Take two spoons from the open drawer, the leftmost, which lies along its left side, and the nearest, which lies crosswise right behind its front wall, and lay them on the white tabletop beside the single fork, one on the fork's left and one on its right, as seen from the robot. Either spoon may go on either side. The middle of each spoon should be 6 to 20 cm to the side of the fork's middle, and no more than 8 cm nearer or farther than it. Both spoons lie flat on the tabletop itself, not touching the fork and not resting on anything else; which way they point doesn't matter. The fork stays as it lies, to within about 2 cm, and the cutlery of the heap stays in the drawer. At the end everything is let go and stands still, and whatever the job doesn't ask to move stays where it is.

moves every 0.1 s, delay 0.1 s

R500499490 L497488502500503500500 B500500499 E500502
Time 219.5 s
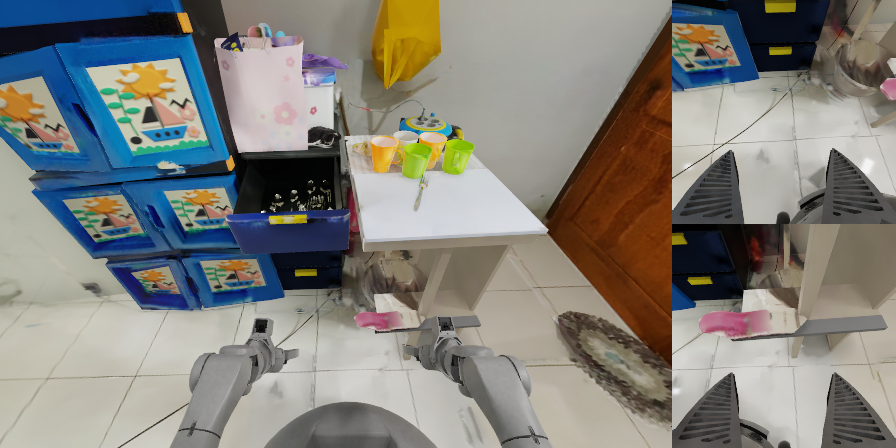C541 R567711345501586550600500498119e555606225 L454714344502588547600499497119e439606229 E500542

R500500479 L494478504499506501500
R500501470 L490463507499509501500
R500501468 L487452510499512501500
R500501468 L484445513499514502500
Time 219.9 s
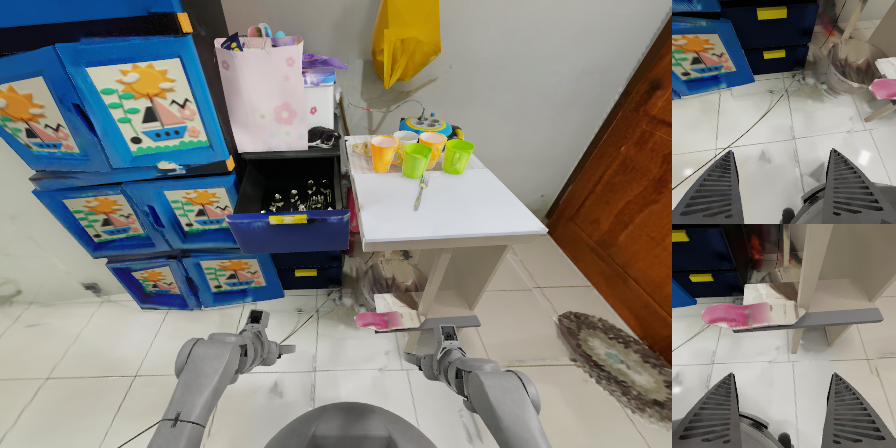C541 R567710336501586550600500498119e555604218 L451701346508589545599499486119e430603232 E500542

R500501468 L483444513498514502500
R499501468 L482443513498514502500
R499501468 L481443514499515503500
R499501467 L478443513498515504500
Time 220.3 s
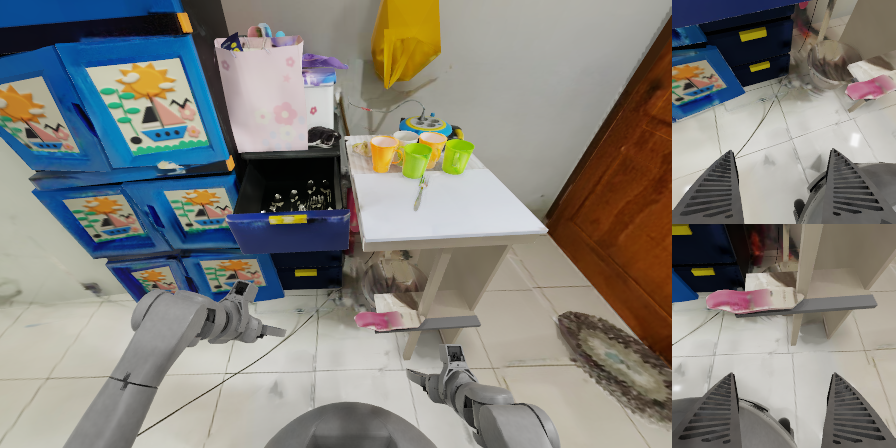C541 R567710324501586550600500498119e555601207 L448681349516590541594498467119e410592242 E500542

R499501468 L472437513498516505500e425412545
R499501468 L465427516498518506500e435404544
R499500468 L461424518499517506500e450402539
R499500470 L463429521500515506500e469411529
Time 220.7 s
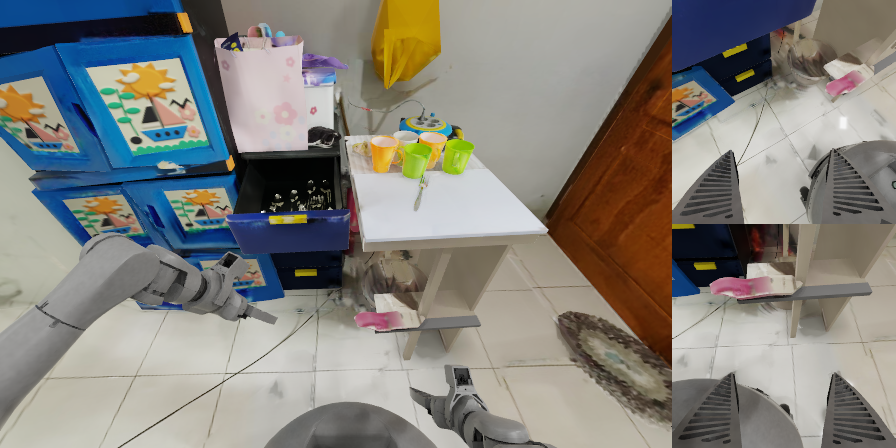C541 R567711312501586550600500498119e555596197 L442659352522592533585498447119e391566255 E500542

R498500472 L473437518500514504500
R498500483 L476436520500513503500
R499500493 L476436521501513503500
L479435523502513502500
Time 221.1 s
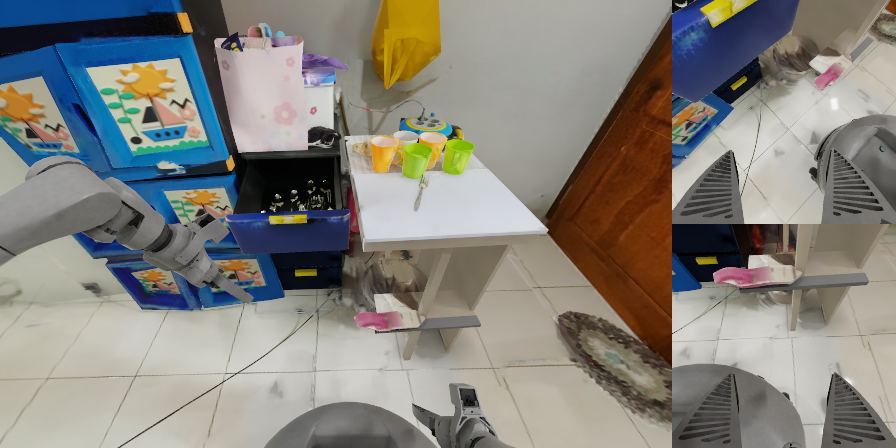C541 R567711305501587550600500498119e555593192 L434639355525594524572498430119e384540264 E500542

L481437521502512501500
L486448518502509501500
L490461515502506501500
L496479509501503500500
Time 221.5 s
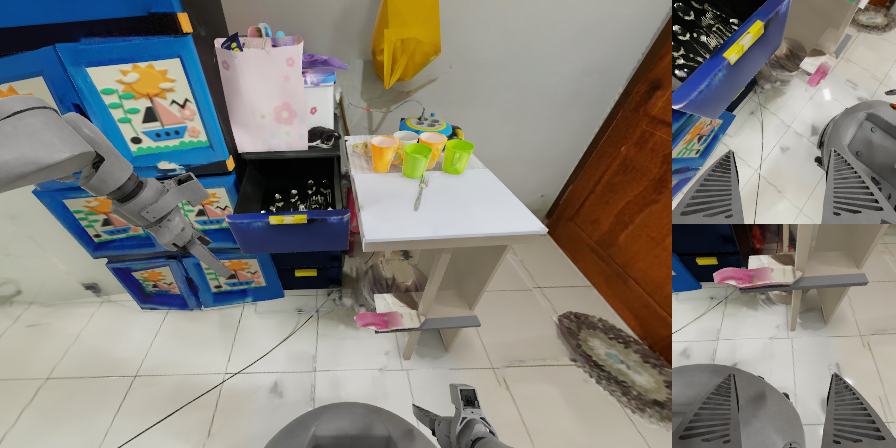C541 R567711305501587550600500498119e555593192 L429621360527594520561500421119e384529267 E500542

L499490506
L501497502
hold
hold
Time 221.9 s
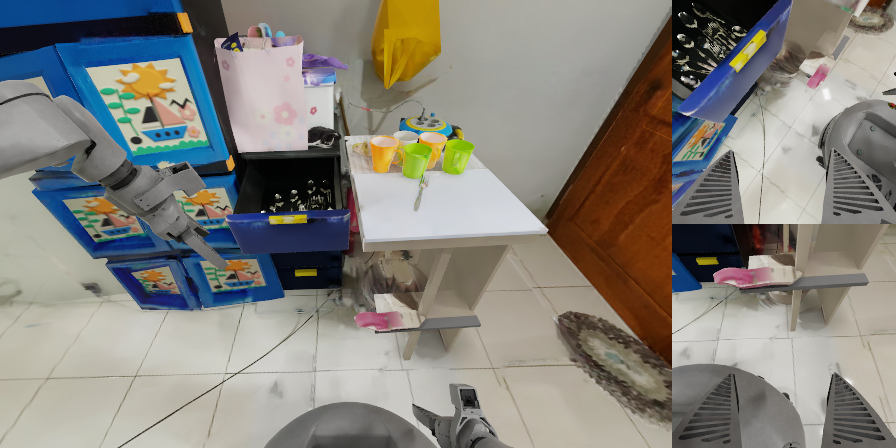C541 R567711305501587550600500498119e555593192 L428618362527594521561500421119e384528268 E500542

hold
B504501497
B509502494
B514504492
B518505491
B520506491
B521506491
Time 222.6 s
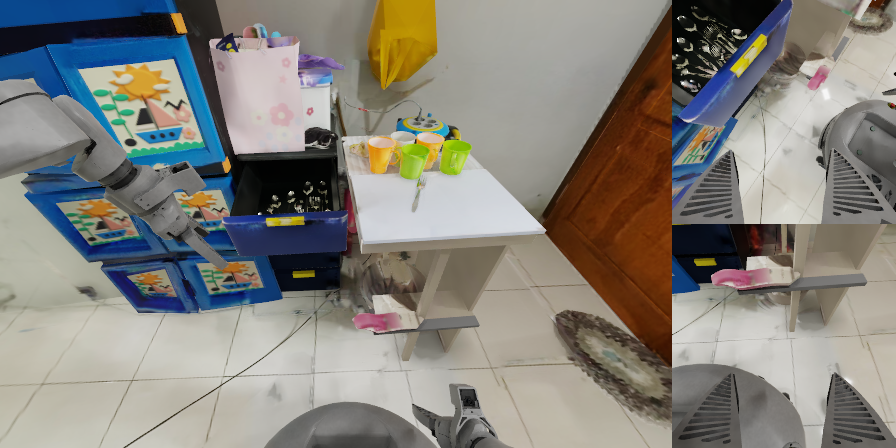C542 R565712304502587550600500497119e552594190 L428619363527594520560500420119e382529269 E500542

B521506491
B521506491
B522507491
B522507491
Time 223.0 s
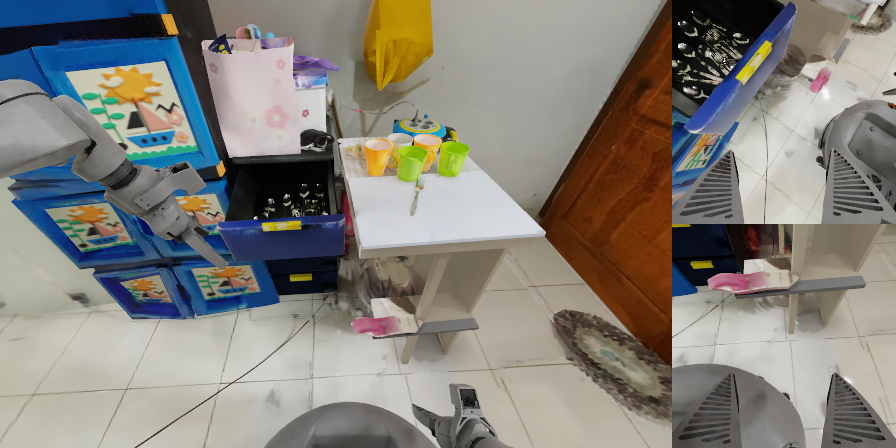C541 R563709306502587550600500497119e550591193 L426617365527594520560500420119e380527271 E500542

B522507491
B522507491
B521506491
B521506491
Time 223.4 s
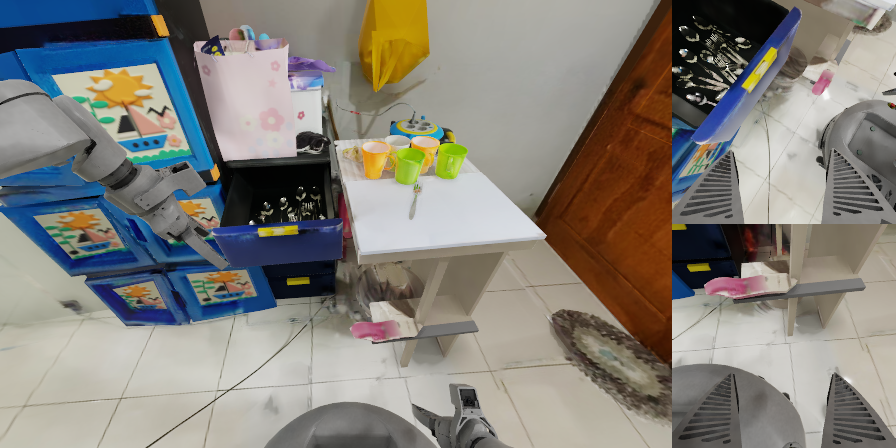C541 R565711304502587550600500497119e552593191 L428619363527594520560500420119e382528269 E500542

B521506491
B521507490
B521507491
B521507491
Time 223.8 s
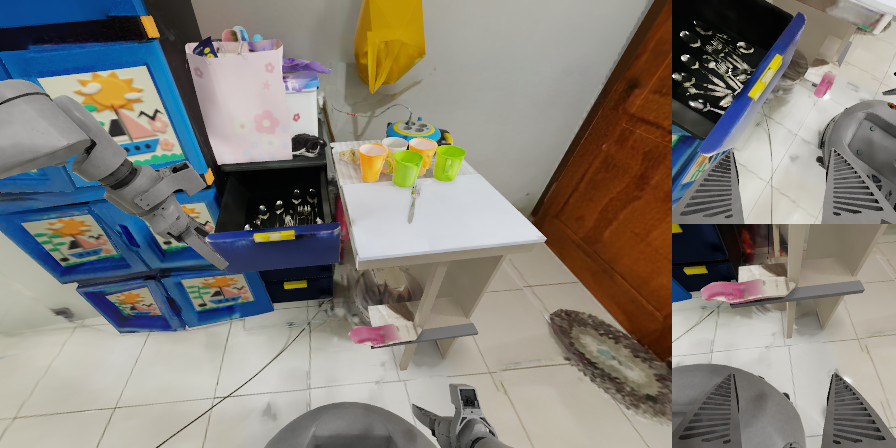C542 R566714305501587550600500498119e555596191 L428622361527594521561500421119e384531267 E500542

B521507491
B521506491
B521506491
B521506491
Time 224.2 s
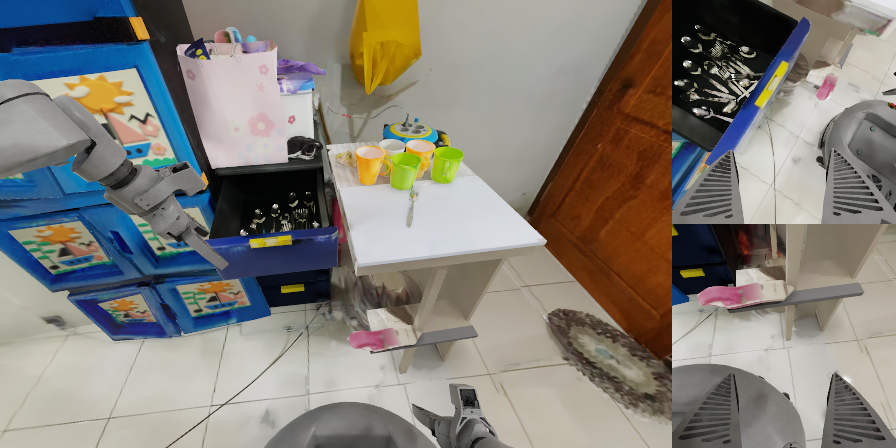C541 R563714304502587550600500497119e550596191 L426621363527594520560500420119e380531270 E500542

B521507491
B521507490
B521507490
B521507491
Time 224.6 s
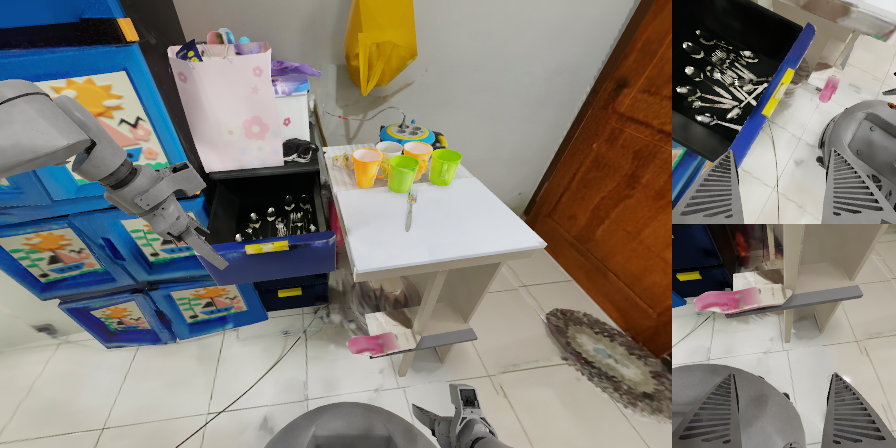C541 R563710304501587550600500498119e551592191 L425618361527594521561500421119e381528267 E500542

B522507491
B522507491
B522507491
B521507491
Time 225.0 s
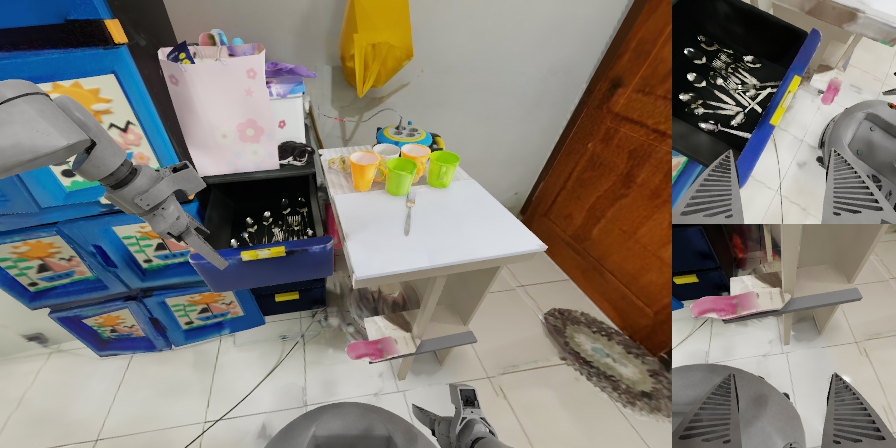C542 R566711306501587550600500499119e555593193 L427618362527594521561500421119e384528267 E500542

B521506491
B521506491
B521506491
B521507490
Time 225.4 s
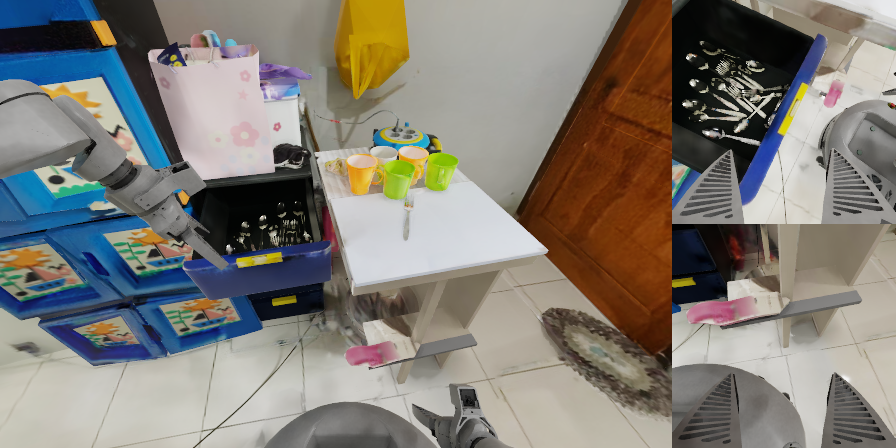C541 R565712306501587550600500498119e553594192 L428619363527594521560500420119e383529269 E500542

B521507491
B521507490
B521507490
B521507491
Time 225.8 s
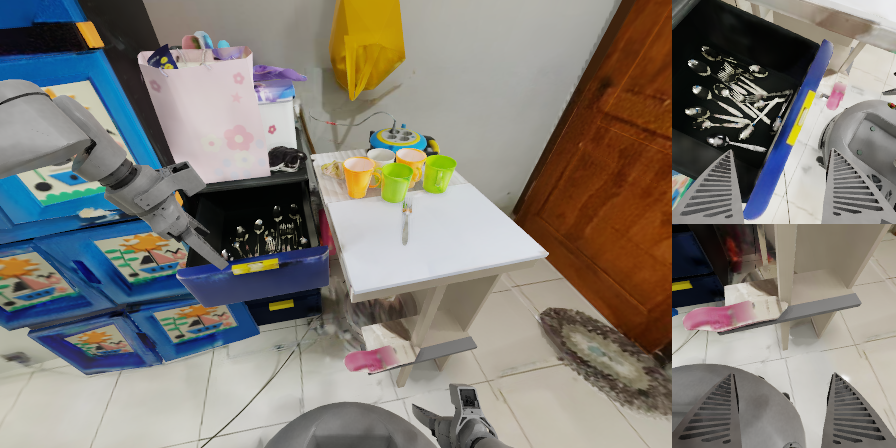C541 R564710307502587550600500497119e550592194 L426618366527594520560500420119e381527272 E500542

B521507491
B521507491
B521507491
B521506491
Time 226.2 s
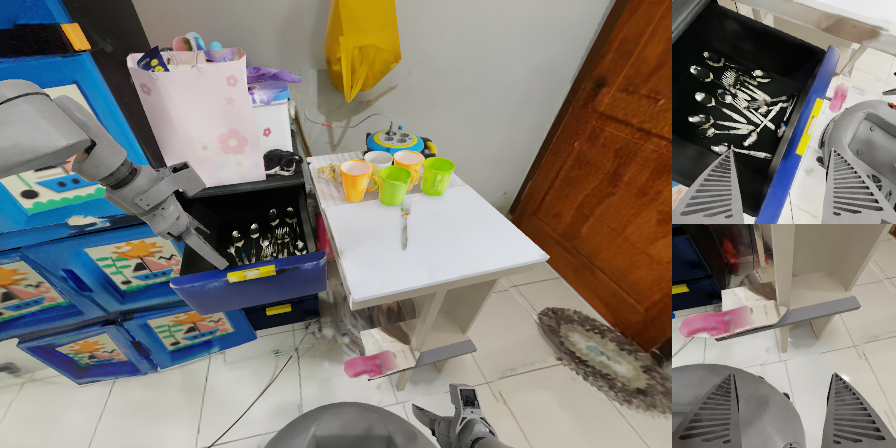C541 R566708303502587550600500497119e552590189 L428616362527594520560500420119e383525268 E500542

B521506491
B521506491
B521507491
B521507491
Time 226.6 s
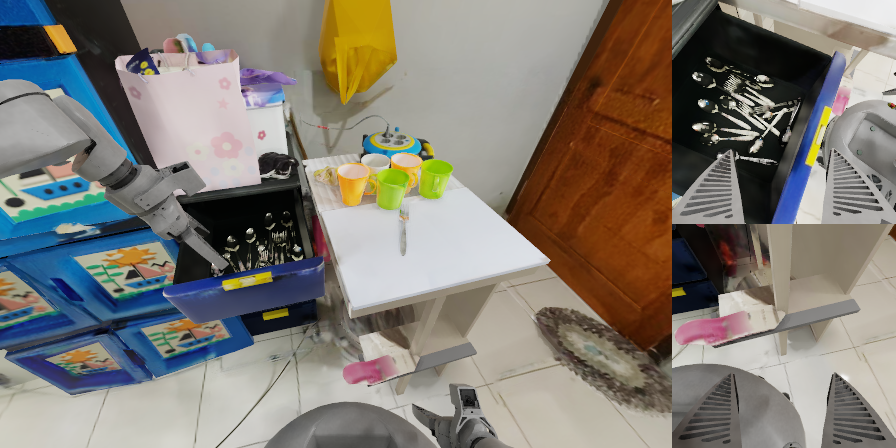C542 R567712304501587550600500497119e555594191 L430620362527594520560500420119e385529268 E500542

B521507491
B521507491
B521507490
B521507491
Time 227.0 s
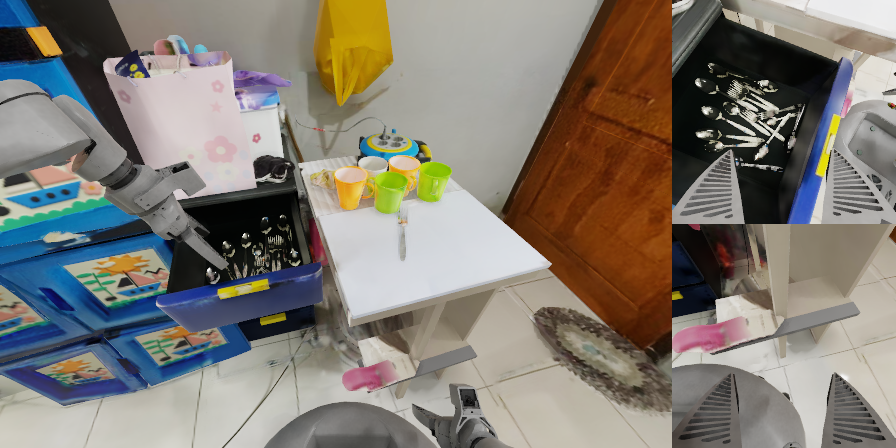C541 R564710307501587550600500498119e552592193 L426618364527594521561500421119e381528270 E500542

B516506493
B511504496
B507503498
hold
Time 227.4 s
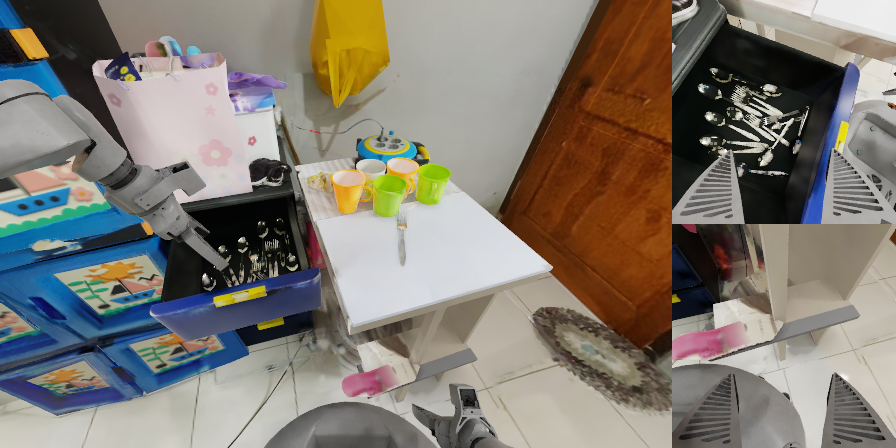C541 R568710304501587550600500497119e555592190 L431618362527594520560500420119e385527268 E500542

hold
hold
hold
L502508501498504499460
L504516503495507498460
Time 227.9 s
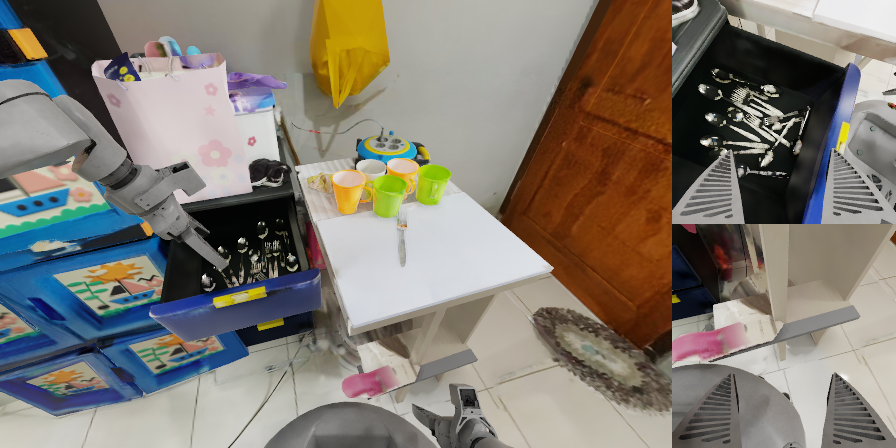C541 R568710303501587550600500497119e555592190 L430620361528594518559499419099e387528271 E500542

L509525507491512496460
L512532511489517494460
L518540512488518493460
L518537520490518494479e549483573
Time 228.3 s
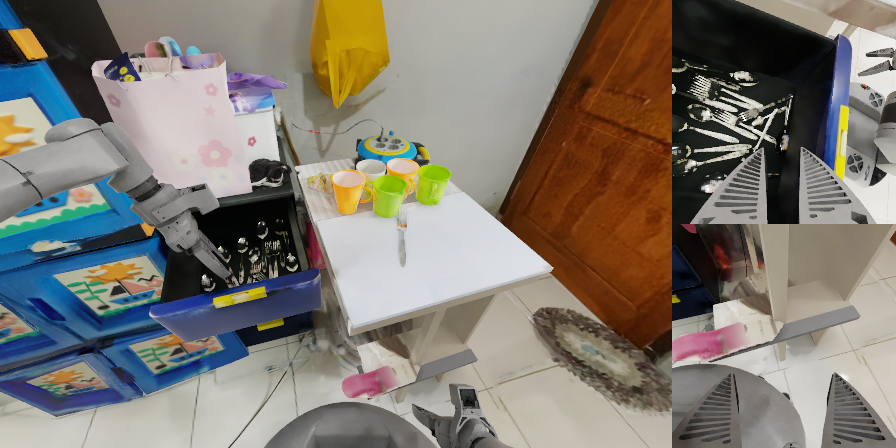C541 R568710304501586550600500497119e555592190 L434638359535594494541479411027e395532285 E500542

L521538520495514495495e549496561
L522540519498511497500e547511547
L524541509500505499500
L525546495
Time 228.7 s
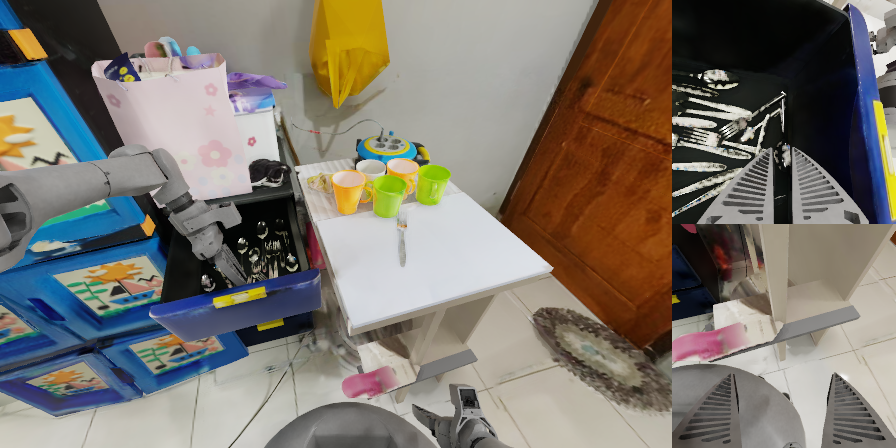C541 R568710304501586550600500497119e556592190 L442654363537591483527472408021e409534303 E500542

L518540490
L514531491
L508516495
L504506497
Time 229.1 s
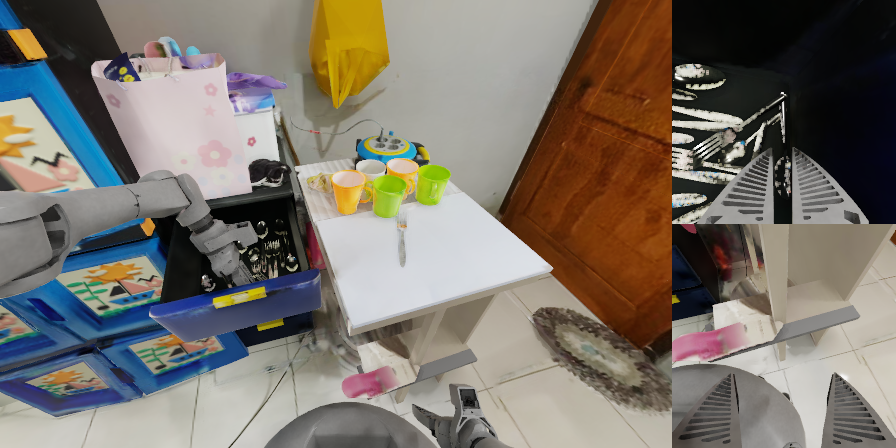C541 R568710304501586550600500497119e556592190 L446666360537591482527471408021e413540305 E500542

L501502500
hold
hold
hold
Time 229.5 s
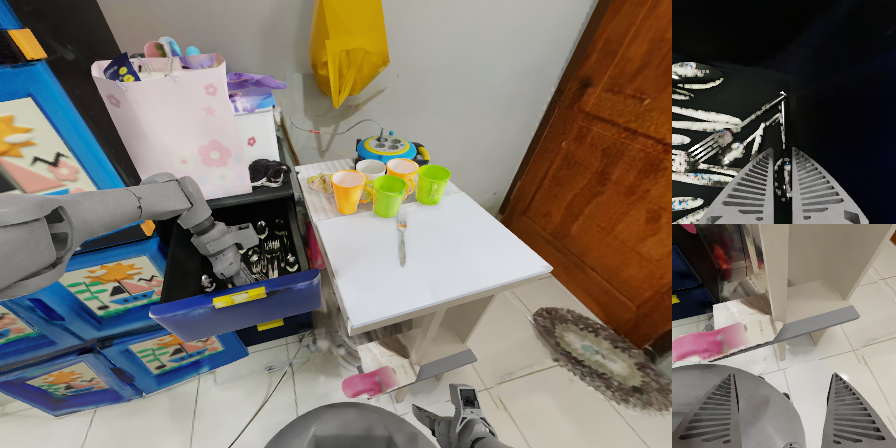C541 R568710304501586550600500497119e556592190 L446667360537591482527471408021e413541305 E500542

hold
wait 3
L505506498
L509513497500498499500
L510515495
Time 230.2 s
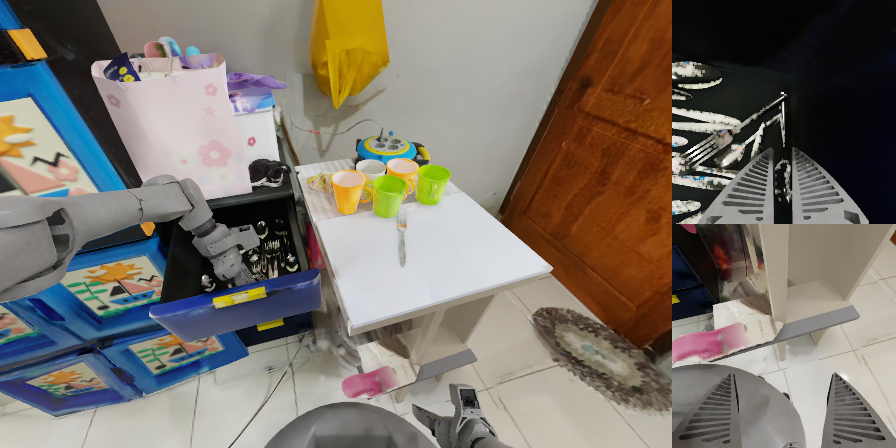C541 R568710304501586550600500497119e556592190 L449669360538591483527472408021e414542305 E500542

L507515495
L504512497
L504510497
L503507498
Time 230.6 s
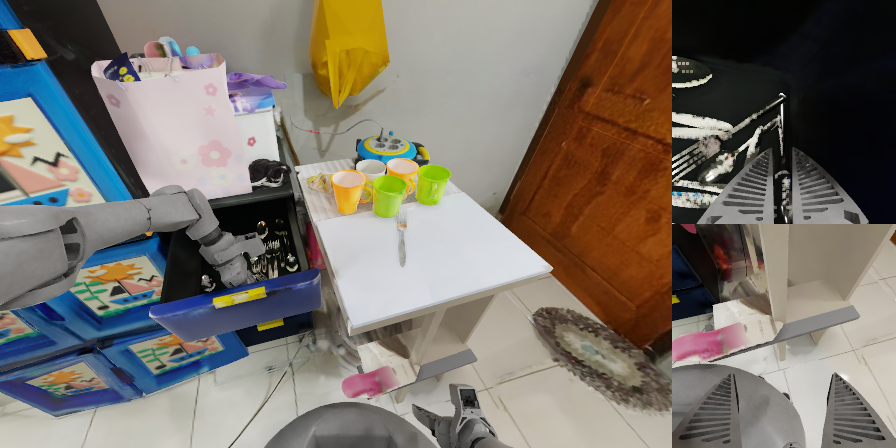C541 R568710304501586550600500497119e556592190 L451674359538591483528471409021e415544305 E500542

L502505499e506497504
L501502500e505496504
L499498505
L499499503
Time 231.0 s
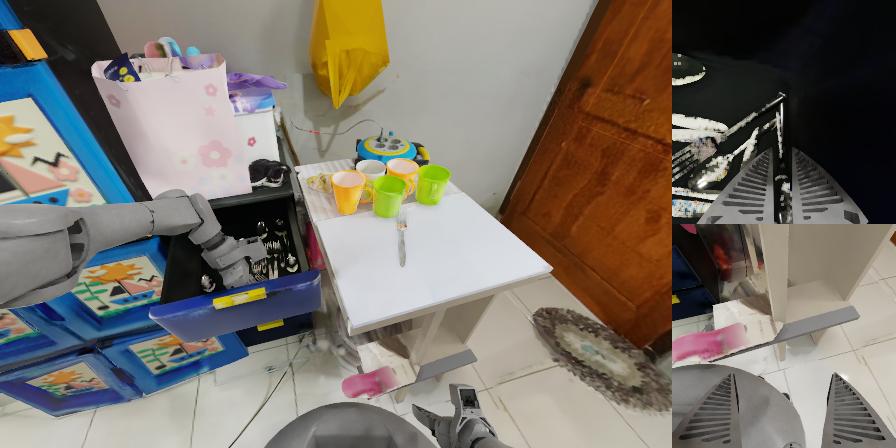C541 R568710304501586550600500497119e556592190 L452676358538591483528471409021e417544306 E500542

L499499502
hold
hold
L499500501500500500495
L499502500500500501495
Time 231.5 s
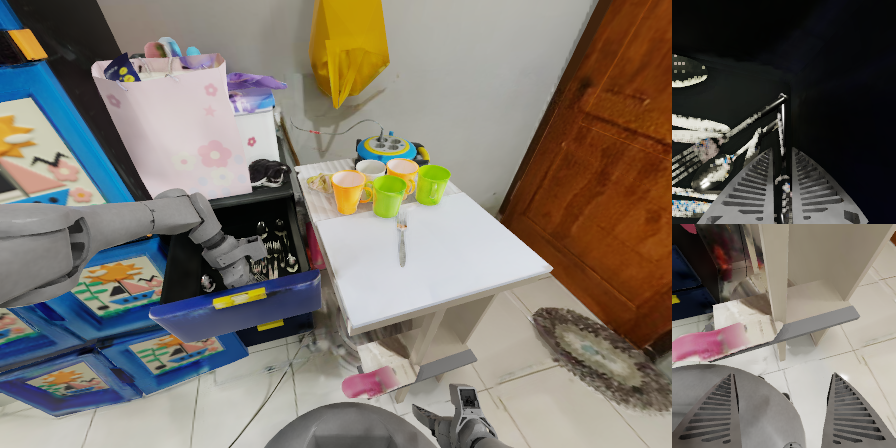C541 R568710304501586550600500497119e556592190 L451676359538591483528471409019e417544306 E500542

L500503499500500501495
L500503499500500500495
L500503499500500500495
L500503498500500500495
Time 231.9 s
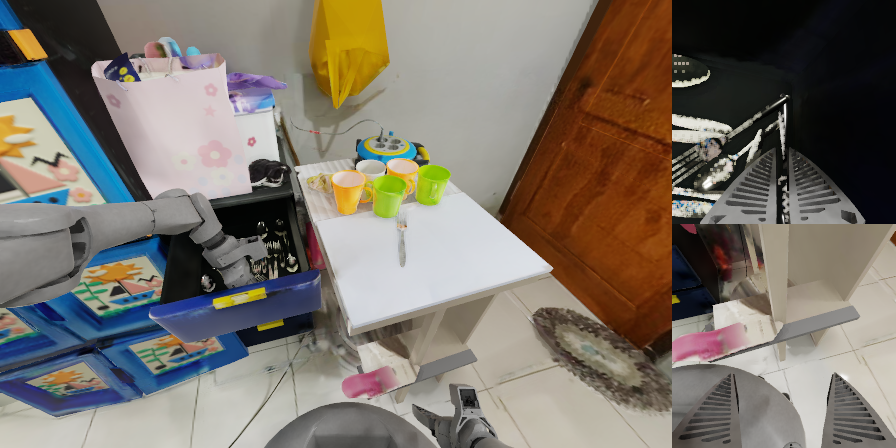C541 R568710304501586550600500497119e556592190 L451676359538591483528471408011e417544307 E500542

L500502498499500500495
L500502498499500500495e505497504
L500502498500500500495e504496503
L500500500500500500495 B500500500
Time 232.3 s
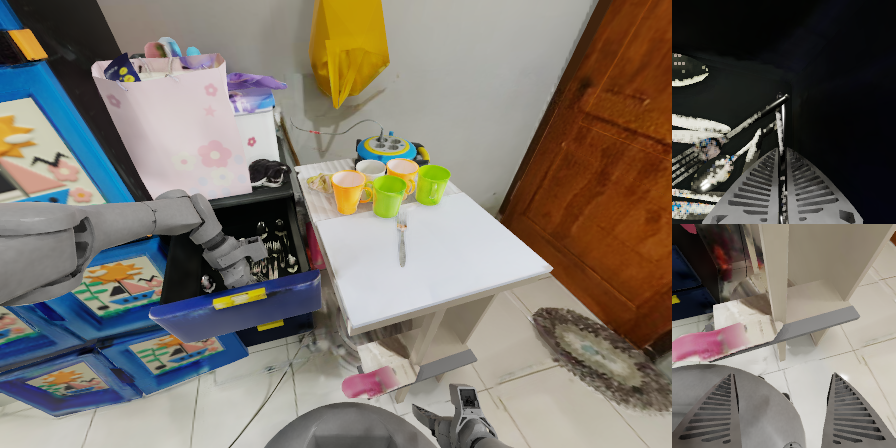C541 R568710304501586550600500497119e556592190 L452676358538591483528471409007e418544307 E500542

L500500500500500500507
L499506494
L499503496
L499502498
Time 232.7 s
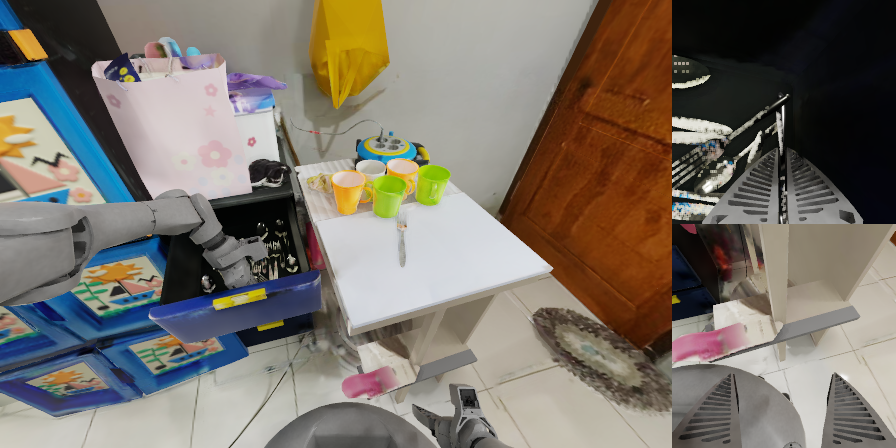C541 R568710304501586550600500497119e556592190 L452676359539591483528471409007e417544307 E500542

L499502498
L494498497
L489495496
L485486498
L484479500
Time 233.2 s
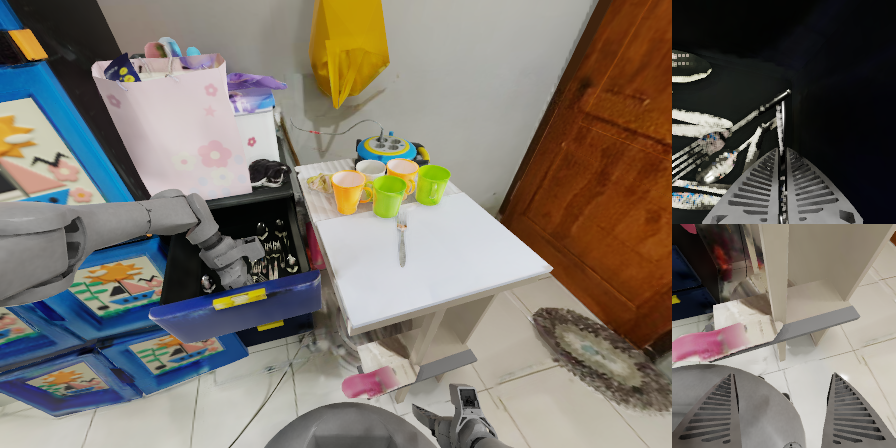C541 R568710304501586550600500497119e556592190 L449674358538591483528471409007e415542306 E500542

L486471503
L489465505
L493469506
L495476505
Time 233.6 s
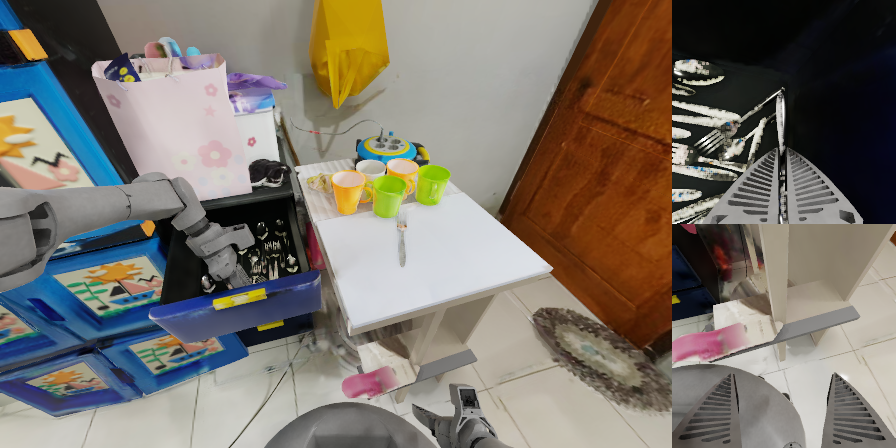C541 R568710304501586550600500497119e556592190 L445662360538591483528471409007e411537304 E500542

L497487501
L498495500e501492502
L499499498e502495503
L501496505
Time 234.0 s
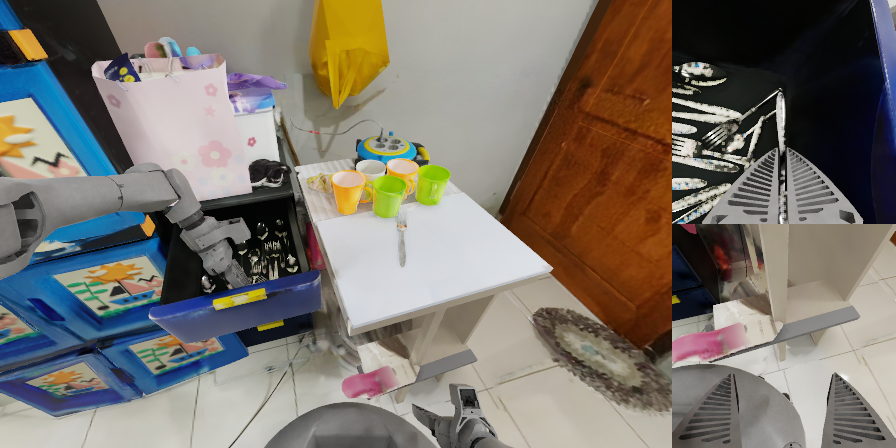C541 R568710304501586550600500497119e556592190 L443660359538591482529470409007e410534304 E500542

L502498503
L502499501
hold
hold
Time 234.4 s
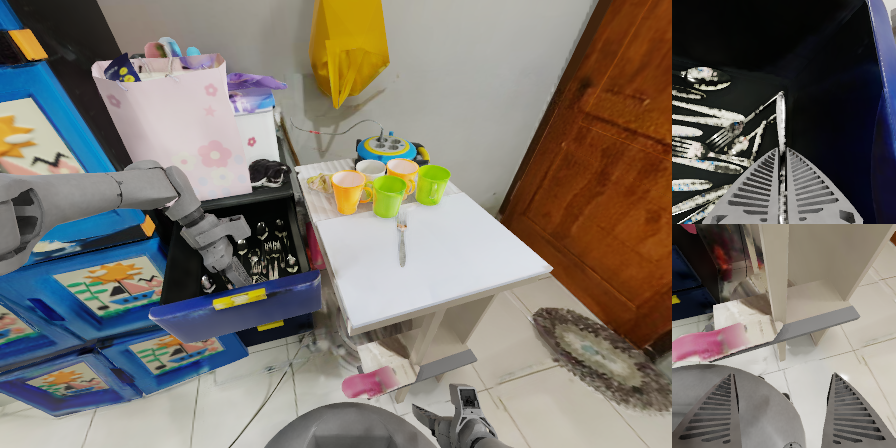C541 R568710304501586550600500497119e556592190 L444659360538591483528471409007e410532304 E500542

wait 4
L500487501500498499500
L501475502501497499500
L500456504501494499500
L500441506502492498500
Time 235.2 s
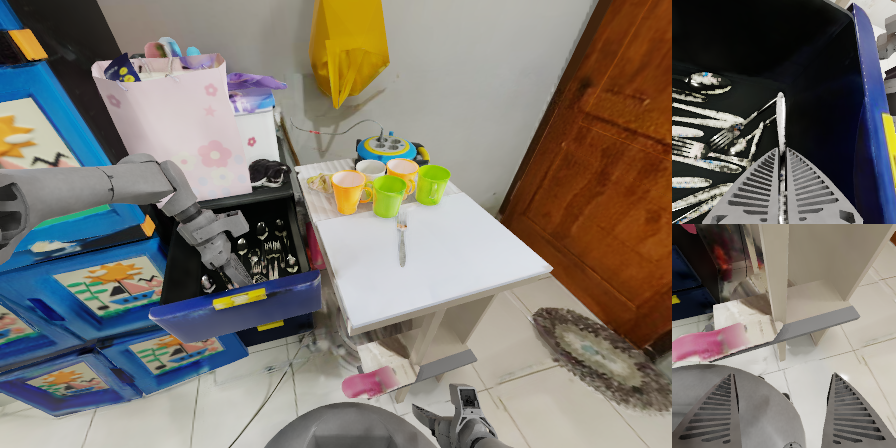C541 R568710304501586550600500497119e556592190 L445650360540590485532471410007e406527301 E500542

L501431507503490497500
L502427505502489497500
L511428504502486498500
L522431503501484498500
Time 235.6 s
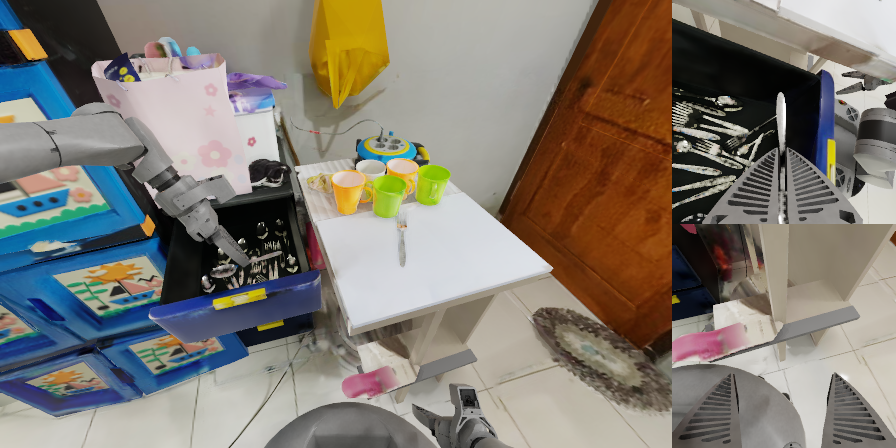C541 R568710304501586550600500497119e555592190 L448622362546589494544471415007e398516292 E500542

L538444500499482498500
L550457498498480499500
L559476491496479500500
L563491486495479501500
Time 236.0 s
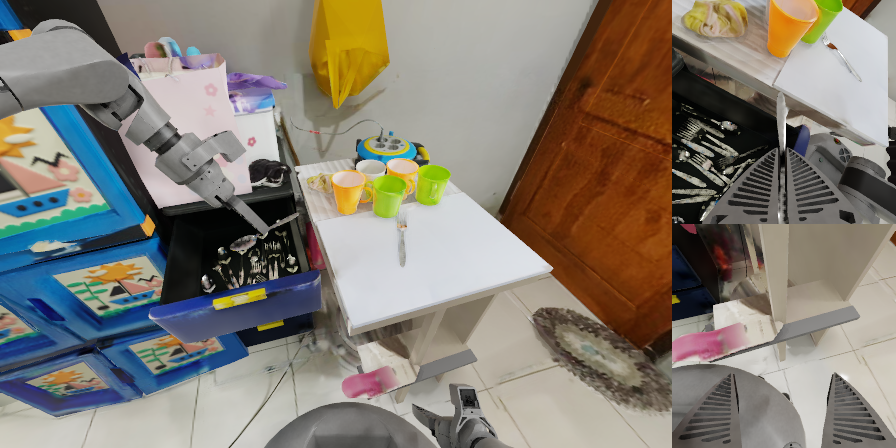C541 R568710304501586550600500497119e555592190 L467602364549587507564469430007e396510287 E500542

L572499484493477501500
L586495483493474501500e517484518
L598491483492470501500e522480522
L605485484491465502500e528478527
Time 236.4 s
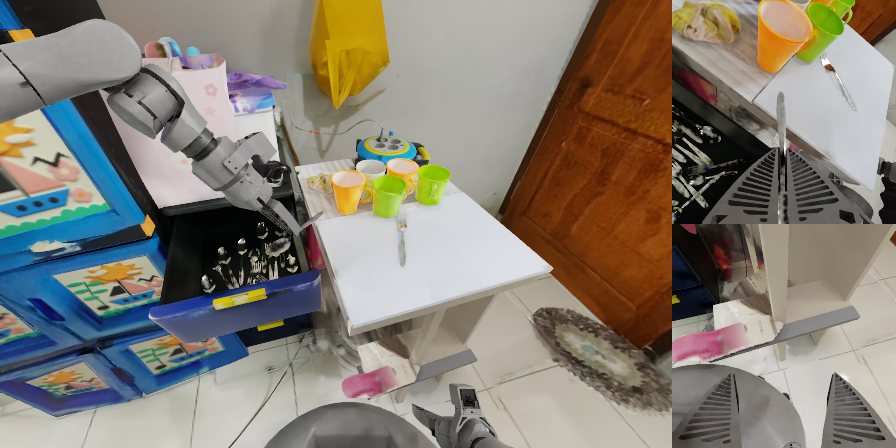C541 R568710304501586550600500497119e555592190 L488603362551585513573465441007e399510291 E500542

L598496482489463503500e533483532
L587511477487464504500e539488537
L558532477488474505500e535498533
L533544483492486505500e528507527
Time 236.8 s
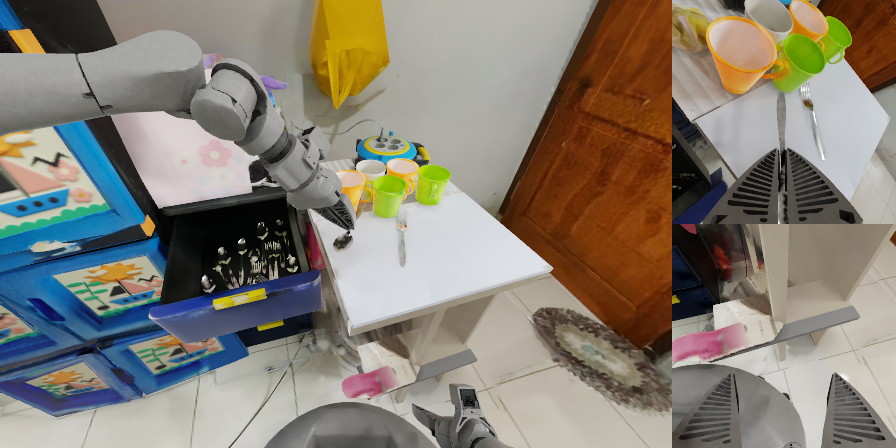C541 R568710304501586550600500497119e555592190 L516604359544587522588462473007e407507299 E500542

L515532494498497502500
L505521499
L501511500
L501505499
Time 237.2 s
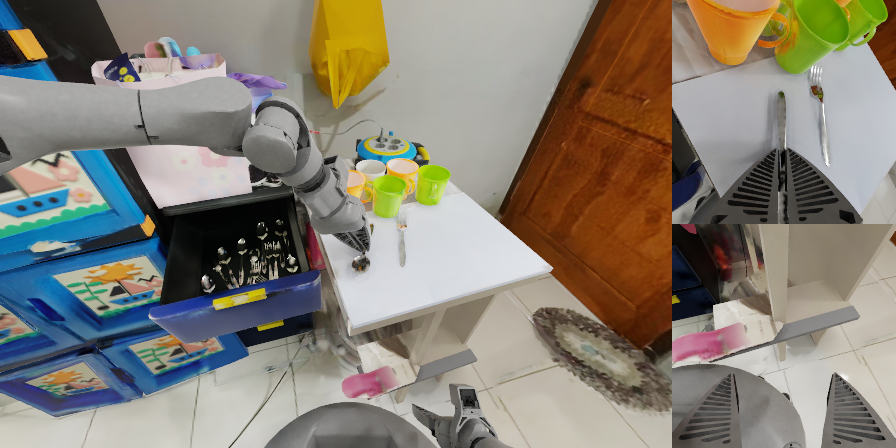C541 R568710304501586550600500497119e555592190 L520613357542588522590463476007e412510304 E500542

hold
hold
hold
L501501500500500500514
L501501500500500500514
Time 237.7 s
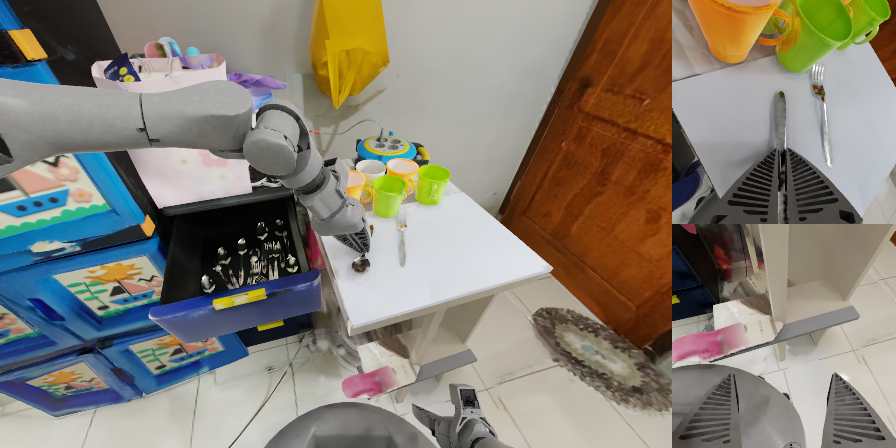C541 R568710304501586550600500497119e555592190 L520614357542588522590463476011e412510304 E500542

L500500500500500500510
hold
hold
hold
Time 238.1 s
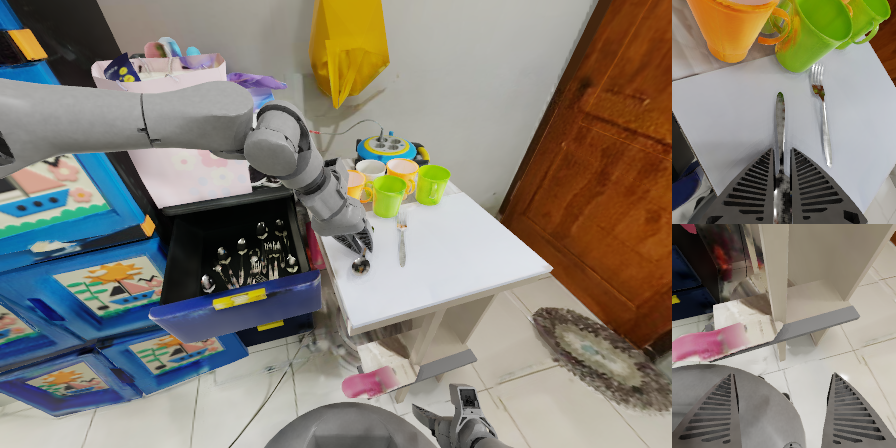C541 R568710304501586550600500497119e555592190 L520614357542588522590463476020e411509304 E500542

hold
L495490497
L490479495
L476469494500500501500
L465464494501500503500
L449476501503500507500
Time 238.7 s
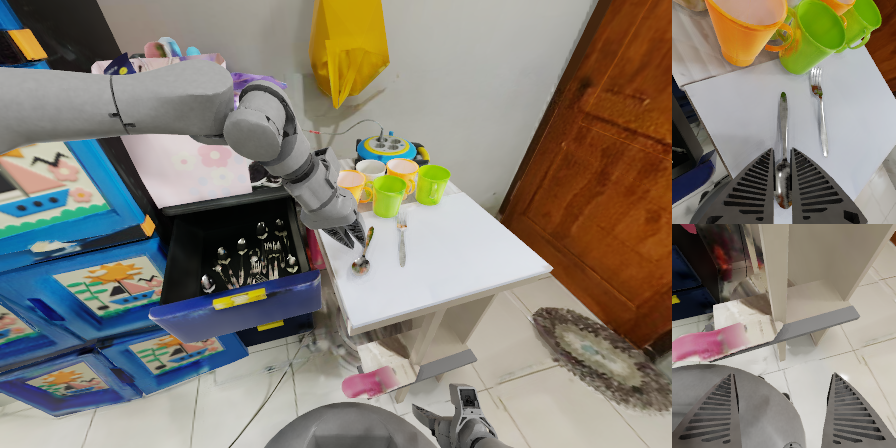C541 R568710304501586550600500497119e555592190 L512604355540589521591464477020e406506298 E500542

L438489507504499509500e481484474
L431500510504499511500e483489475
L432498514505499511500
L430504513504498511500
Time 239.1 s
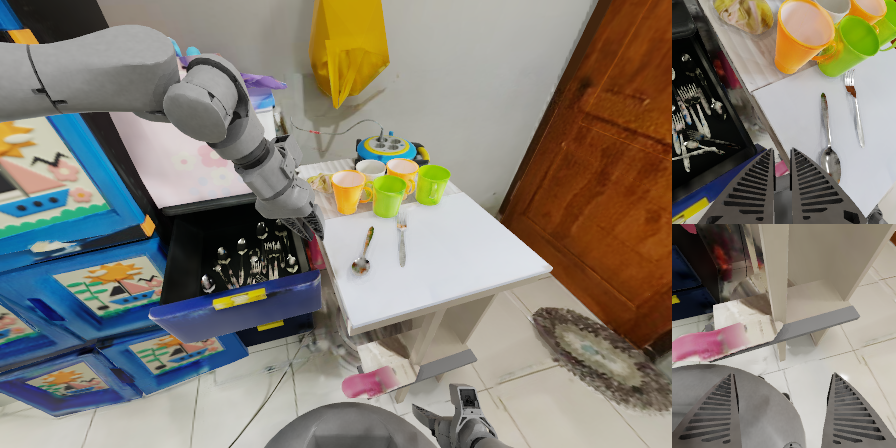C541 R568710304501586550600500497119e555592190 L486603358527592527595479476020e399502289 E500542

L429506513503498511500
L430506512503498511500
L430506511504499512500
L430509510503497512500e491499483
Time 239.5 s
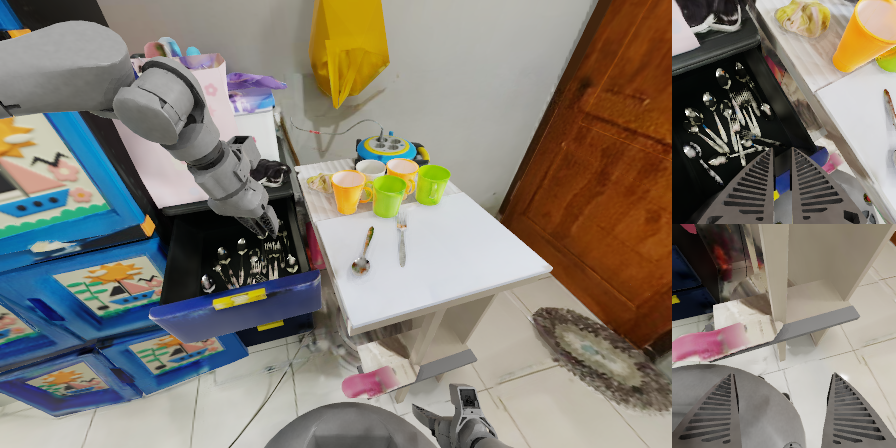C541 R568710304501586550600500497119e555592190 L458606364512594532597496477020e394503282 E500542

L431512509503495511500e493500486
L438516511503491510500
L441528506502486510500
L453542501500480509500
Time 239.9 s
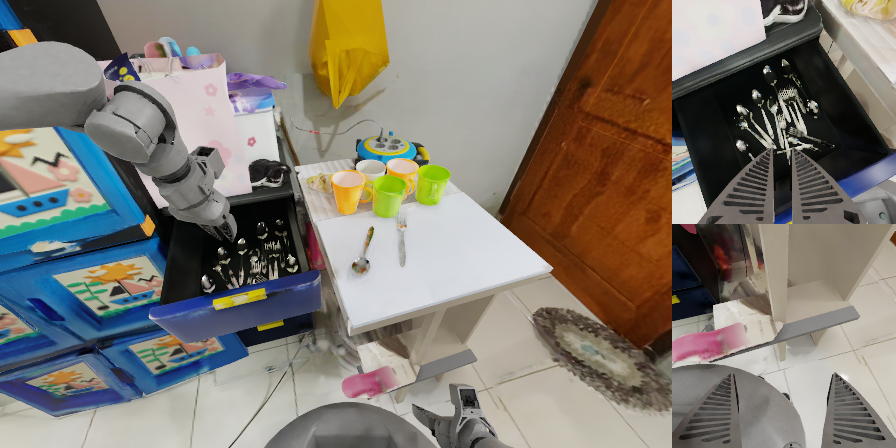C541 R568710304501586550600500497119e555592190 L432615368492593536599512489020e392504280 E500542

L466551495499476508500
L479555492499475506500
L486542503502475505500
L488543506501478504500e535504544
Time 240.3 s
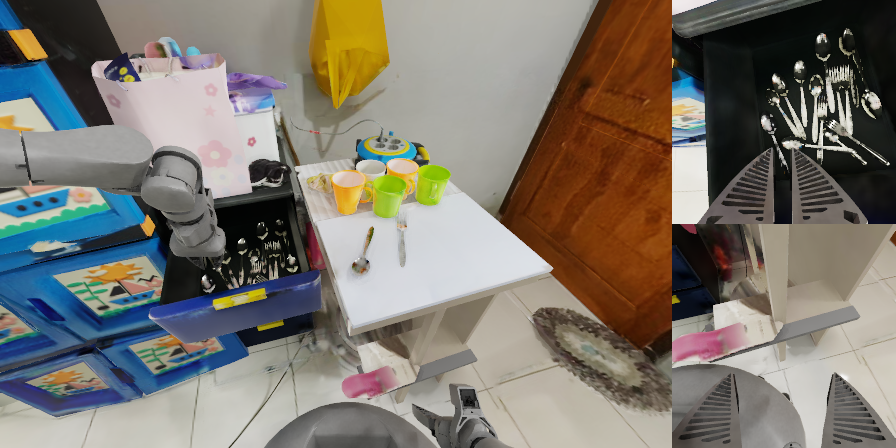C541 R568710304501586550600500497119e555592190 L421638364473592527595520524020e399508290 E500542

L485552502500481504500e534518541
L485553501500488503500
L485552502499495502500
L488540501
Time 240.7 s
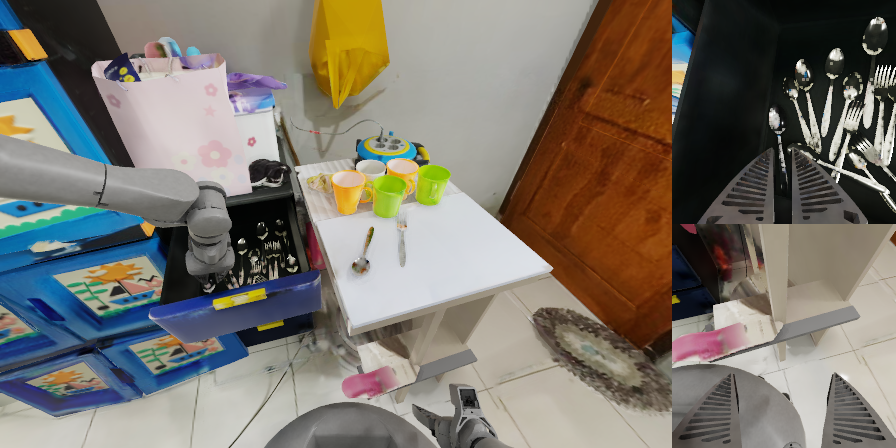C541 R568710304501586550600500497119e555592190 L414657366465591522588524541020e409513302 E500542

L491529501
L496515502e511504509
L499505501e509498506
L502497505
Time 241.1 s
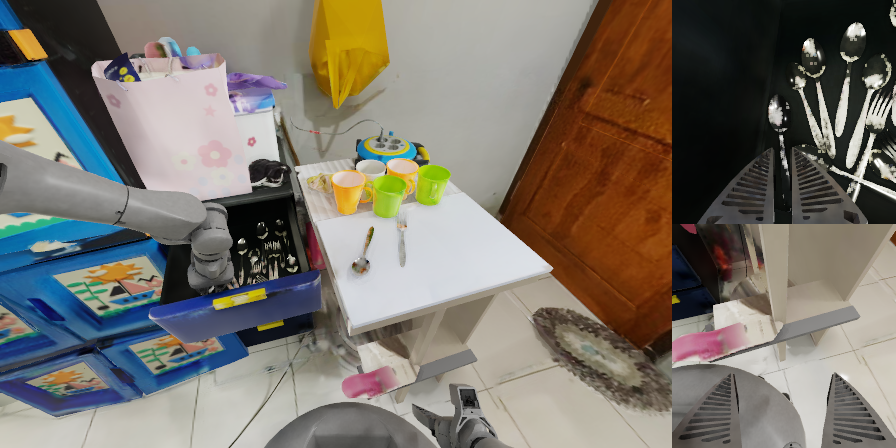C541 R568710304501586550600500497119e555592190 L412665365465591521588525541020e413518306 E500542

L501497504
L500499502
L500499502
hold
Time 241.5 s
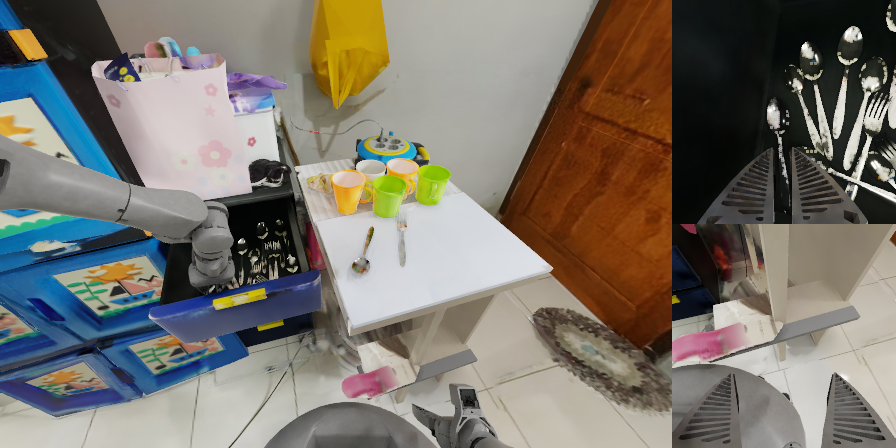C541 R568710304501586550600500497119e555592190 L412665366465591521588525541020e414518307 E500542

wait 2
L495506503500498500500
L490513506500497500500
L490518504500497500500
L492518501
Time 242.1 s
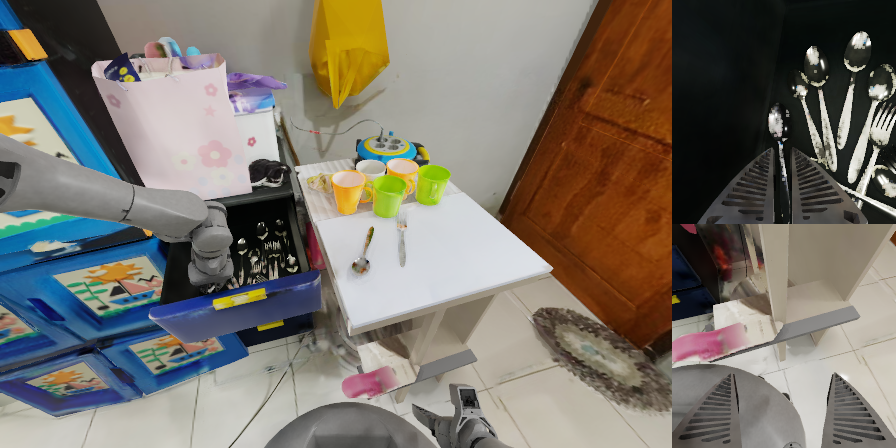C541 R568710304501586550600500497119e556592190 L409668369464591521586524544020e415520308 E500542

L494516500e511507507
L496513500e511505507
L499507503
L499506501
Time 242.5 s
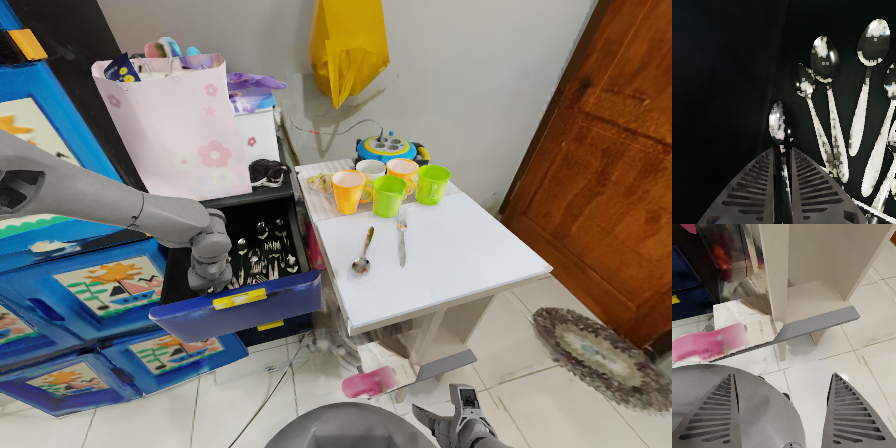C541 R568710304501586550600500497119e556592190 L407673370464591521586524544020e418522310 E500542

L500505498
L500503498
L501502498
L501502498
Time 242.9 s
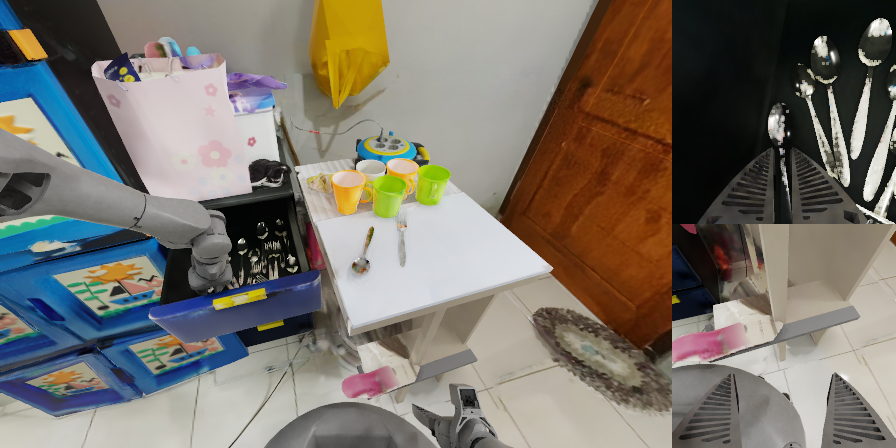C541 R568710304501586550600500497119e556592190 L407674370464591520586524544020e419523310 E500542

L501502498
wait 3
L500501500500500500495
L500501500500500500495
L500501500500500500495
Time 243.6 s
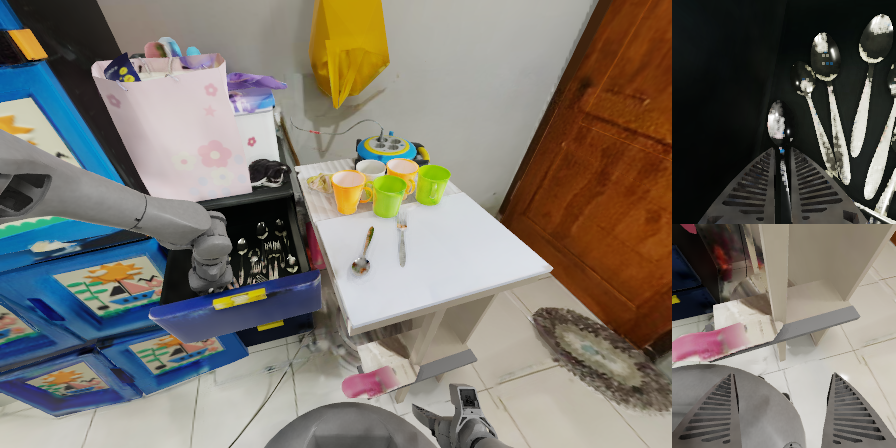C541 R568710304501586550600500497119e556592190 L407674369464591520586524544015e419524310 E500542

L500501501500500500495
L500502501500500500495
L500502500500500500495
L500501499500500500495
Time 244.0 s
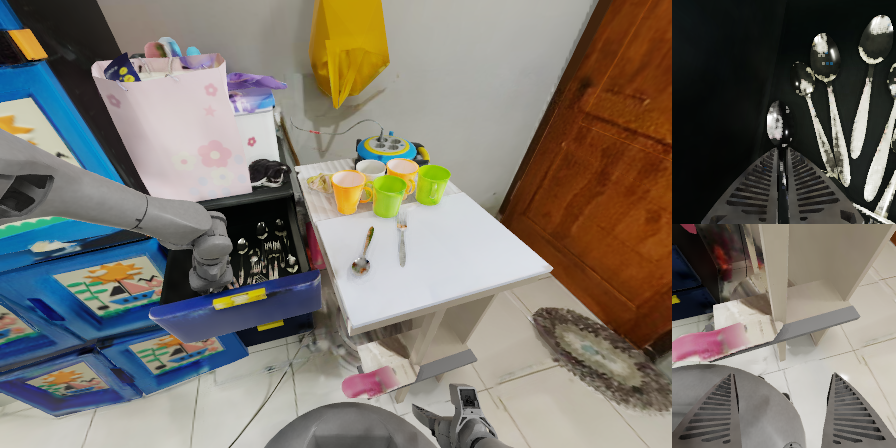C541 R568710304501586550600500497119e556592190 L407674370464591520586524544010e419524310 E500542

L500501499500500499495
L500501498500500499495
L500501498500500500495e503498502
L501491499499500500495e501491500
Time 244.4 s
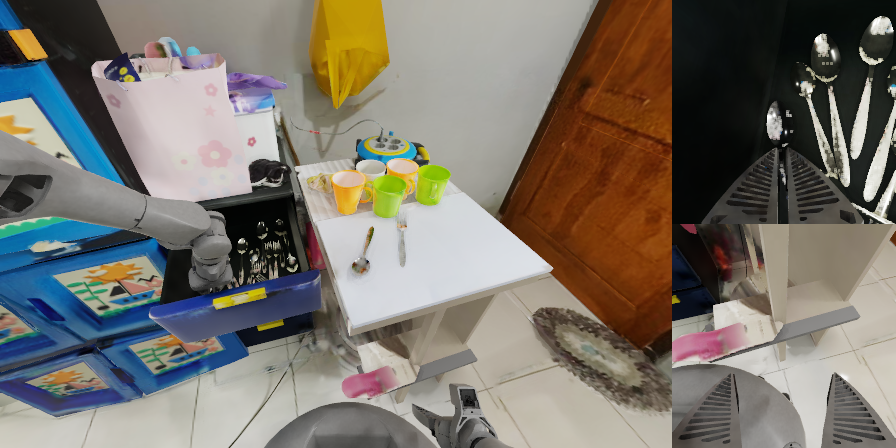C541 R568710304501586550600500497119e556592190 L407674370464591521586524545009e419522310 E500542

L501481501499500500507
L501468505
L501461507
L500465507
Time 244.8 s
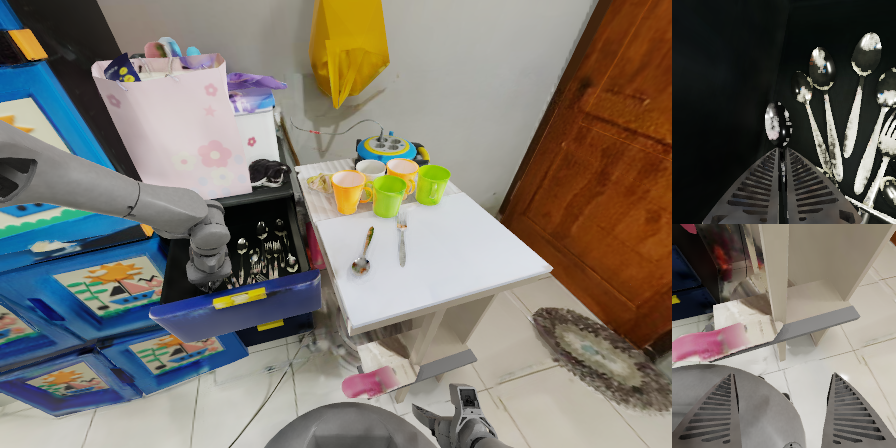C541 R568710304501586550600500497119e556592190 L408664372464591520586524545007e418517309 E500542

L499473505
L499486501
L499495499
L499499498
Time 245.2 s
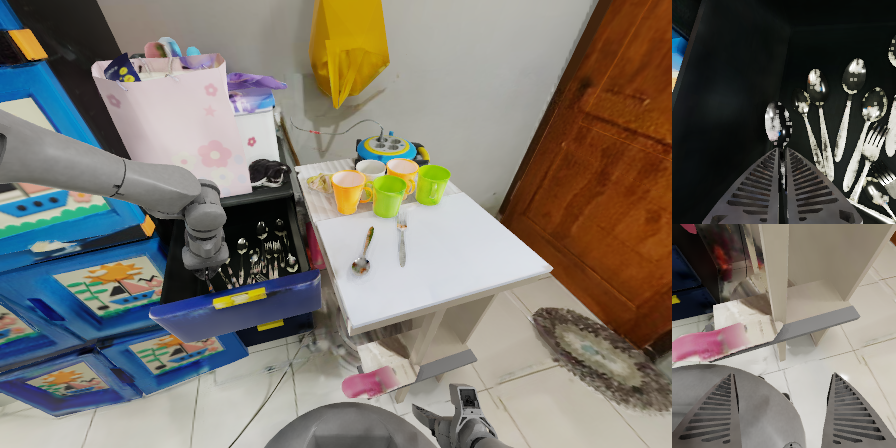C541 R568710304501586550600500497119e556592190 L408657374465591521586523545007e416512307 E500542

L498500497
L498500498
hold
hold
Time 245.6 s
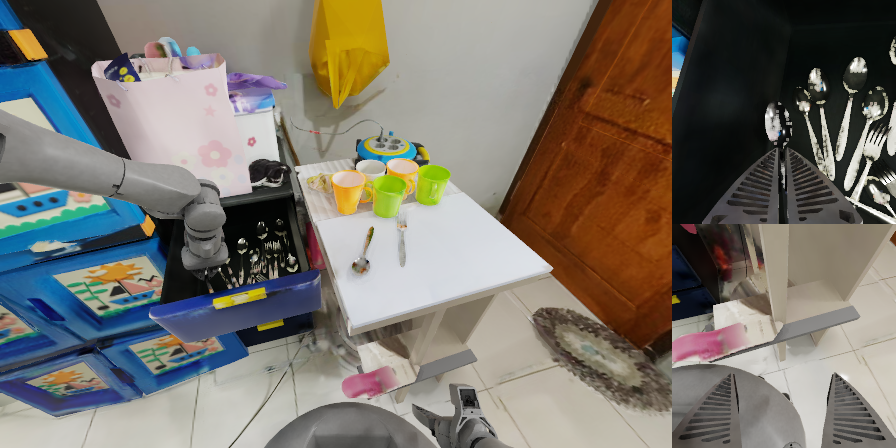C541 R568710304501586550600500497119e556592190 L408657373464591520586524545007e416511307 E500542

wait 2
L501487500500503500500
L503475501501507499500
L506456504502512498500
L508443505502515497500
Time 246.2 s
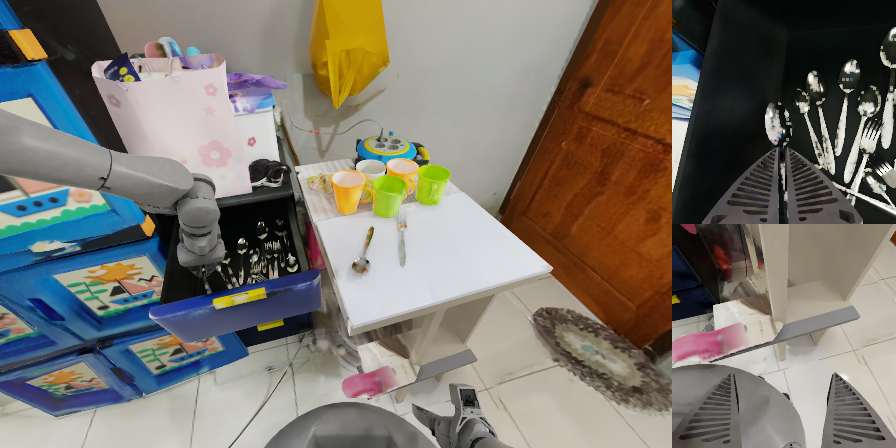C541 R568710304501586550600500497119e555592190 L408649372467591523590524536007e412504302 E500542

L512431507502518497500
L513426507503519497500e481457458
L523427504503521496500
L532428502504522495500
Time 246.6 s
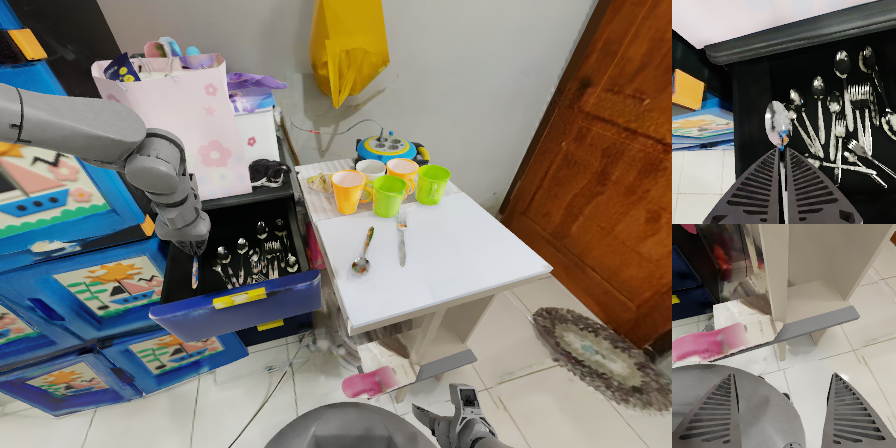C541 R568710304501586550600500497119e555592190 L413623372478592532597520511007e404490288 E500542

L545441495504522495500
L555452489503521494500
L563469484502519494500e488499478
L567479483503517494500e490504486
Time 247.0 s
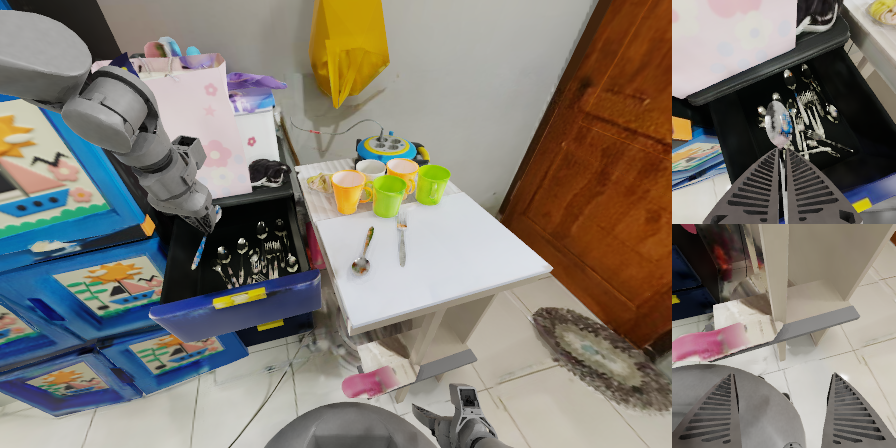C541 R568710304501586550600500497119e555592190 L434603368495592539598512483007e400483276 E500542

L567493478502516495500
L569494478502516495500
L571494481502515494500
L570496481501515495500
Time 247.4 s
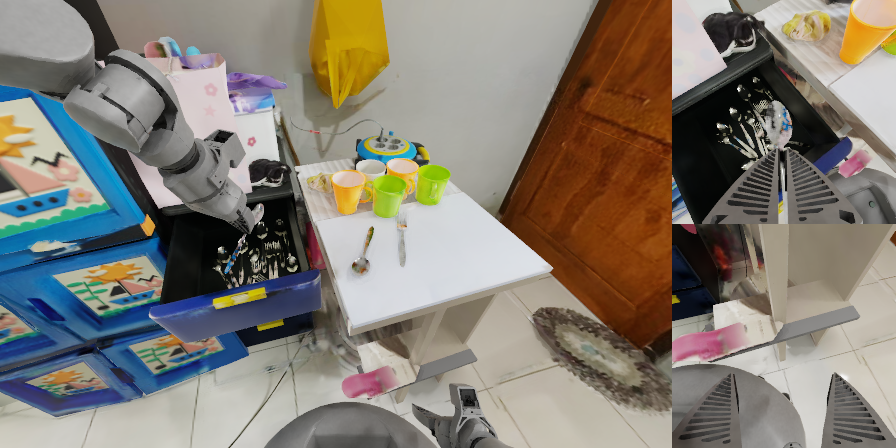C541 R568710304501586550600500497119e555592190 L461599359511590541592506462007e399482275 E500542

L571498485501513496500e515496522
L572500487501511496500e521496529
L571506491499508497500
L571504497499506498500
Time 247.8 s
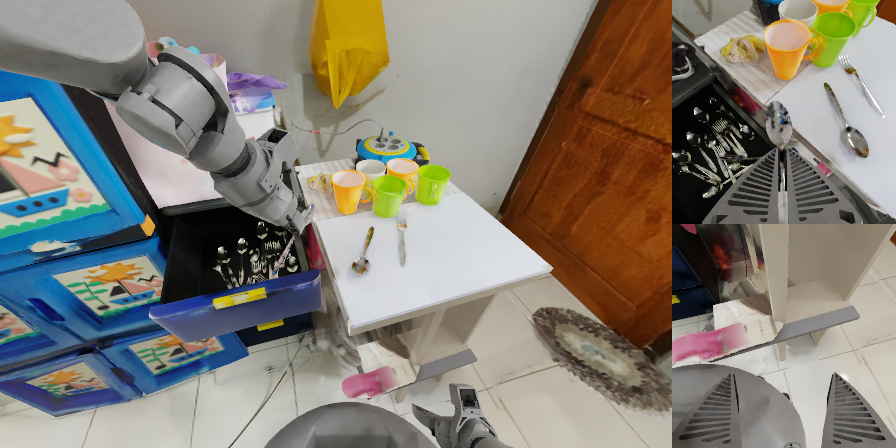C541 R568710304501586550600500497119e555592190 L490597354523589540586501448007e409479284 E500542

L571504505500504499500
L570505510e556500541
L570506515499500501500e562505539
L568510516498499501500
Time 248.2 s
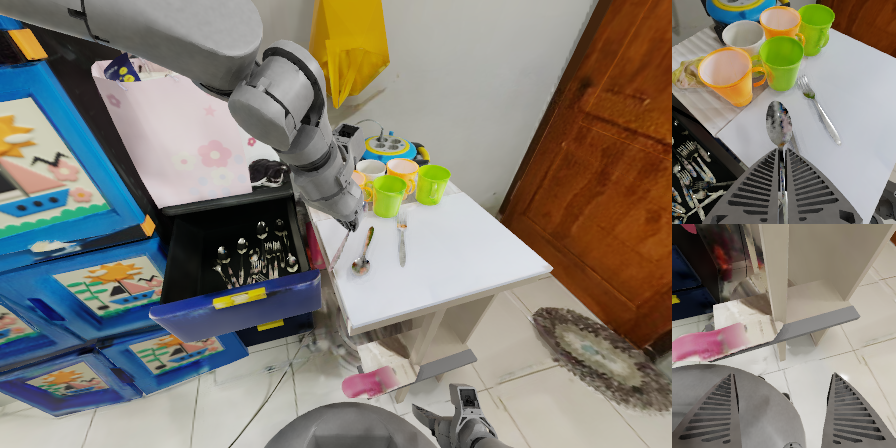C541 R568710304501586550600500497119e555592190 L518597358525588540584500446007e431476297 E500542

L570508518499498501500
L571507518499498501500
L571506518499498501500
L570507517
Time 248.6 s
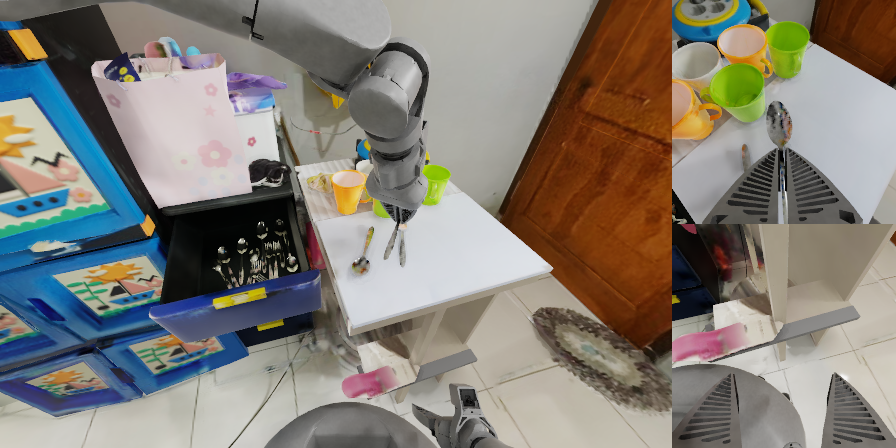C541 R568710304501586550600500497119e555592190 L546598366522589539586501450007e457481305 E500542

L563512518499499501500e564533508
L555518518e559540505
L533529516
L517533514
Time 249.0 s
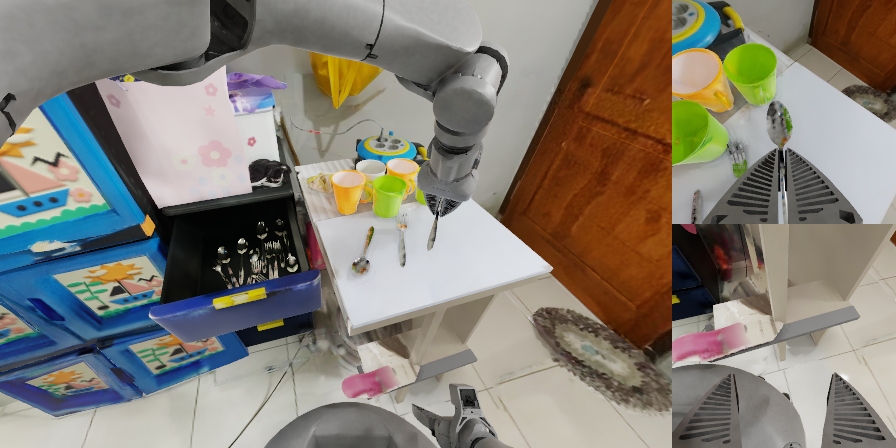C541 R568710304501586550600500497119e556592190 L566603374521589540587501451007e478492307 E500542

L506528508
L504521501
L503517498e499516506
L503515500e499515506
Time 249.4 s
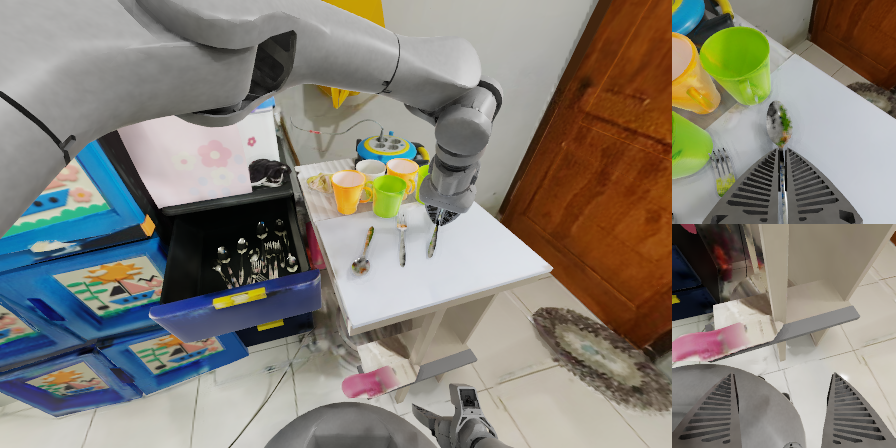C541 R568710304501586550600500497119e556592190 L568611376521590539587502450007e483499308 E500542

L500511500
L500505501
L501501501
hold
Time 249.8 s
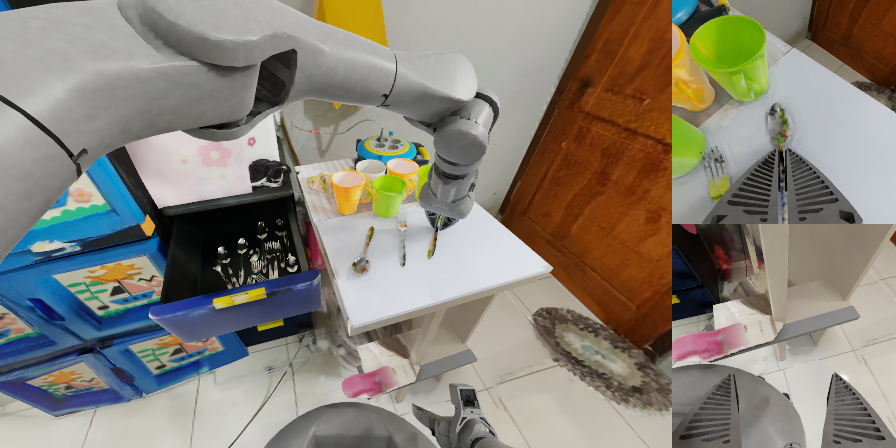C541 R568710304501586550600500497119e556592190 L568614376521590539587501450007e482501309 E500542

hold
hold
hold
hold
L501501499500500501519
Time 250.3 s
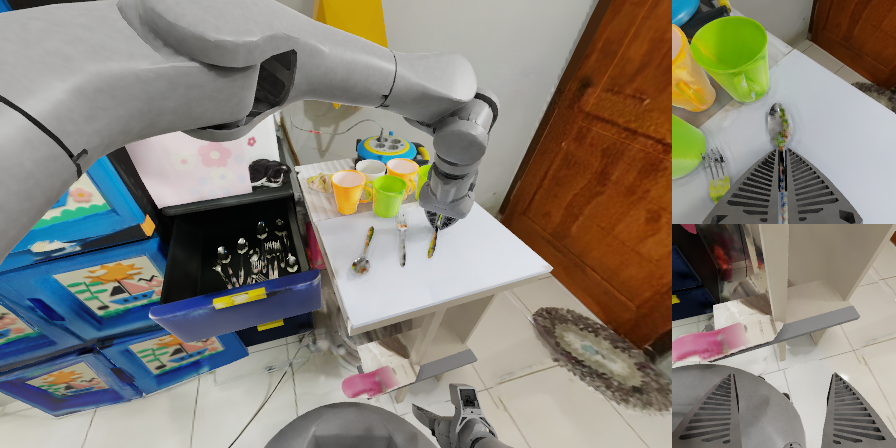C541 R568710304501586550600500497119e556592190 L568614377521590539587501451007e482501309 E500542

L501501499500500501519
L500501499500500500512
hold
hold
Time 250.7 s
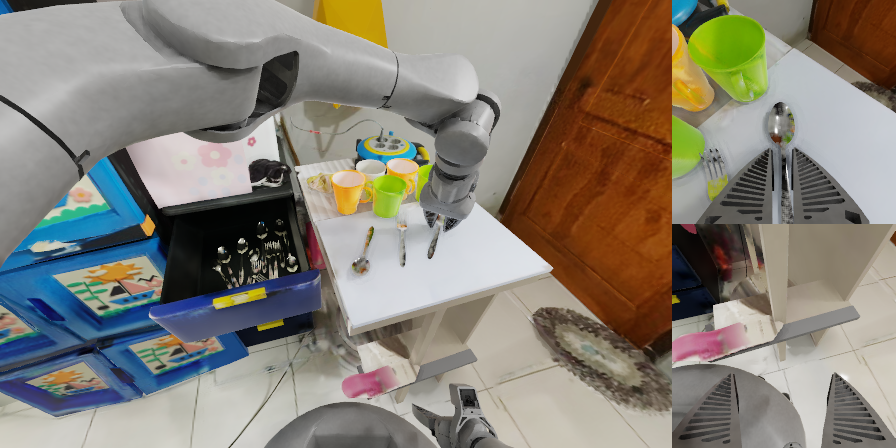C541 R568710304501586550600500497119e556592190 L568614376521590539587501451025e483501309 E500542

hold
hold
L498490496
L496480492
L490465488501503499500
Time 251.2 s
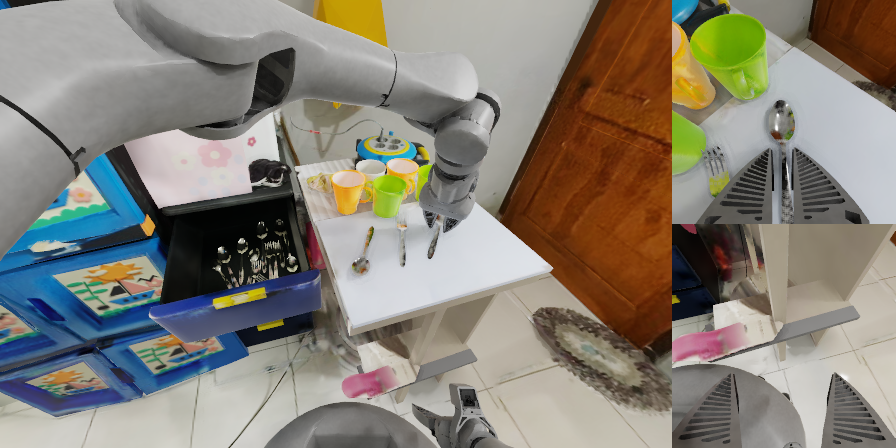C541 R568710304501586550600500497119e556592190 L567611374521590539587501450025e479498309 E500542

L484456486503505499500
L478453487505508498500
L476455488505511496500
L479464492504509496500
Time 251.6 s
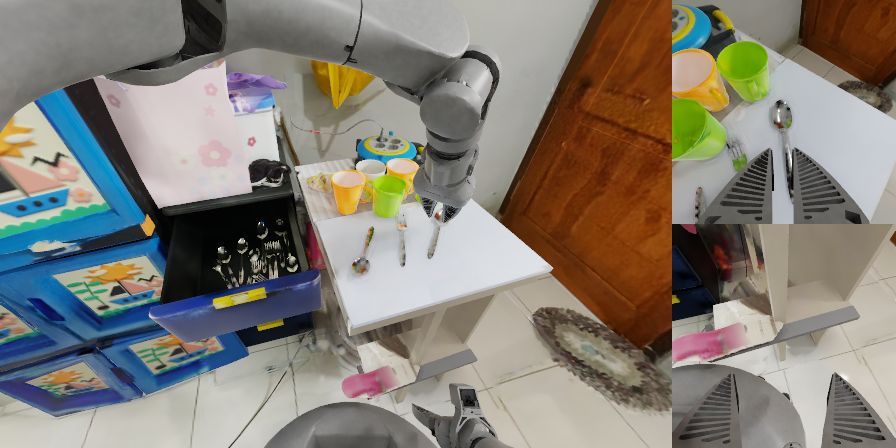C541 R568710304501586550600500497119e555592190 L560596368528587540580501441025e466488308 E500542

L484474494503506498500
L492486496502504499500
L498493498
L500497499
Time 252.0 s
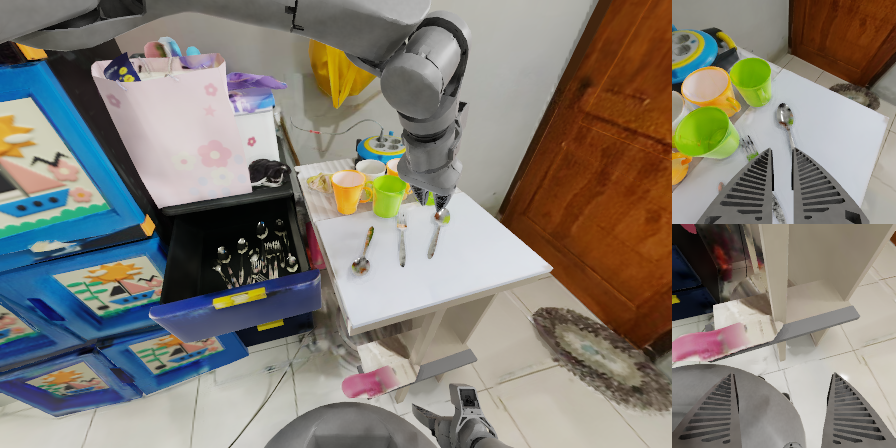C541 R568710304501586550600500497119e555592190 L556590367532586541577501437025e456483307 E500542

L501498499
L501498499
L501498499
hold
hold
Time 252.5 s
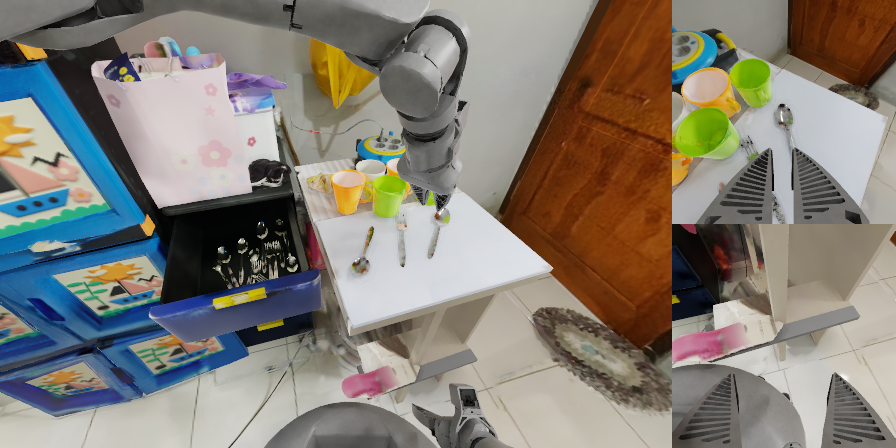C541 R568710304501586550600500497119e555592190 L556589367532586541577501436025e456483307 E500542

hold
hold
hold
hold
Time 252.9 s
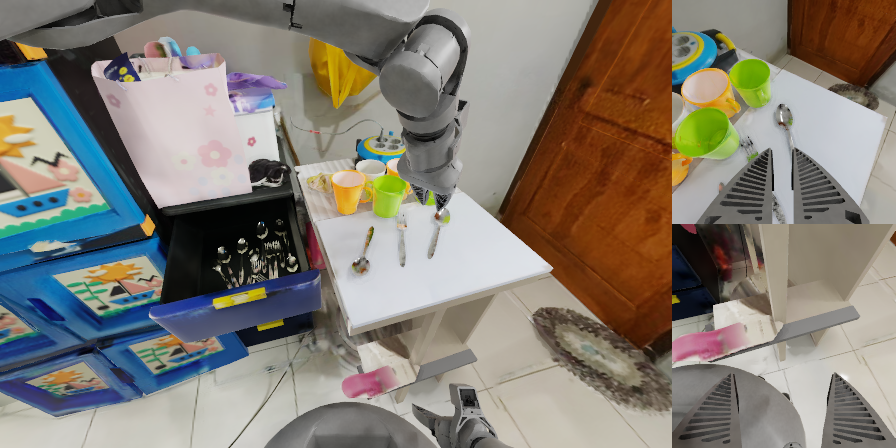C541 R568710304501586550600500497119e555592190 L556589367532586541577501436025e456483307 E500542

hold
hold
hold
hold
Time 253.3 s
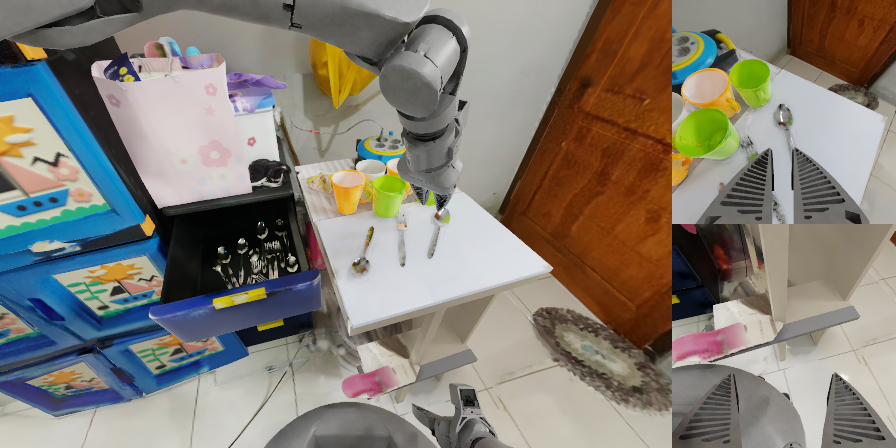C541 R568710304501586550600500497119e555592190 L556589367532586541577501436025e456483307 E500542

hold
hold
hold
hold
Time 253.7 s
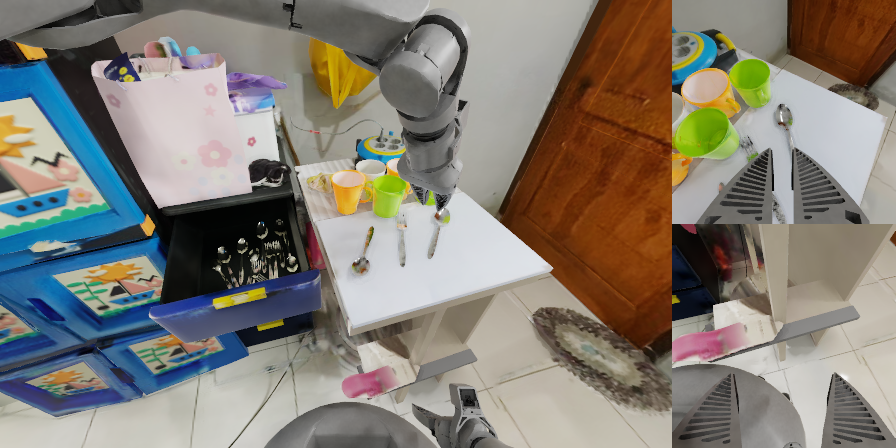C541 R568710304501586550600500497119e555592190 L556589367532586541577501436025e456483307 E500542

done
